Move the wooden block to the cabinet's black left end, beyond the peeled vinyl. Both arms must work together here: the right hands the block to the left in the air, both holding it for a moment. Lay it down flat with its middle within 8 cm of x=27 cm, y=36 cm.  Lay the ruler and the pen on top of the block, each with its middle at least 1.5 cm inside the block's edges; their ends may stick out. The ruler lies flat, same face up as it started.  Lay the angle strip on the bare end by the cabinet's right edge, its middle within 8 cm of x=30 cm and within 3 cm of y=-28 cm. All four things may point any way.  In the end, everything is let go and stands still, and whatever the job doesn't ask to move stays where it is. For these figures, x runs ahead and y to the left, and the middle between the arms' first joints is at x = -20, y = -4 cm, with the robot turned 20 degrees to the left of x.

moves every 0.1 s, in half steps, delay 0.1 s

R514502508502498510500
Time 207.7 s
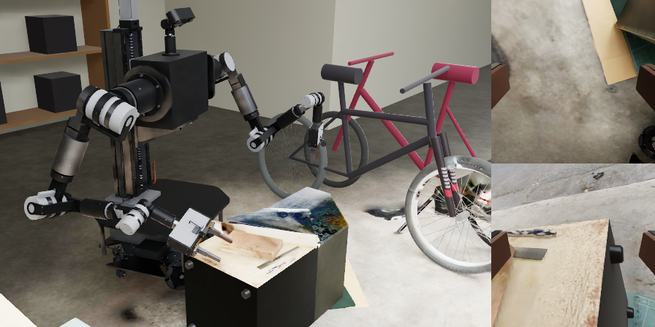C520 R483698599588537470457534416075e338680648 L580698812498600501468501405074e523674841

R527504516502496518500
R546498521504494524494
R555500529506492534494
R567494531507494538494e680550509
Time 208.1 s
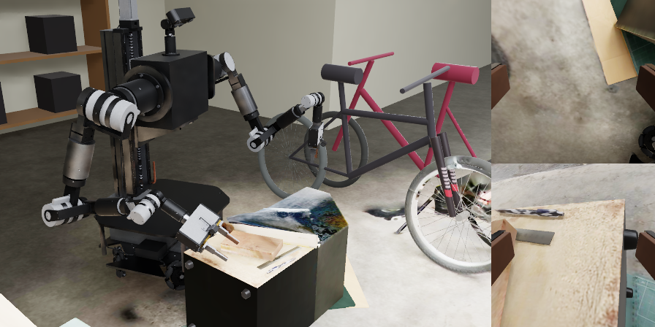C520 R489701604580554476455528415070e355686650 L580698812498600501468501405074e523674841

R575496536508492540500e700536495
R580494537506490540494
R577496536506490540495
R578494538508490540500
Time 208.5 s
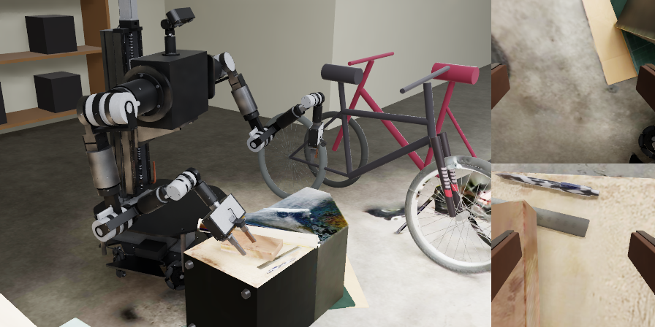C520 R504703612558580485453518414061e396692648 L580698812498600501468501405074e523674841

R576496538507490542500
R573498537507490542500
R573498537507490542500
R568498535508490540500
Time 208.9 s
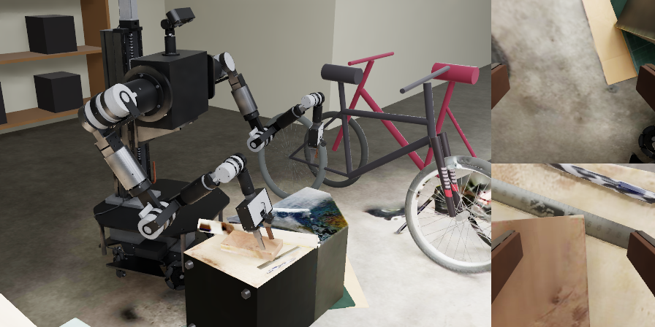C520 R519704621528596494455507411060e432683643 L580698812498600501468501405074e523674841

R563496532507492536500
R548498525504494528500e583438476
R535498519504494522500e559450476
R519498506502498510500
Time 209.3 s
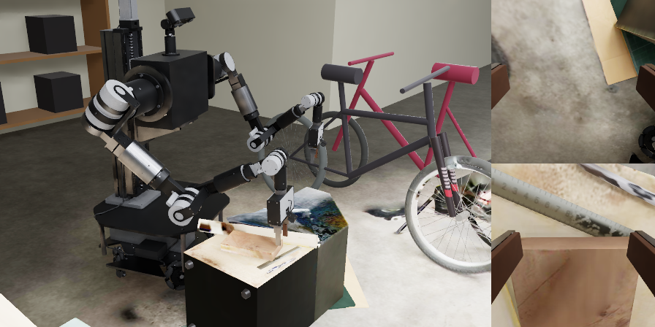C520 R530705628502600500460501408060e454669640 L580698812498600501468501405074e523674841

R507496502
hold
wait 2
R500522500
R501544502
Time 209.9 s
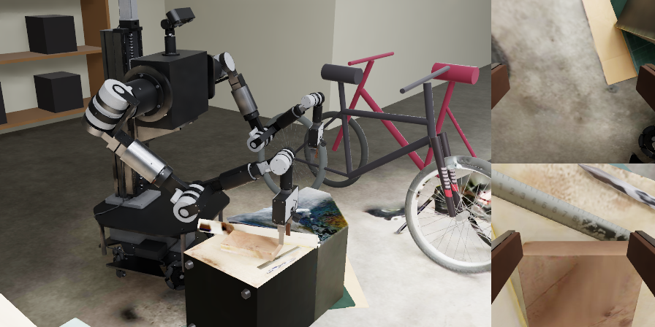C520 R532705628500600500460500408060e457667639 L580698812498600501468501405074e523674841

R497544503
R494540502
R486530503
R479520506e478518491
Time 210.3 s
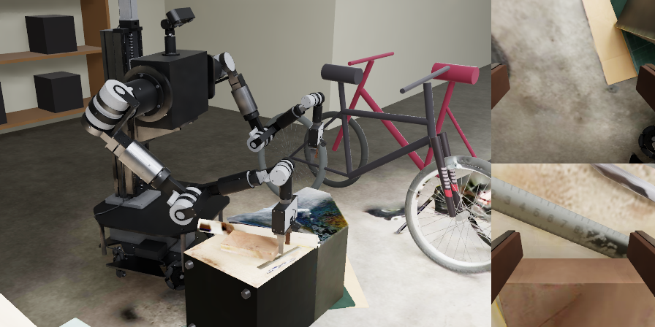C520 R531714629500600500460500408060e453670639 L580698812498600501468501405074e523674841

R473510508e475520490
R466502506
R466502506
R467502508
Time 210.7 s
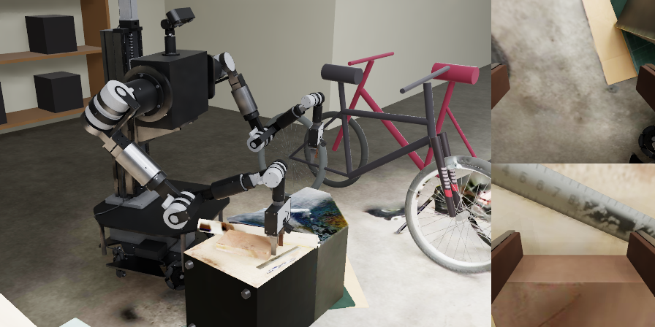C520 R525716630500600500460500408060e448674639 L580698812498600501468501405074e523674841

R467500508
R467500508
R467502508
R467502508
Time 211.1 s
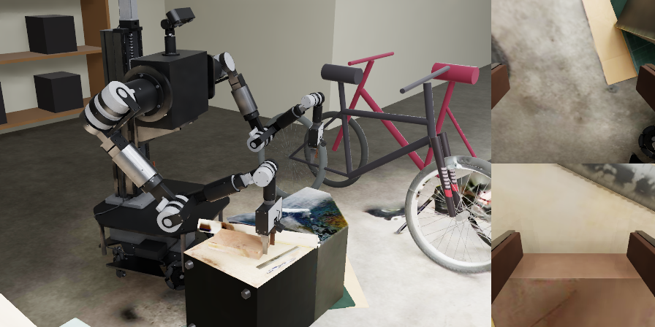C520 R518715632500600500460500408060e443678640 L580698812498600501468501405074e523674841

R467502508e474516493
R467502508e473516491
R466500506
R467500508
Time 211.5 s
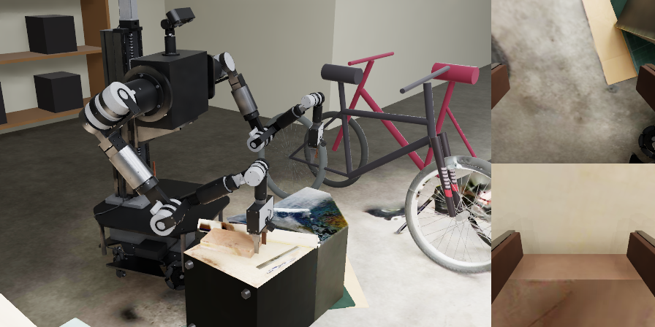C520 R510716634500600500460500408060e437681640 L580698812498600501468501405074e523674841

R467500508
R467502508
R467502508
R467500508
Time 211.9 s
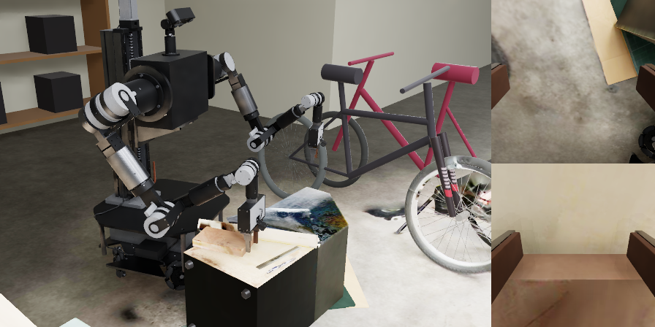C520 R503716636500600500460500408060e431684641 L580698812498600501468501405074e523674841

R467500508
R467502508
R467502508
R467502508
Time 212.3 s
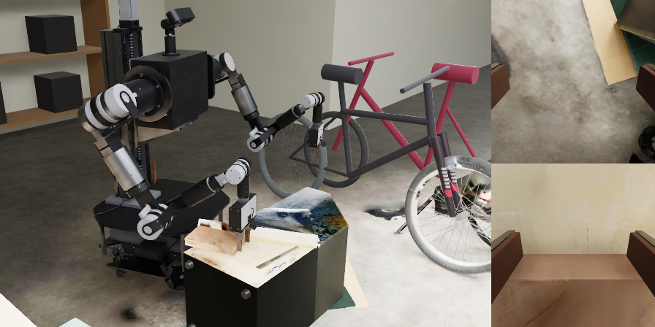C520 R496716637500600500460500408060e426686642 L580698812498600501468501405074e523674841

R484478504
R502454499
R504450499512500487500
R498454501525502476500
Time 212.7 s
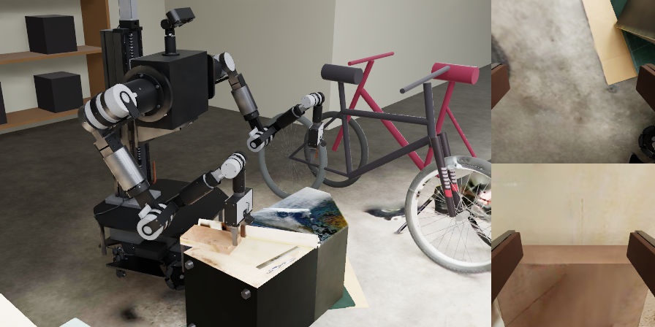C520 R493709638502600502460503408060e425687642 L580698812498600501468501405074e523674841

R489472500531506469500
R485484501534506466500
R479488501536506465500
R477488502536508465500
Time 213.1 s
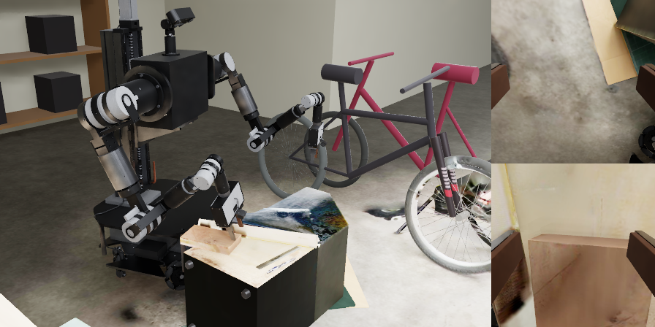C520 R491703639527593526462535414060e414689646 L580698812498600501468501405074e523674841

R468490505535512468500e409512535
R460492506533514469500e396508542
R449496506531518469500
R442496511533522469500
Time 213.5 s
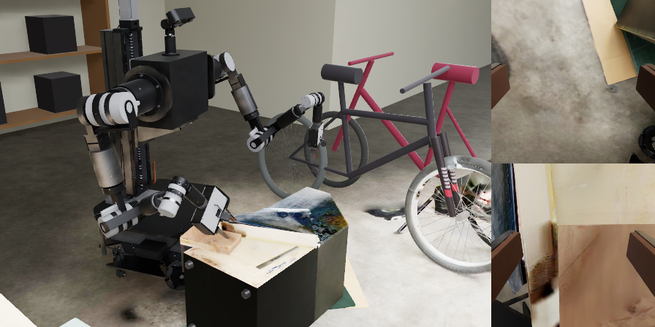C520 R485700640554572544469566432060e394690656 L580698812498600501468501405074e523674841

R430498513531526469500
R422500514530530472500e353450594
R417502518529532475500e348432592
R409506518528532477500
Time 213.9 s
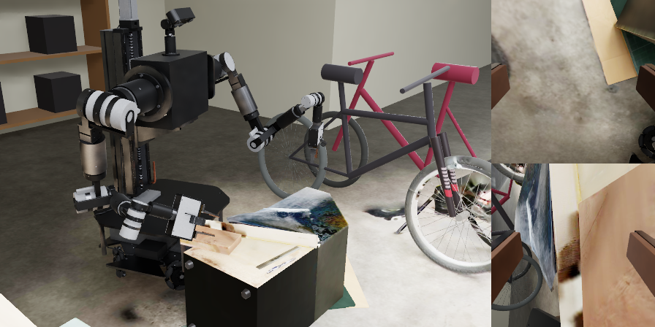C520 R470698642578544544476586456060e368682678 L580698812498600501468501405074e523674841

R411504518530534476500
R414504516530534476500e427406586
R414504516530534476500e428410567
R409504520528534477500
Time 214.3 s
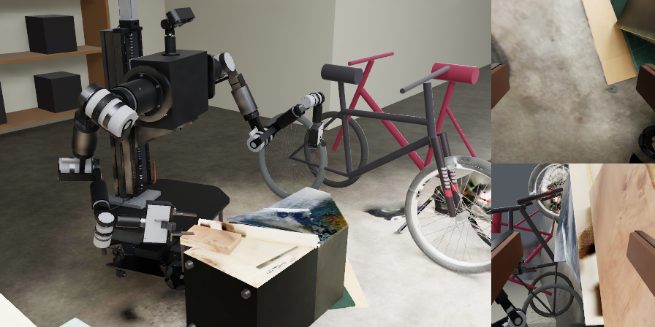C520 R451698645594518528487597481060e350663698 L580698812498600501468501405074e523674841

R424520513524530478500
R440540509519524482500e476474509
R470524505510512492500e473486497
R493506505
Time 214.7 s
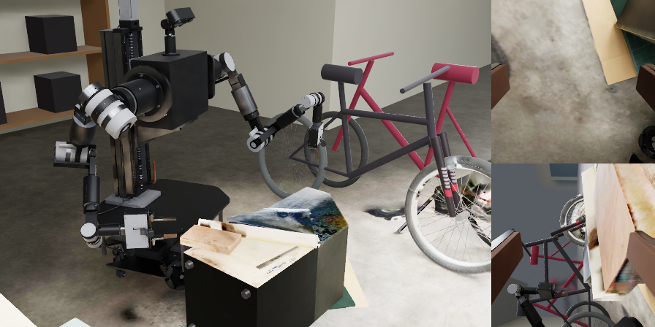C520 R437702647600501510499600499060e346653706 L580698812498600501468501405074e523674841

hold
hold
R497522499
R496546499502502499500
R500528500e482510481
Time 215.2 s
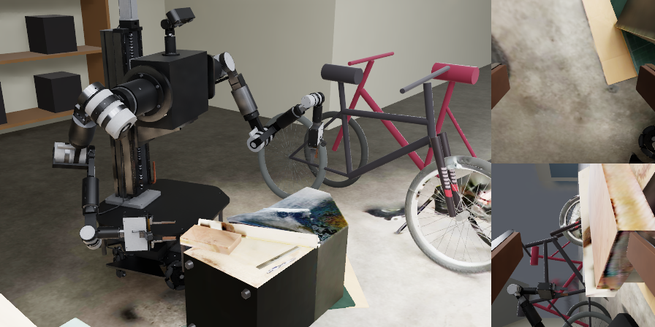C520 R436706648600501509500600500060e345654705 L580698812498600501468501405074e523674841

R502504499e478500487
hold
hold
hold
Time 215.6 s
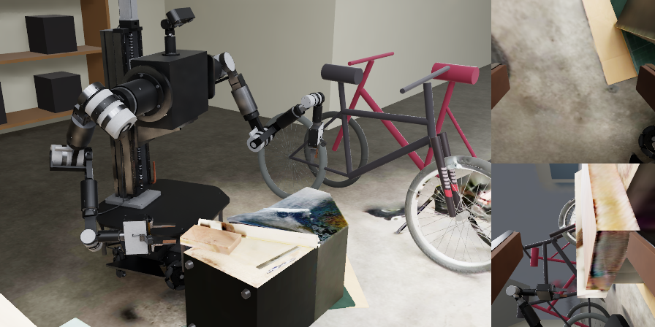C520 R436708648600500509500600500060e343655702 L580698812498600501468501405074e523674841

R510518503
R519536506
R525530506e484516474
R529522504e475512471
R528512507
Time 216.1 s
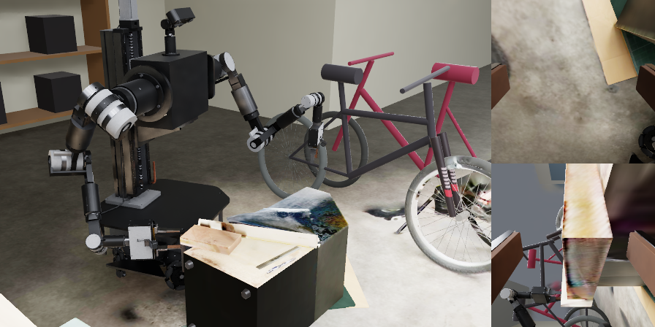C520 R440714648600500508500600500060e342657699 L580698812498600501468501405074e523674841

R529504504
R531502504e487508481
R533500503e477506477
R529500504
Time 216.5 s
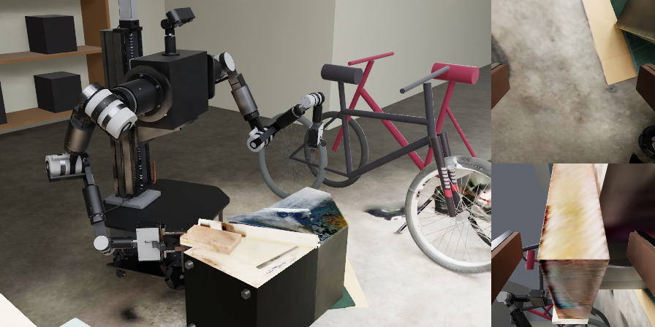C520 R447716649600500508499600500060e341659697 L580698812498600501468501405074e523674841

R529500504
R518498502499500498460
R504498501499500498460e487502488
R500500500500500500464e483500487
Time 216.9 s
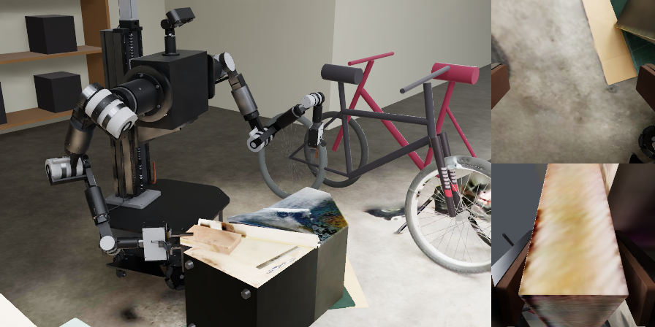C520 R451716650600500508500600500034e341661695 L580698812498600501468501405074e523674841

R499498503500498500470
R500500500500500500470
R500500500500500500470
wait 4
R500478500 L490498478489502506500
R500456500 L479496454480504509500
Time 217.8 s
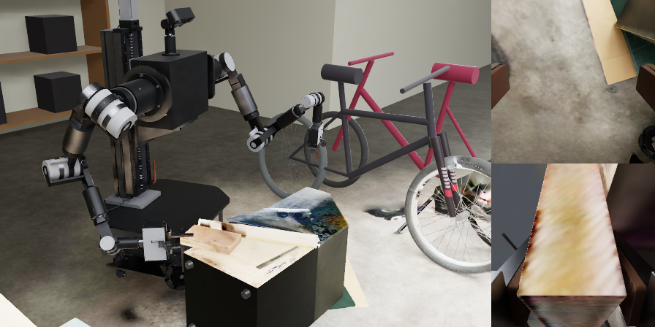C520 R451715650600500509500600500031e338660694 L580697811497600499468499405074e523675840

R500436500 L468494431469504515495
R500422500e447460494 L460492413461506521495
R510420509500496500490e439468478 L455488401456506520495
R520422520500490500490 L451488394455506523500
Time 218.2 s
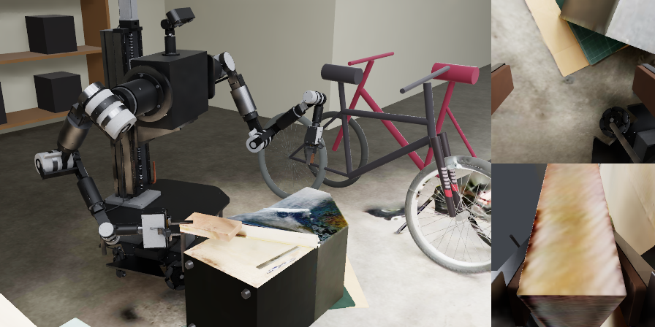C520 R452700650600500509500600500031e331654694 L572696795484595475466470411069e520675830

R543442531500482500490 L450490393453508523495
R562460541500474500490e485544429 L453488394453508523495
R570476545499470498490e498564413 L452488396453508523500
R571490549499468498490 L452488396453508523500
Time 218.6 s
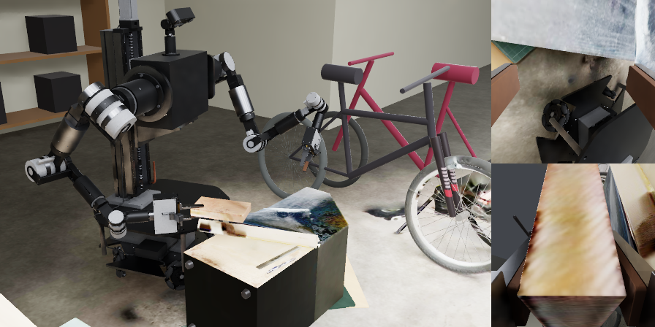C520 R463689657597501524499600500031e327658684 L561693771466576444470435430062e513676817

R572494546499470498490 L450488397454506525500
R572496546499470498490 L450488397454506525500e468512488
R574496545499470498490 L450488397453508523500e472514500
R572494546499470498490 L449492401455508523500
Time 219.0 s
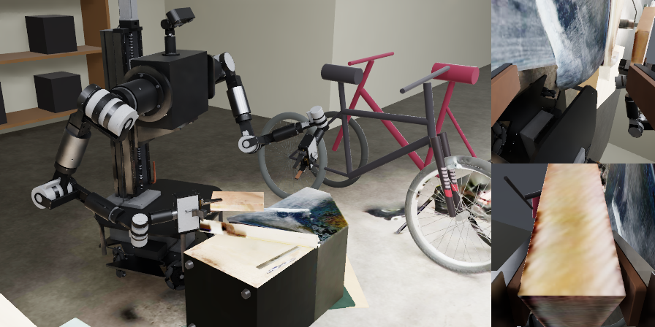C520 R479689668588500547500600500031e337675667 L551690747451543424482410461062e507677810

R574494545499470498490 L452488405457508522500
R573494543497470499490 L454488410461508523500e490500489
R573494543498472501490 L466490429468504518500e498504507
R571494542500472500490 L474498452477504513500
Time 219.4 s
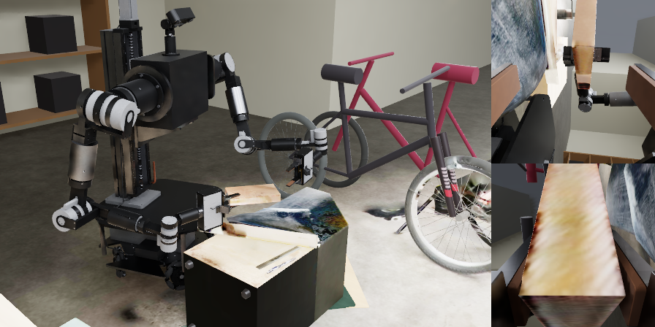C520 R494688679575501566499600500031e357688652 L541687727443508419496400492062e503677806

R557494534501476497490 L487498475489502506500
R548494525499484498490 L498498494
R524496514500492500490 Le509508524
R505496502 Le509508524
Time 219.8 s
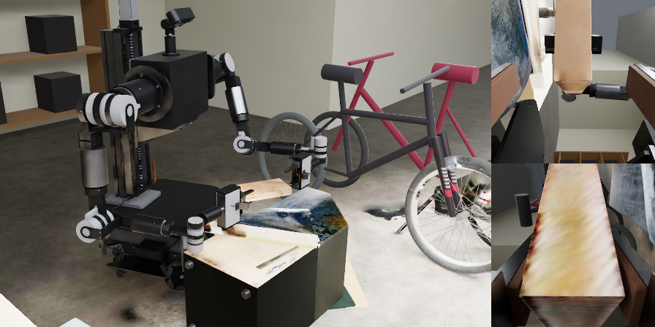C520 R505688686564500577500600500031e375693645 L538687722442500419500400500062e503677806

L498504505
hold
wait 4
L486498486500500500494
L471498472500498500494
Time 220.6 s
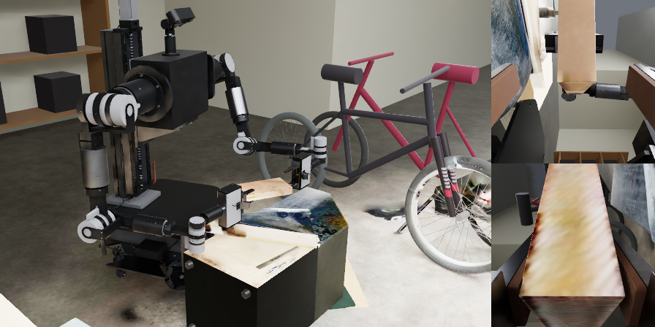C520 R506687686563500577500600500031e376693644 L538687721442500419500400500060e503679809

L470498470
L473500472e485516523
L475500473e495518534
L477504477
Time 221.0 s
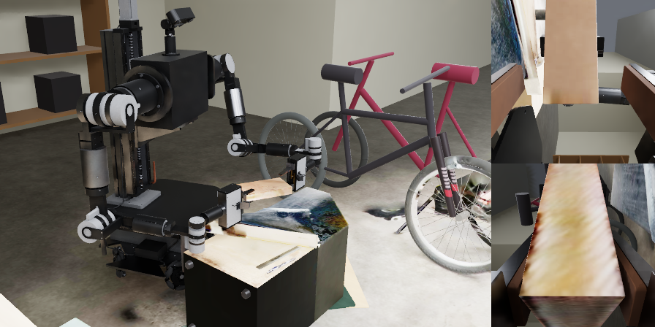C520 R506687686563500577500600500031e376693644 L532687715442500418500400500056e498681809

L480500473
L479500471e495508515
L488500483500498500460e501508521
L496504499502500499460
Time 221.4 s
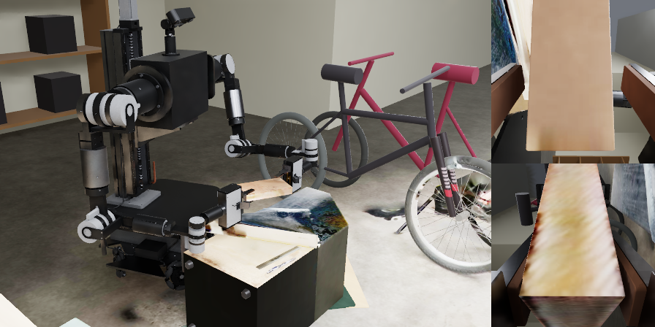C520 R506687686563500577500600500031e376693644 L528687709443500418500400500045e497682810

L500500500500500500467
L500500500500500500470
L500500500500500500470
L500500500500500500470
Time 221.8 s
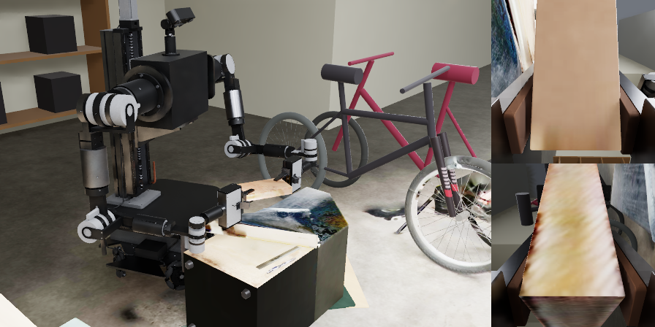C520 R506687686563500577500600500031e376693644 L527687709443500418500400499031e497682811

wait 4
R500500500500500500516
R500500500500500500516
R500500500500500500512
hold
hold
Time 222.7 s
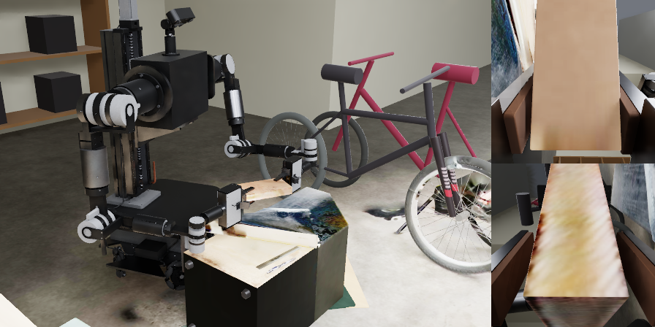C520 R506687686563500577500600500046e375693644 L527687709443501418500400499031e497682812

hold
R487502481
R472500463
R463502452498500501508 L515502518500496500490e516508537
R459504445498500501508 L531502533500492500490e520510554
R489516429483490500500 L547508553500490500490
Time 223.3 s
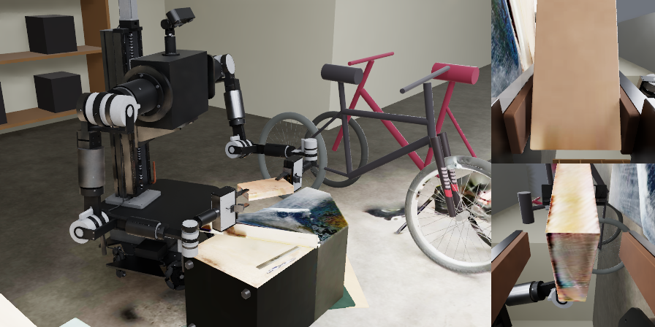C520 R499687678563500578500600500053e373692638 L530687712445500417500400500031e499683816

R520528416468478499500 L560508565500486500490
R536530406461476497492 L568508569500484500490
R543532401459474498492 L569510573500484500490
R544532399457474499493 L570508575500484500490e515502554
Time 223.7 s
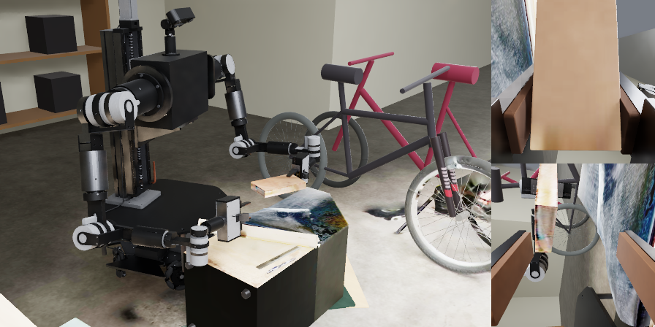C520 R503693659550520585503597476047e385691616 L543689726454500411500400500031e501685826

R544530399456474497495 L570508575500484500490e516500550
R540528406459472498494 L570510575502484499490
R539526413459474498495 L572508574500484500490
R536522423459474498494 L572508574500484500490
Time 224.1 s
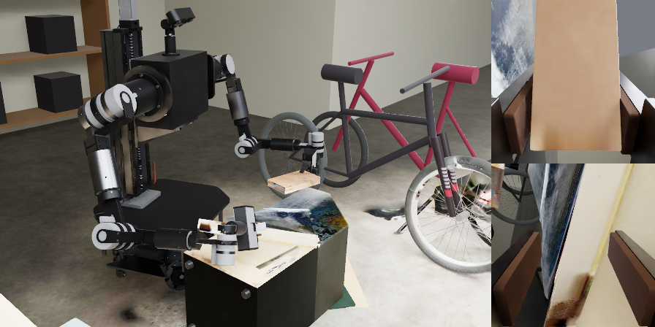C520 R511701639531547582513584447038e407682595 L559691743465500406501400500031e505684836

R530518431457474499495 L572506574500484500490
R526516442456474497500 L572506574499484498490
R520514450459472498500 L571508572499482498490
R516510462459472498500 L566512570500484500490
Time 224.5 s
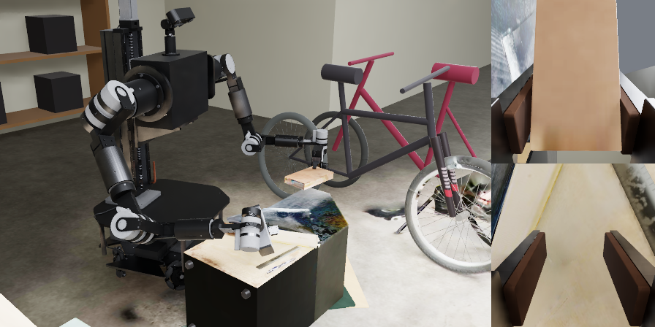C520 R516706625516572567528562427033e423671585 L575692759478500403500400500031e510682845

R515506471459474498500 L563516568500486500490
R508504482459472498500 L547534547500490500490
R505502490457472499500 L527552528500494500490e523486498
R502500493457474499500 L514560514e523486492
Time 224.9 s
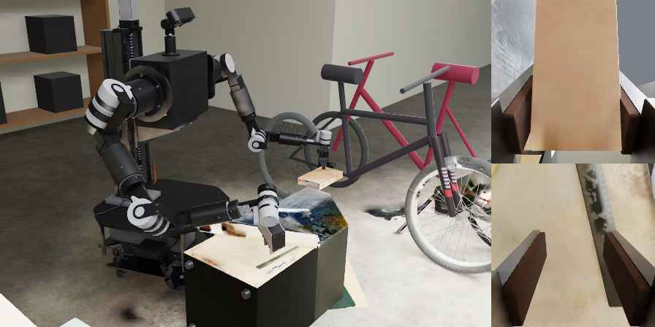C520 R518708619505590543545536418033e435663582 L586699771487500401500400500031e515679850

R503498497459472498500 L504562501
R502500499461474499500 L502548499
R501498497463476499500e530496523 L502534499
R501498497471480498500e522502524 L502522499
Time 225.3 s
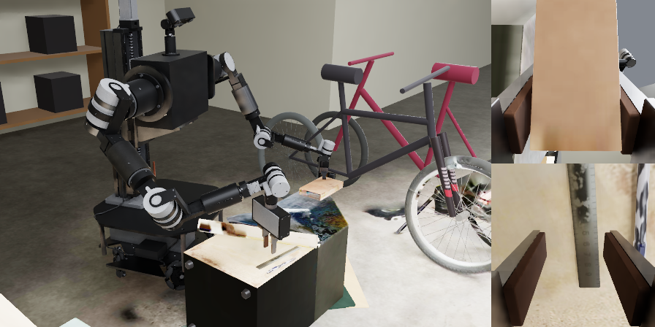C520 R518708618500599512562510422033e443659583 L587711772488500401500400500031e521675848

R501500504480486499500 L502512499
R501500502489494500500 L500510500
L500510500
L501504502
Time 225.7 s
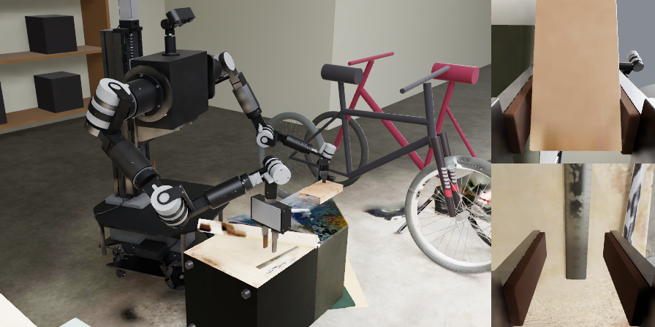C520 R519708618500600500568500427033e446659586 L587715772488500401501400500031e524673848

Re497508510
Re497508510 L500500500500500500522
L500500500500500500522
L500500500502500499515
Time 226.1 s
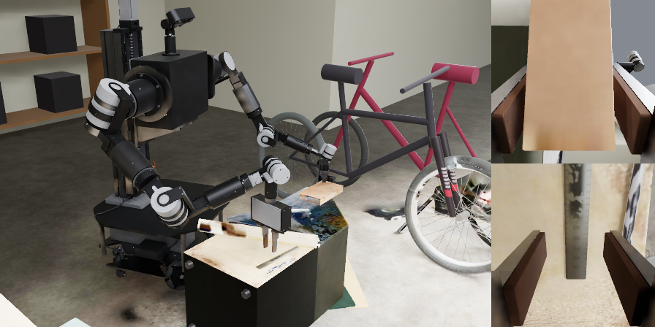C520 R519708618500600500568500427033e446660587 L587715772488500401500400500044e524673848

hold
hold
hold
hold
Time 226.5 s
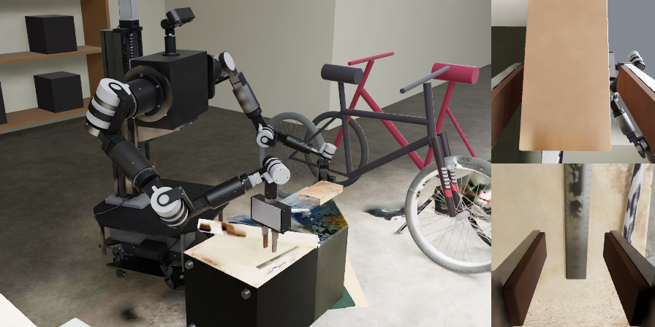C520 R519708618500600500568500427033e446660587 L587715772488500401500400500051e524673849

hold
L502500516
L505500532
L507500542
L507500549
Re498512513 L508500544
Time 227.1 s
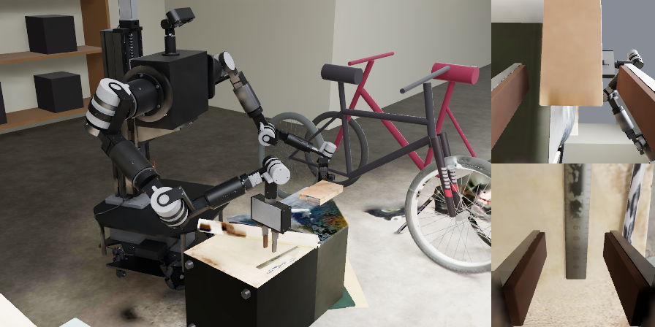C520 R519708618500600500568500427033e446660587 L588715779487500401500400500051e526671852

Re497514516 L507498538
L505498519
L502500506
L500500500
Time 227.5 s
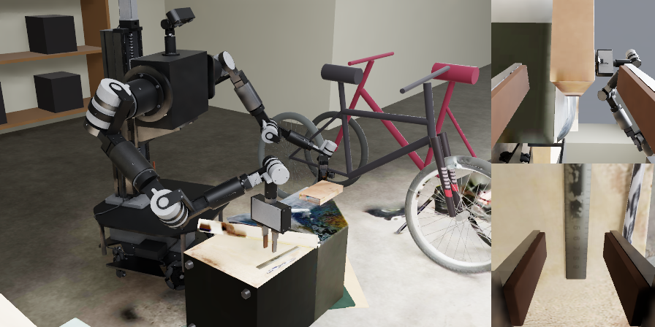C520 R519708618500600500568500427033e445661589 L589715786487500401500400499051e528669855

hold
hold
R501520497 L501476504501498502500
R501538497 L502452506503498503500
R499536498 L496470506519494510500
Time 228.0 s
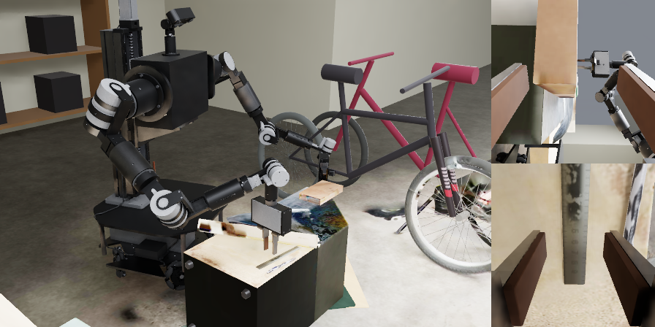C520 R519711617500600500568500427033e445662590 L589711786488501401501400499051e524672856

R500532500 L499488504533488520500
R500522500 L495498504538486522500
R500514500 L494504502541486524500
R500512500e494512513 L496506501541486525495
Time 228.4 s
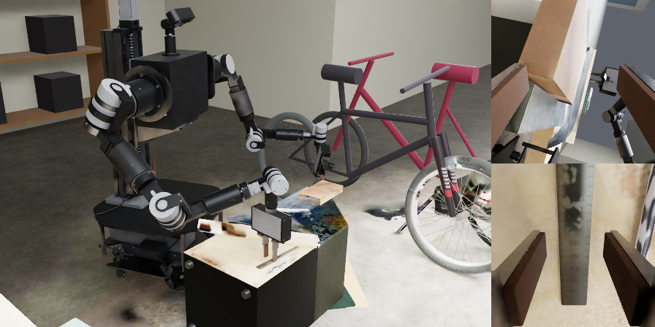C520 R519716617500600500568500427033e443664590 L590708787496525403518405475051e510680860

R500512500e495514515 L498504501541486524495
R499512503 L498502501541484524495e501502496
R500512500 L497500499541484524500e513496489
R500506500500500500495 L500494487541486524500
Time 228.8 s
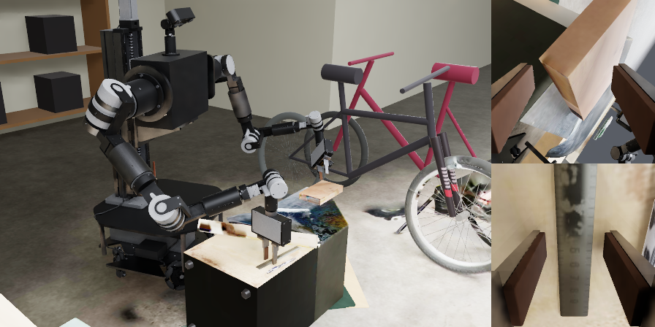C520 R519719617500600500568500427033e442666592 L589709787499554416541424450044e508681861

R500500500500500500495 L500490483541486524500
R500500500500500500495 L498480471541486524495
R500500500500500500495 L496474461541486524495
R500500500500500500495 L498466448540486522500
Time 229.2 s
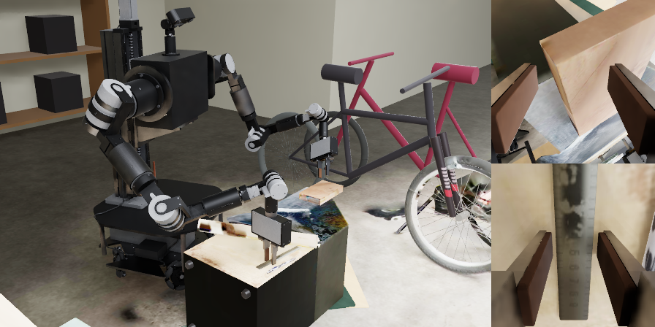C520 R519720617500600500568500427025e442666592 L588707783494578438561453436040e518677854

R500500500500500500495 L496460437541486524500
R500500500500500500495 L495456429538486522500
R500500500500500500495 L496452425535488519500
R500500500500500500495 L496460437527492516500
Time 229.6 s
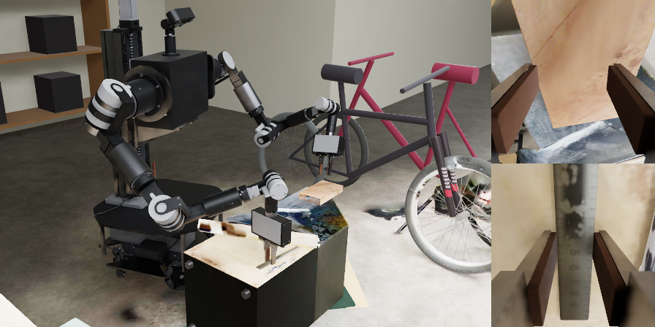C520 R519720617500600500568500427020e442666592 L586699769483592463574487434039e533666837

R500500500500500500495 L499466449519492512500
R500500500500500500508 L499482473508496505500e510476458
Re498506507 L500494494e499498485
Re498506507
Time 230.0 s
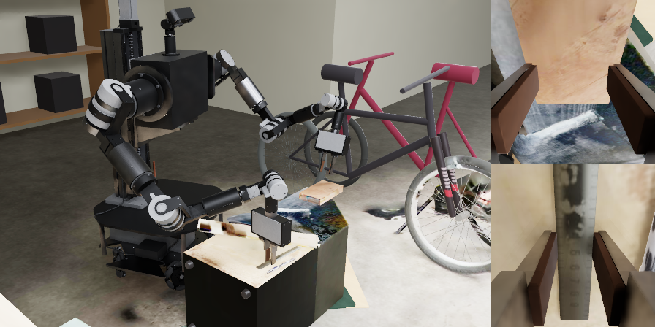C520 R519720617500600499568500427020e442666593 L586693761478594473577500437039e539657824

hold
hold
hold
R500478500 L486500480500506500500
R500456500 L470502460500510500500
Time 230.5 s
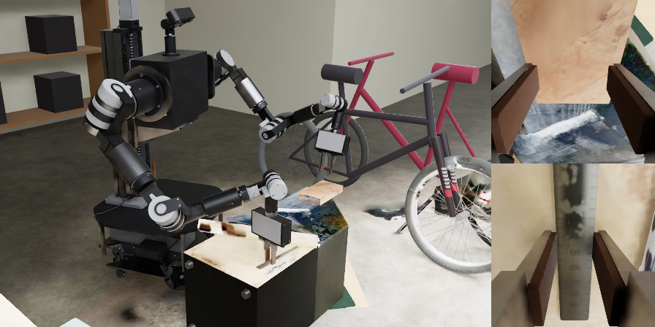C520 R519719617500600500568500427020e442666593 L585693760478594473577500436039e538657823

R502442506 L452502439500514500500
R502434512502502499500 L438504423500516500500
R505454549502506499500 L432504414500514500500
R506478581499510498500 L428504409500514500500
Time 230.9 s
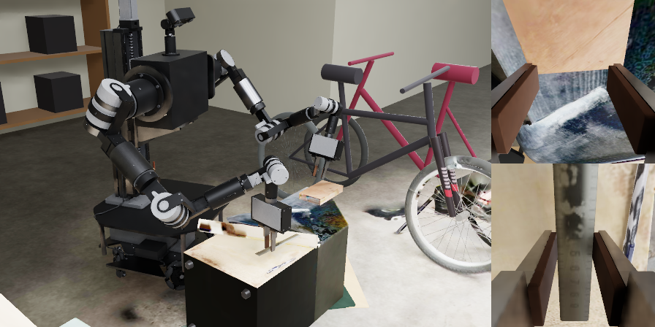C520 R519707621499600500567501426020e446664594 L574694746475594476569500428039e535658814

R505490596499508498500e526516571 L426504408500512500500
R504496603500506500500e524518578 L428504407500510500500
R502498606502506499500 L428504407500508500500
R504496603 L427504410500508500500e489482457
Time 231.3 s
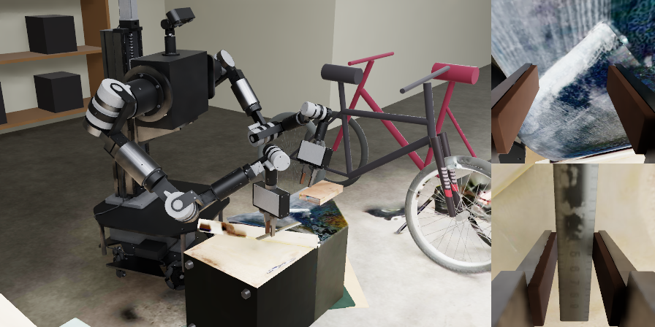C520 R520705641500600500562500422020e452666608 L558695725474594478563500422039e529657801

R504496605500502500500 L430504413500508500500e498476465
R504496605500504500500 L437502421500508500500
R504496603 L450500438500506500500
R502496604500502500500 L463500450500504500500
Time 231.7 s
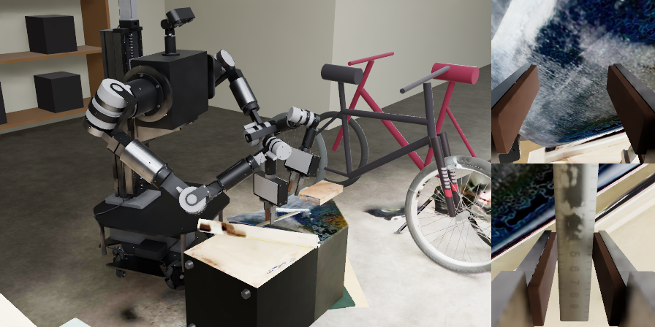C520 R521704664500600500560500420020e457666624 L543696707472594480559500419039e526653792

R503498597500504500500e514494580 L480500475e523476500
R504496592e511492577 L496498495e539478520
R500496575501502502500 L508502505
R502498557
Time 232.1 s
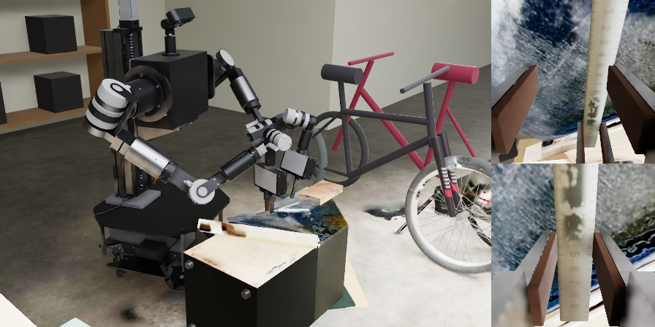C520 R521703684500600500558500419020e460665639 L540696702472594480557500418039e529650791

R502498529 Le515490507
R500498506 Le515490507
hold
hold
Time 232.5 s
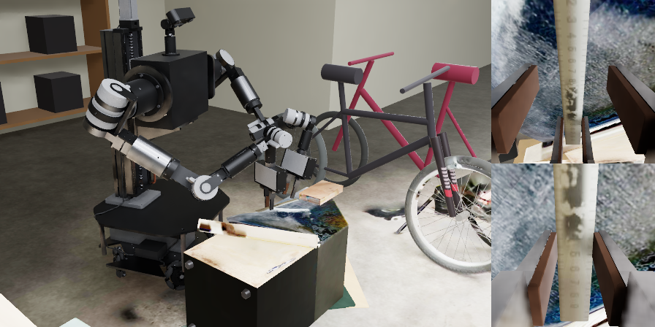C520 R521703689499600500558500418020e461663644 L540696702472594480557500418039e531649792

hold
L494512496500500500495
L489524493500500500495
L490524497500500500495
L493522498500500500495e515494512
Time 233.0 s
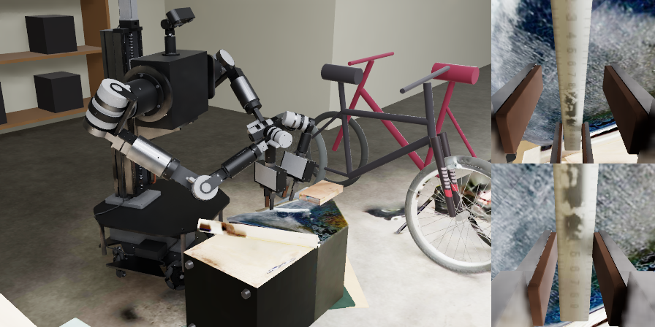C520 R521703689499600500558500418020e461663644 L539699701472594480558500418034e530650792

L495520498e519488512
L501516502
L500508500500500500495
L500502500500500500495
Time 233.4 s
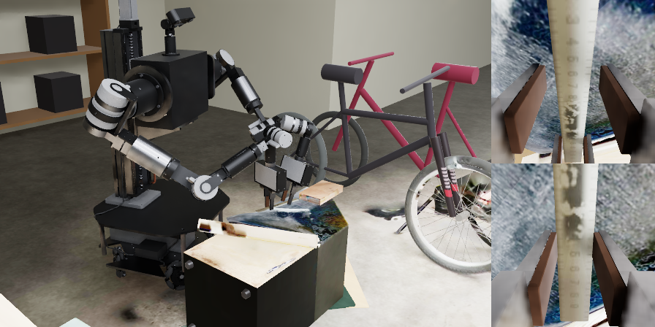C520 R521703689499600500558500418020e461663644 L538703701472594480558500418029e532649794

L500502500500500500495
L500502500500500500495
L500500500500500500495
L500500500500500500495
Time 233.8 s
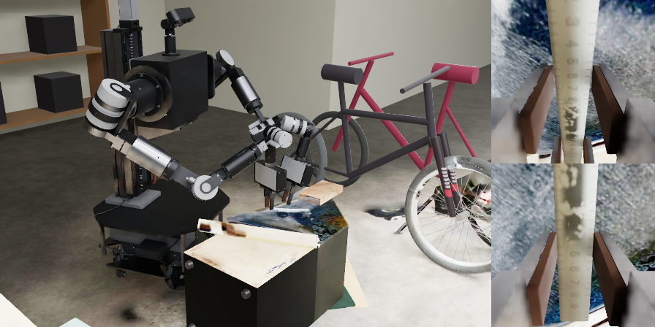C520 R521703689499600500558500418020e461663644 L538703701472594480558500418021e532649794

L500500500500500500495
L500500500500500500495
L500500500500500500495
L500500500500500500508
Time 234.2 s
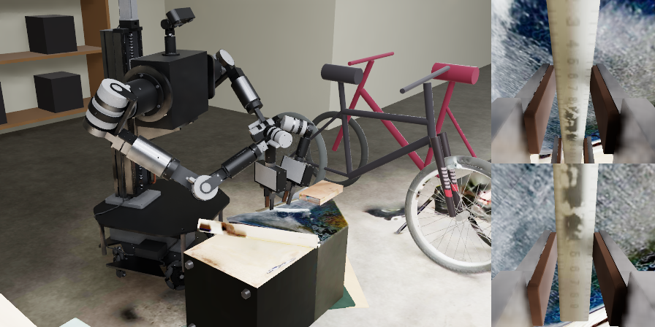C520 R522703689500600500558500418020e461663644 L538703701472594480558500418020e532649794

hold
hold
hold
R500500500500500500514
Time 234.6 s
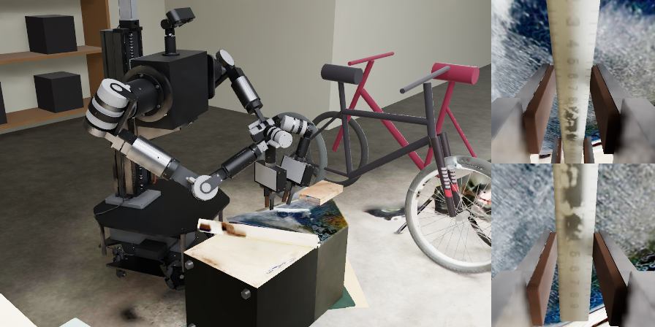C520 R522703689500600500558500418020e461663644 L538703701472594480558500418020e532649794

R500500500500500500508
hold
hold
hold
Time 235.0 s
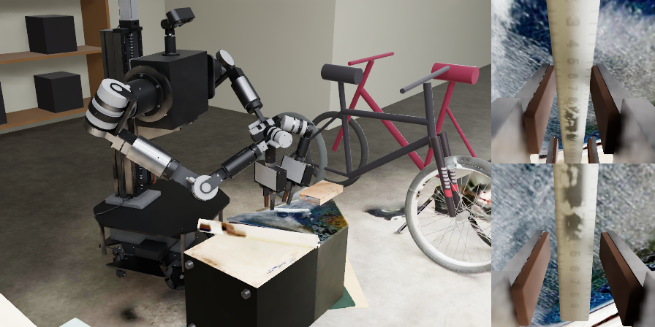C520 R522703689500600500558500418028e461663643 L538703701472594480558500418020e532649794

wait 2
R495484491
R488468483
R494480455 L514496516500498500500
R501498432501498497500 L529494534500496500500
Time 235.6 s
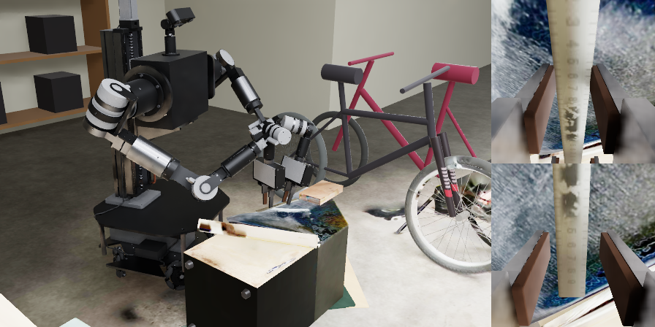C520 R520699686499600500558500418028e461663641 L539703702472594480558500418020e532650795

R502508412 L548490551500492500500
R503512397500496500500 L561488563500490500500e536498557
R503514390498496501495 L569488573502490499500e538494563
R501514393498498501495 L573486578502490499500
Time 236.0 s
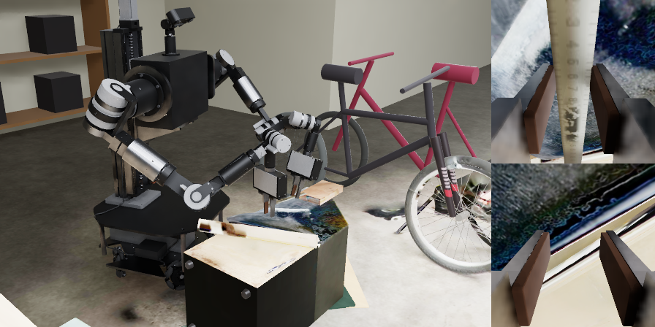C520 R520701666500600500560500420027e458665626 L549701714473594478563500422020e538650805

R502514395500496500500 L572490576500490500500
R504514394 L572494576500490500500
R501512393500498500500 L573498578500490500500
R501512393500496500500 L573502578500490500500
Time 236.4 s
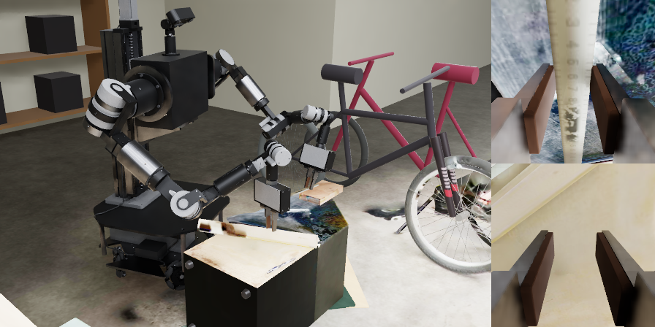C520 R521704643500600500563500422024e453666611 L565699731475594477568500427020e544650818

R503514390 L573508578500490500500e509504548
R501512393500498500500e477496453 L571510578500490500500e505504543
R500512402500496500500e479496461 L567514573500490500500
R501512410 L567514572500490500500
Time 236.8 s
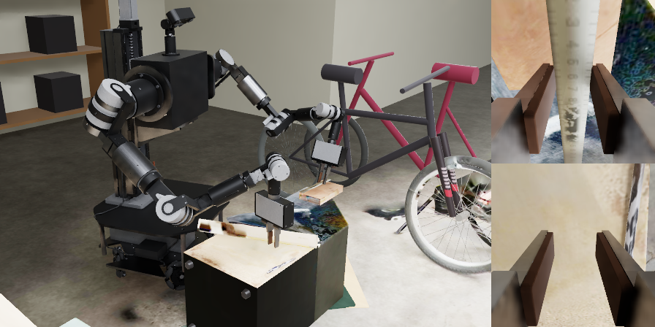C520 R522706620501600500565500424024e448665599 L581701748477594475574500432020e546650829

R501508427498498501500 L553516557500492500500
R499506445 L539520543500494500500
R500504472 L521526522
R500500494 L507530506
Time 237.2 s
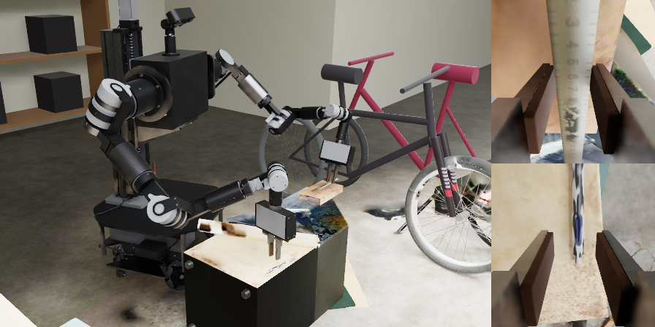C520 R522708606500600499566499425024e445663592 L592705759478594473577500436020e548649835

L499522503
L498514501
L500512500
Re502506512 L500510500
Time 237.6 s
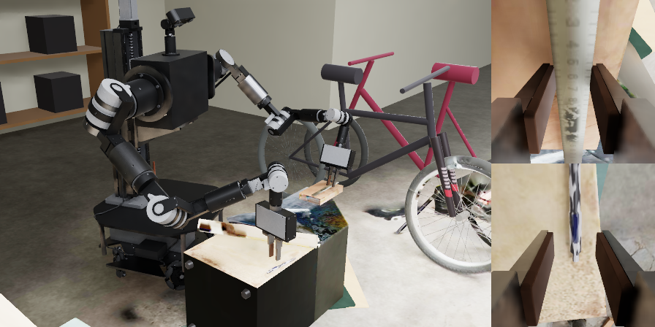C520 R522708605500600499566499425024e445663592 L592709759478594473577500437020e547650836

Re502506512 L500506500500500500514
L500502500500500500511
hold
hold
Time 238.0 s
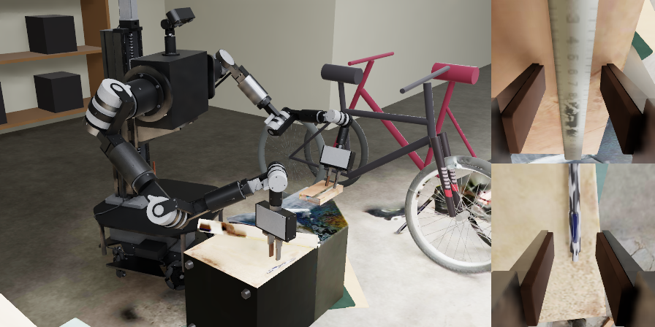C520 R522708605500600500566499425024e445664593 L592710759478594473577500437031e547650836

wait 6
L500484500
L500470500
L502460499e502494495
L502454499e504494492
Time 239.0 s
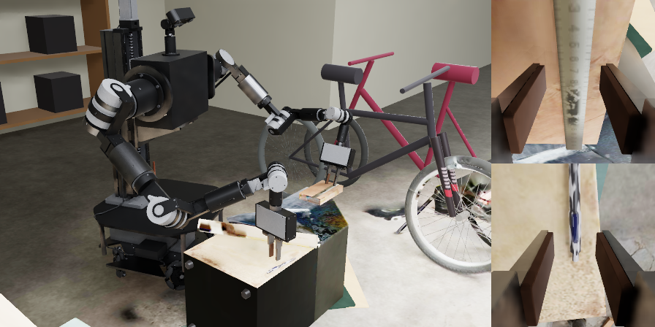C520 R522708605500600499566499425024e445664593 L592706759478594474577500436031e548649836

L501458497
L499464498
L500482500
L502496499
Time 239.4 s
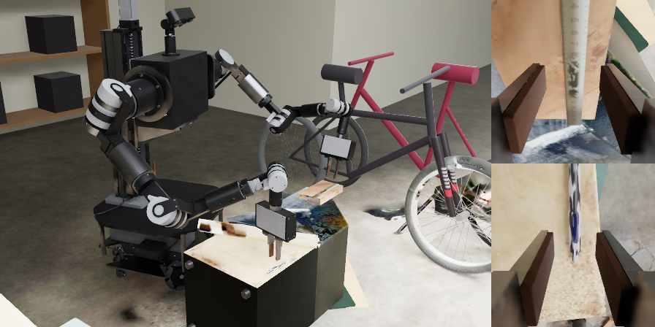C520 R522708605500600499566499425024e445664593 L592698759478594474577500436031e549647835

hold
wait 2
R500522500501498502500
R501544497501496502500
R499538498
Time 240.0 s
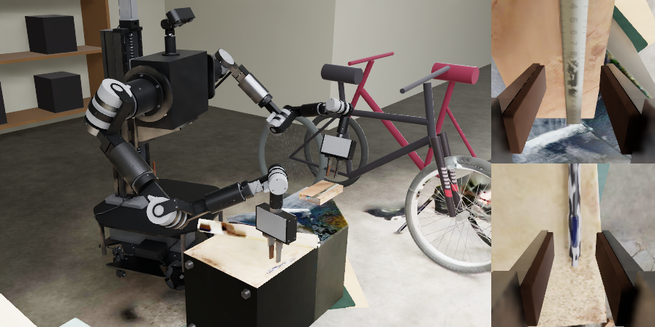C520 R522712605500600500567500426024e444665594 L592698759478594473577500437031e549647835

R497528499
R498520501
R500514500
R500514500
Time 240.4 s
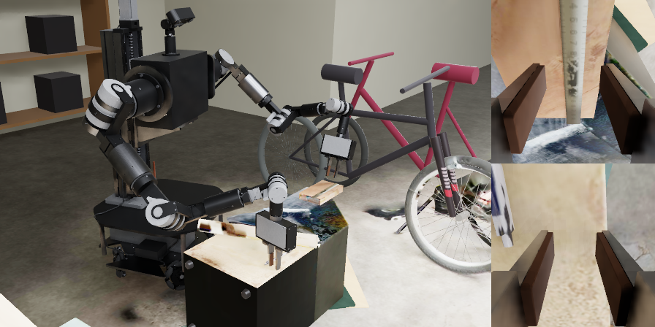C520 R522717605500600500567500426024e443666594 L592698759478594473577500437031e549647835

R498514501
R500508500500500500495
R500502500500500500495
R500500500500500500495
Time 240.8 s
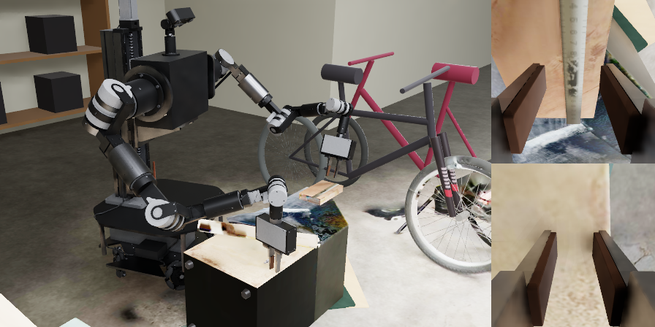C520 R522719605500600500567500426020e442667595 L592698759478594473577500437031e549647835

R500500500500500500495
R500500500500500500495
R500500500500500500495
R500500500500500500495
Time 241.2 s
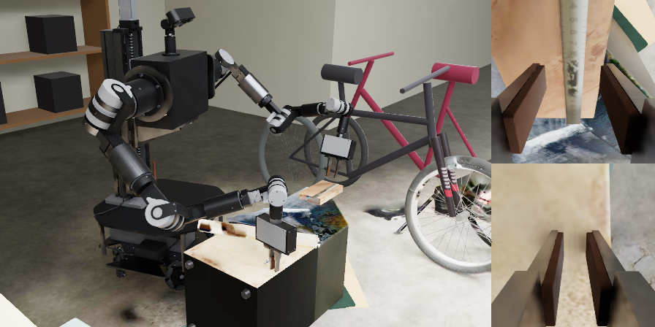C520 R522719605500600500567500426012e442667595 L592698759478594473577500437031e549647835

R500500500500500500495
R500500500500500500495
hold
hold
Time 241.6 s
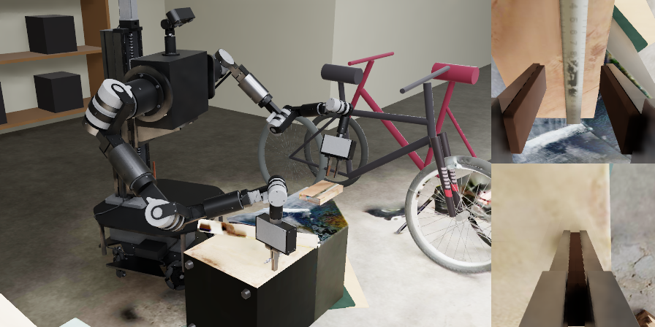C520 R522719605500600500567500426000e442667595 L592698759478594473577500437031e549647835

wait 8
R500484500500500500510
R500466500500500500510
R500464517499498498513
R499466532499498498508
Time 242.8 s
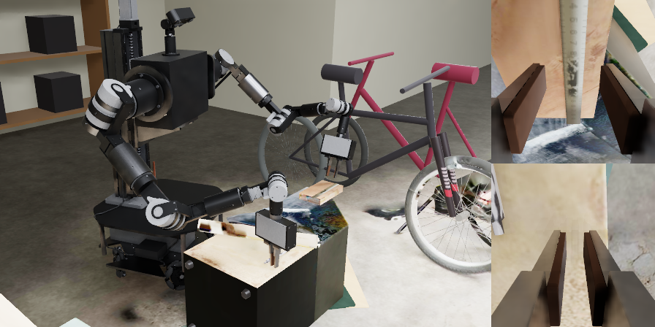C520 R522715606500600500568500426013e443666595 L592698759478594473577500437031e549647835

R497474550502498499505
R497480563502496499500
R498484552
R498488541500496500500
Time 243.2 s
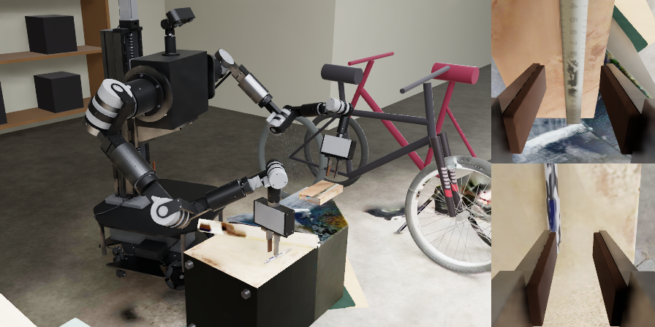C520 R521709617500600500569500428020e446666598 L592698759478594473577500437031e549647835

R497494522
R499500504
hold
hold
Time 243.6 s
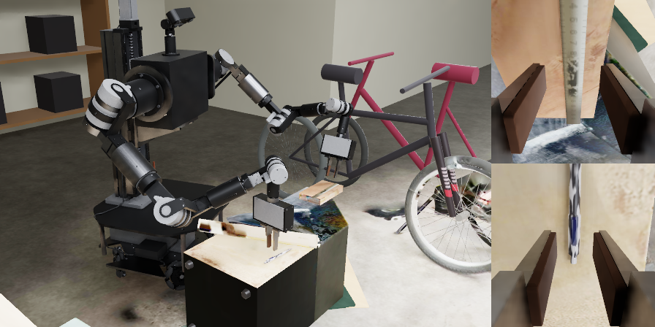C520 R521708621500600500571500429021e446667600 L592698759478594473577500437031e549647835

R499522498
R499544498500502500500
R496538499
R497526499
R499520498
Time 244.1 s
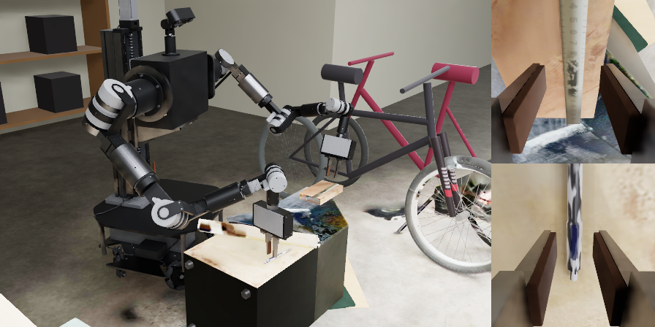C520 R521715620500600500570500428021e444669601 L592698759478594473577500437031e549647835

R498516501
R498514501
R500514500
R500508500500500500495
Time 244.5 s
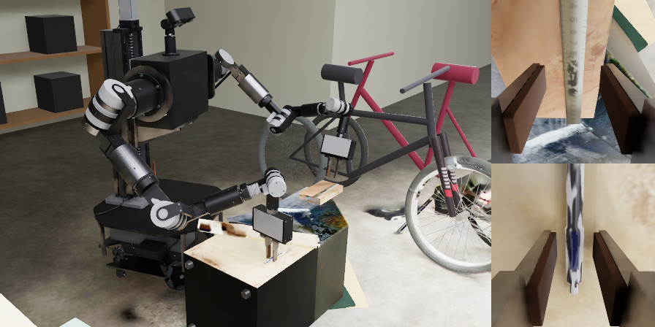C520 R520719620500600500570500428021e443670601 L592698759478594473577500437031e549647835

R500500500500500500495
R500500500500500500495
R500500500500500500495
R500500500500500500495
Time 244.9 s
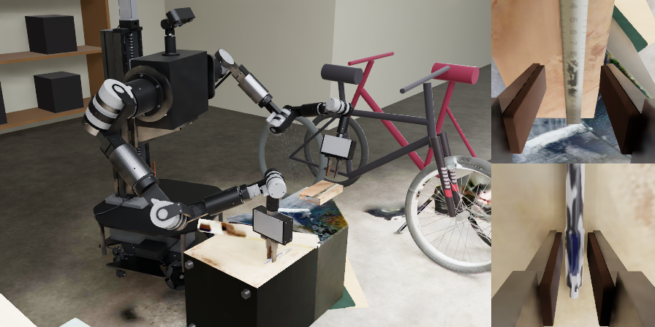C520 R520719620500600500570500428013e443670601 L592698759478594473577500437031e549647835

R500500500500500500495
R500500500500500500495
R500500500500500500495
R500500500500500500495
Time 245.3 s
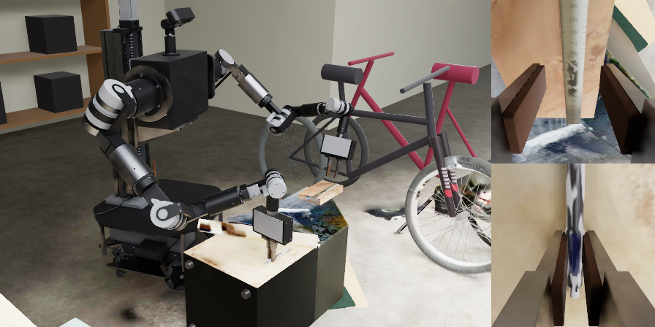C520 R520719620500600500570500428008e443670601 L592698759478594473577500437031e549647835

R500500500500500500495
R500500500500500500508
hold
hold
hold
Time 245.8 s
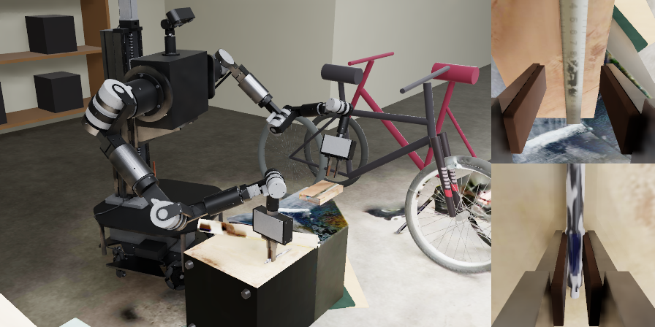C520 R520719620500600500570500428008e443670601 L592698759478594473577500437031e549647834

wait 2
R500474500 L484500485500502500500
R500450500 L469500467500504500500
R502438512500502500500 L452500449500508500500
R502432523500504500500 L438498435500510500500
R506456562499508498500 L430498425500510500500
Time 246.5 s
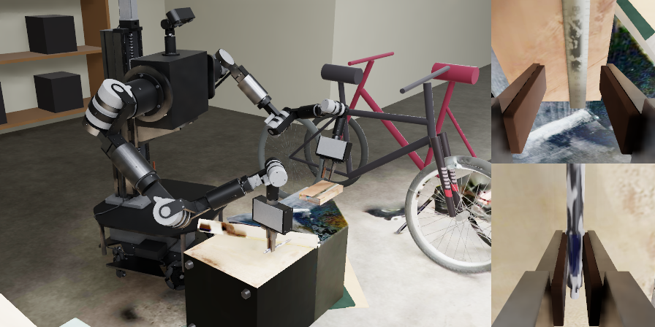C520 R520709622499600500569501428008e447668602 L584697750477594474575500433031e547649829

R506484598499512498500 L426498420500510500500
R502494610500510500500 L426498420500510500495
R503496612500506500500 L424496419500512500495e466514431
R503498614500504500500 L424496419500512500500e466512429
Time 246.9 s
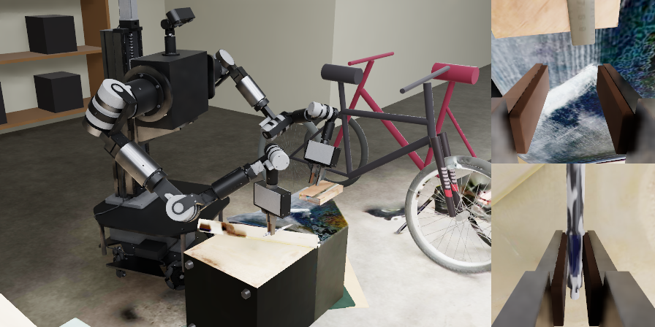C520 R521704642500600500563500422008e452668614 L568697733475594477569500428027e542651818

R501498614500504500500 L423498417500510500500
R501496613502504499500 L424498421500510500500
R501496614502504499500 L424496419498512501500
R501496608500504500500 L428496424500510500500
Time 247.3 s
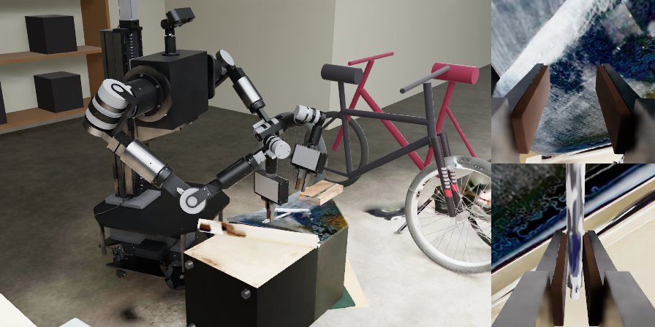C520 R521704667500600500560500420008e456668630 L551696715473594478563500422026e536652803

R500496604500504500500 L434498430500508500500
R500498583 L448498445500508500500e496476465
R501498561 L461498459500506500500e506474476
R501498532 L485498482
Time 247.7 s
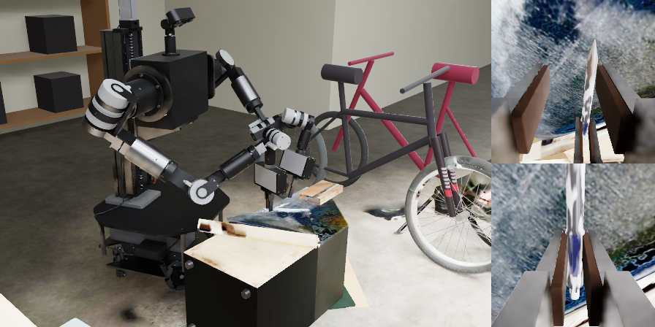C520 R521703687500600500558500419008e459666644 L538696701472594480558500419026e532648793

R498498507 L497498497
hold
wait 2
L493512498500500500495
L488524496500498500495
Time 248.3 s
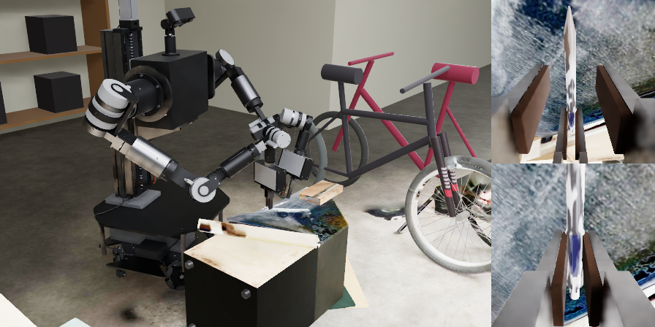C520 R521703689500600500558500419008e459665647 L536696700472594480558500418025e532647792

L490522497
L493518498
L495518498e506498504
L496518499e507498506
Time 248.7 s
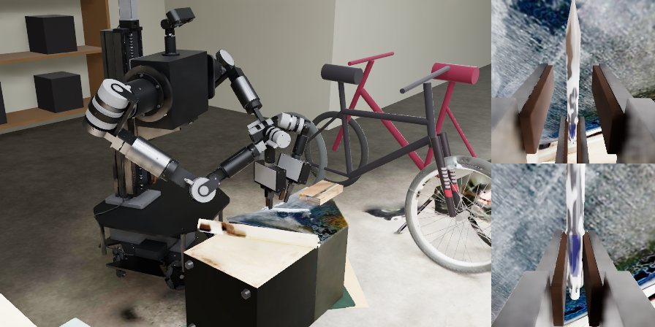C520 R521703689500600500558500419008e459665647 L534700699472594480558500419022e531649792

L501510502502500499495
L500504500500500500495
L500500500500500500495
L500500500500500500495
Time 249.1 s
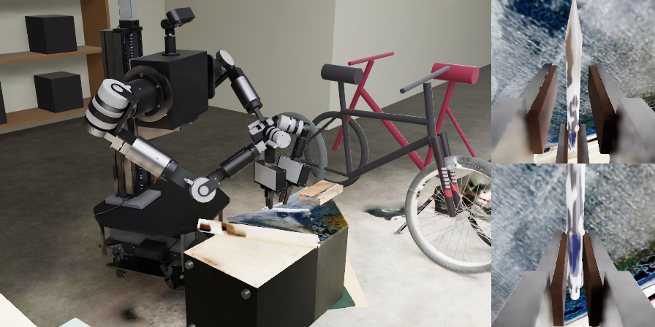C520 R521703689500600500558500419008e459665647 L534702699472594480558500419016e531649793

L500500500500500500495
L500500500500500500495
L500500500500500500495
L500500500500500500495
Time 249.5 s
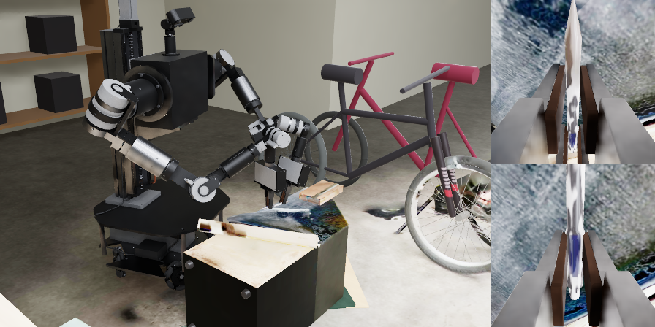C520 R521703689500600500558500419008e459665647 L534702699472594480558500419008e531649793

L500500500500500500495
L500500500500500500495
L500500500500500500495
L500500500500500500508
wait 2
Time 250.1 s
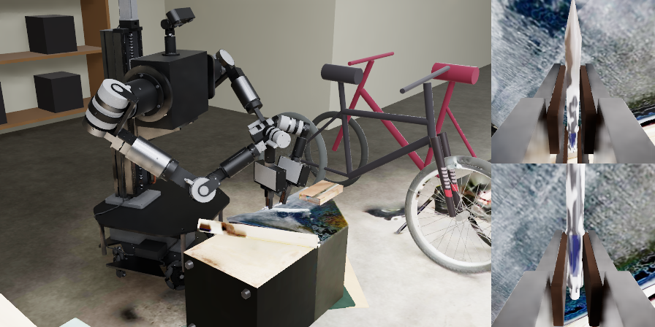C520 R521703689500600500558500419008e459665647 L534702699472594480558500419007e531649793

hold
R500500500500502500514
R500500500500502500511
hold
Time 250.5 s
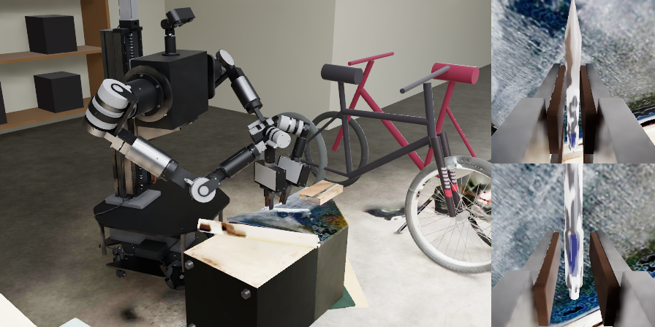C520 R521703689500600500557500418018e459665647 L534702699472594480558500419007e531649793

hold
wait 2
R494482496500504500500
R488462491500508500500
R493474494500524500505 L513498519
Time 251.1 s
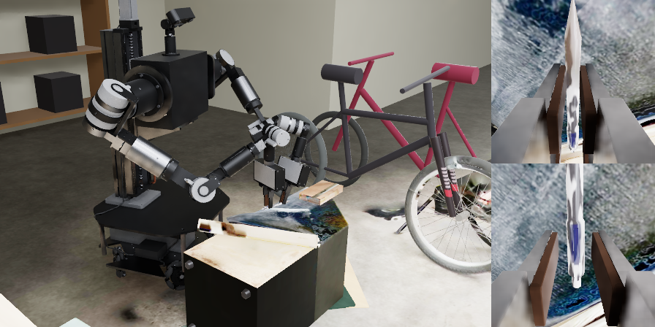C520 R520700689500600500555500417019e459665647 L534702699472594480558500419007e532649793

R499494496500538500505 L527494539500496500500
R489502476500546500500 L543492559500492500500
R480502456500552500500e480520475 L552490573500492500500
R471504438500552500500e475526460 L559490581500490500500
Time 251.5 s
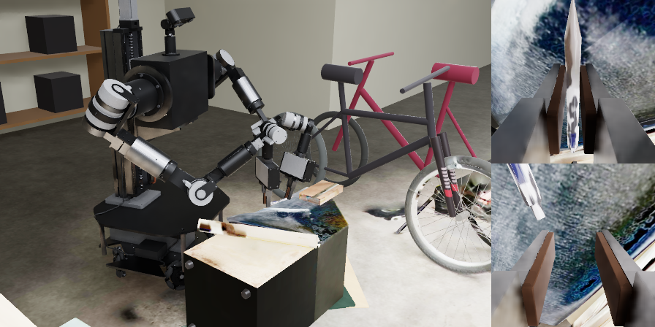C520 R518698685500600500527500404023e457667647 L541700709473594479561500421007e535651802

R466506423500552500500 L561490586500490500500
R466508425500550500500 L562492588500490500500
R469508428500546500500 L564496587500490500500
R476506445500536500500 L564502587500490500500
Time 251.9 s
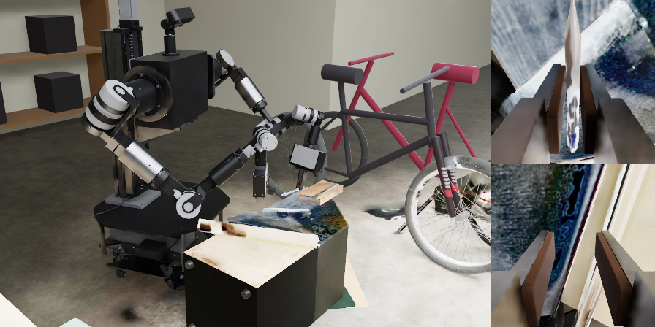C520 R511699669500600500487500401023e450673640 L555698728474594477567500426008e541654817

R481504460500528500500 L562504588500490500500e506514564
R491502480500514500500 L562510588500490500500e500514559
R498500494 L561514586500490500500
L559514585500490500500
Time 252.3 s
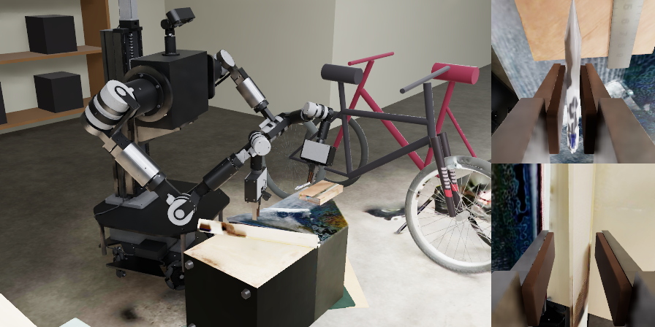C520 R508700662500600500471500404023e446676637 L569699747476594475572500431008e543655832

L558516583500490500500
L546518568502492499500
L536520551502494499500
L518528527e491512510
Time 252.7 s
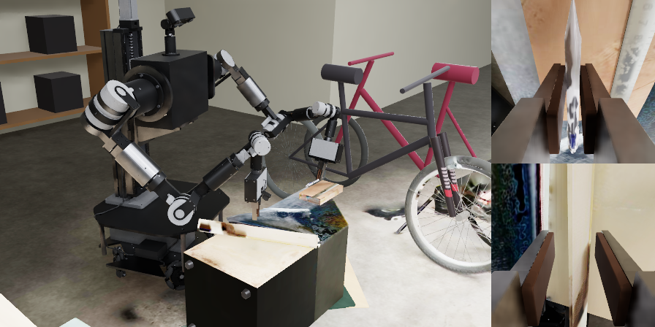C520 R508700662500600500471500404023e446676637 L580703763478594474577500436008e543656843

Re502498489 L505534509e486518497
Re502498489 L500524500
L498514501
L498512501
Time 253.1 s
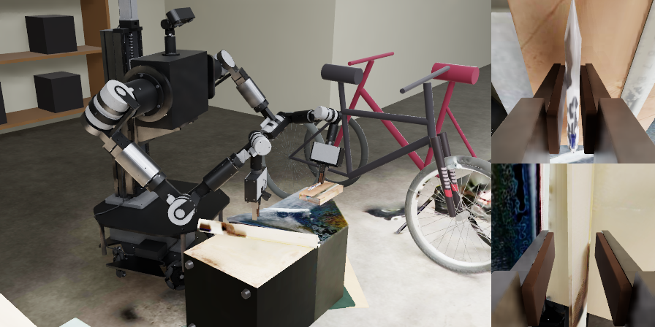C520 R508700662500600500471500404023e447675635 L582708765478594474577500437008e542658844

L500512500
L500506500500500500514
L500502500500500500513
hold
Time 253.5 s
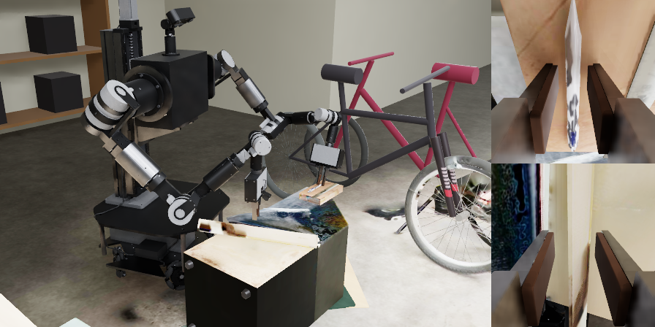C520 R508700662500600500471500404023e447675635 L582710765478594474577500437018e541658844

hold
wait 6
L502486506
L506470511
L513460512
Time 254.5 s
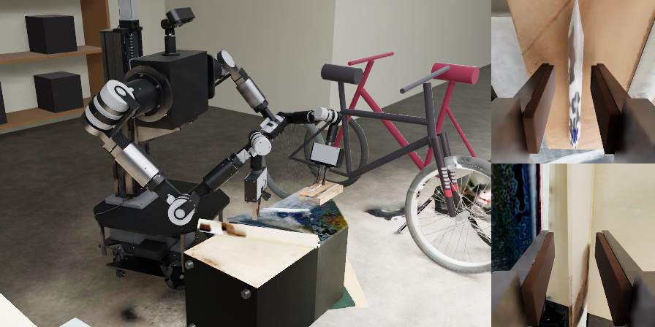C520 R508700662500600500471500404023e447675635 L582708766478594474577500436020e542657845

L514454514
L512458510
L510464509
L507480506
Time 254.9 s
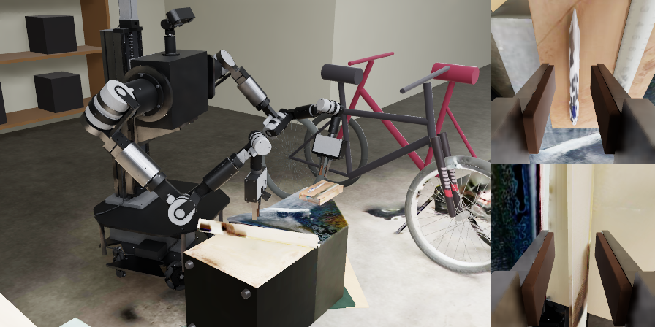C520 R508700662500600500471500404023e447675635 L584699769478594474577500436020e545654846

L503496501
hold
hold
R501518502
R501534502
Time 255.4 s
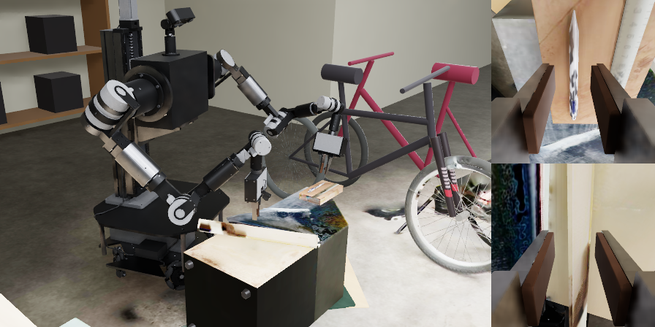C520 R508701662500600500471500404023e446676635 L585698769478594474577500436020e545653846

R498534501
R498530501
R498524501
R497522499
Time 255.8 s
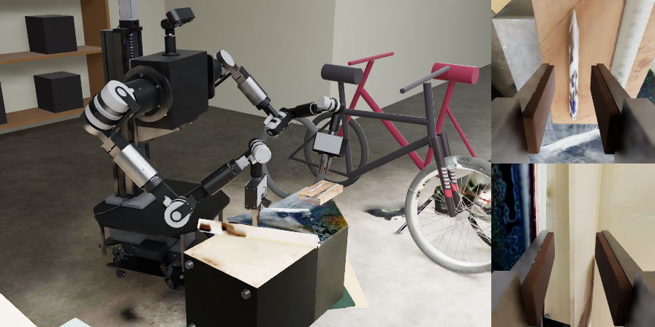C520 R508707662500600500471500404023e443678635 L585698769478594474577500437020e545653846

R499522498
R500522500
R498512501500500500493
R498502501500500500493
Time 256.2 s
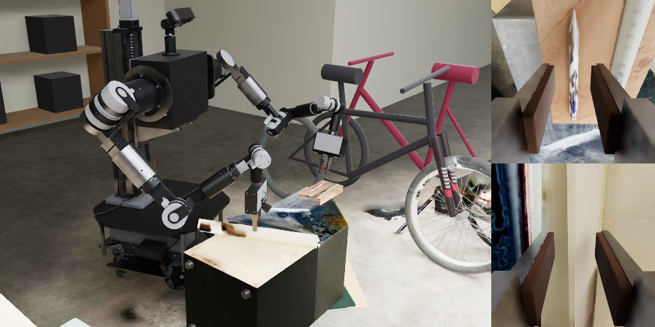C520 R508712662500600500471500404021e441679635 L585698769478594474577500437020e545653846

R500500500500500500489
R500500500500500500490
R500500500500500500494
R500500500500500500495
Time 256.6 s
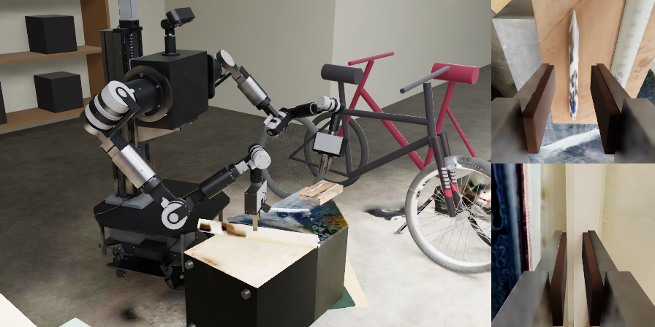C520 R508712662500600500470500404008e441679635 L585698769478594474577500437020e545653846

R500500500500500500495
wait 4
R497482491
R492464479500502500493
R483468459500508500493
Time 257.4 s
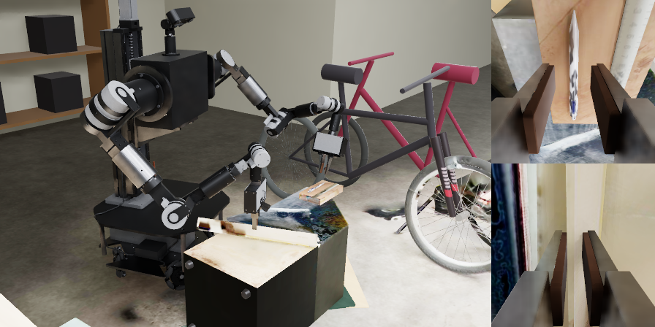C520 R507709660500600500470500405008e441679634 L585698769478594474577500437020e545653846

R471480445500514500493
R461492427500518500493
R451498413500522500493
R450500410500524500493
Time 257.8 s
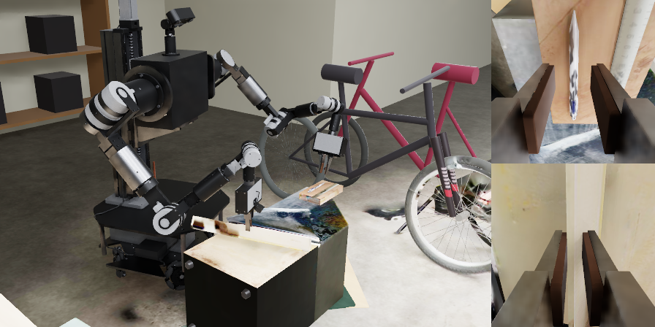C520 R500705647500600500459500409008e437681627 L585698769478594474577500437020e545653846

R450502410500524500493
R448502410500524500493
R449500412500524500493
R459502428500520500493
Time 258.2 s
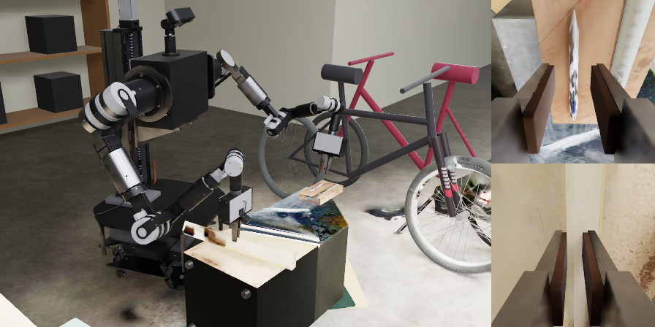C520 R489705627500600500443500418008e426684617 L585698769478594474577500437020e545653846

R468504441500516500493
R481518466500508500493
R491532488
R494524496
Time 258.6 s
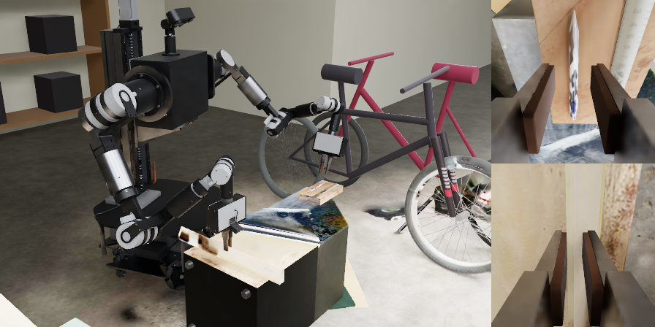C520 R483708617500600500436500423008e419685612 L585698769478594474577500437020e545653846

R497514499
R500510500
R500510500
R500506500500500500517
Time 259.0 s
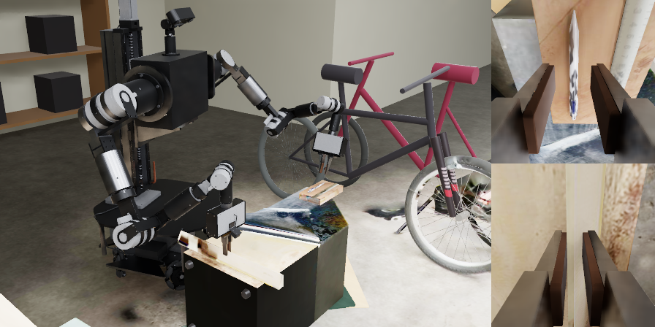C520 R483711616500600500436500423008e416686612 L585698769478594474577500437020e545653846

R498500501500500500517
R500500500500500500508
hold
hold
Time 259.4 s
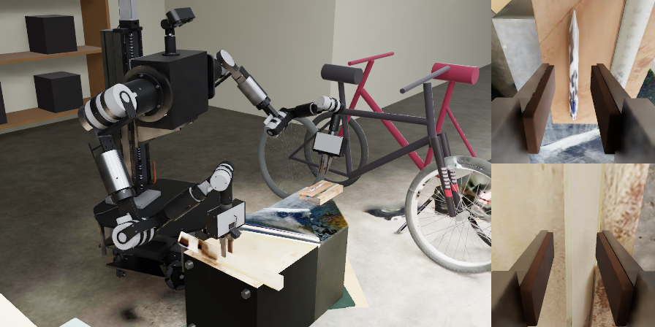C520 R483712617500600500436500423024e416686612 L585698769478594474577500437020e545653846

hold
R500482500
R500462500
R502448499
R502440499
R504446499
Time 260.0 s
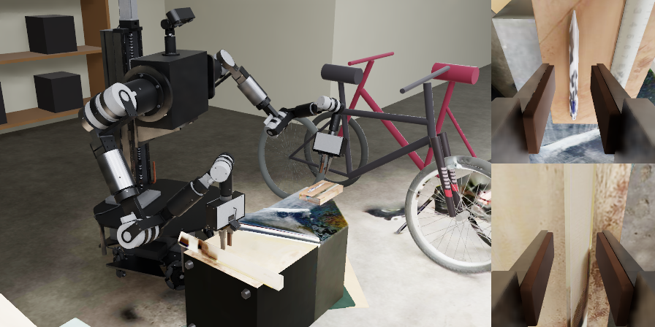C520 R482703616499600500436500423024e421684611 L585698769478594474577500437020e545653846

R504456501
R503476501
R502494499
hold
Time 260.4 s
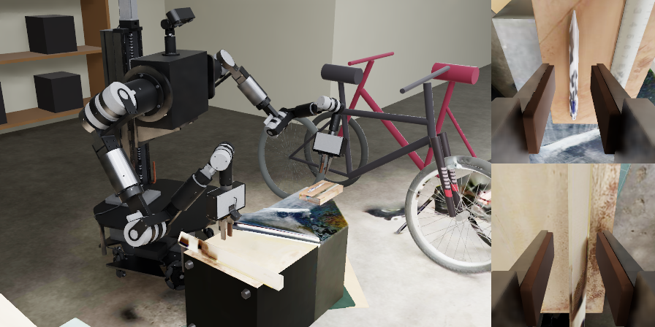C520 R483696616500600500436500423024e426682610 L585698769478594474577500437020e545653846

hold
hold
hold
hold
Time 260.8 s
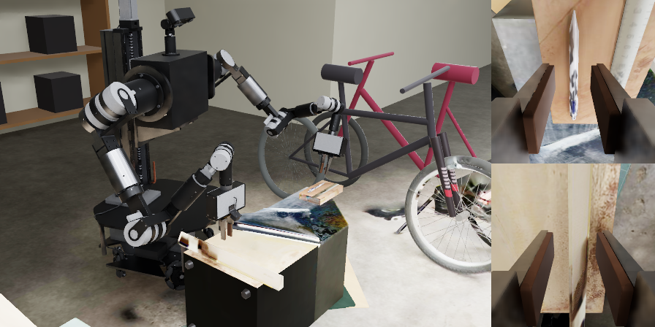C520 R483696616500600500436500423024e426682610 L585698769478594474577500437020e545653846

hold
hold
hold
hold
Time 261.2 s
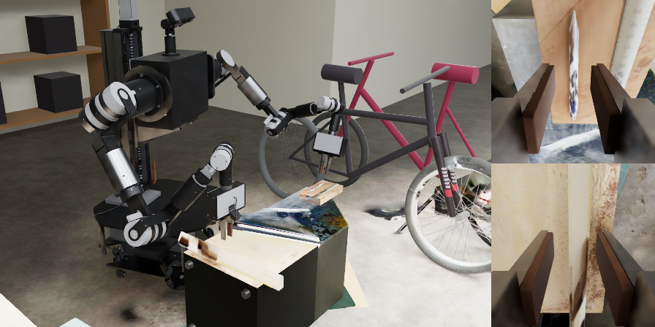C520 R483695616500600500436500423024e426682610 L585698769478594474577500437020e545653846

hold
hold
hold
hold
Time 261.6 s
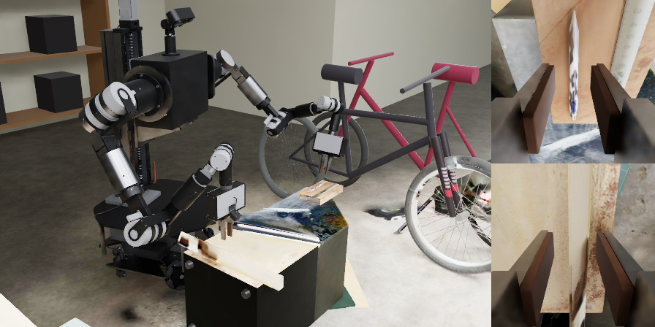C520 R483695616500600500436500423024e426682610 L585698769478594474577500437020e545653846

done
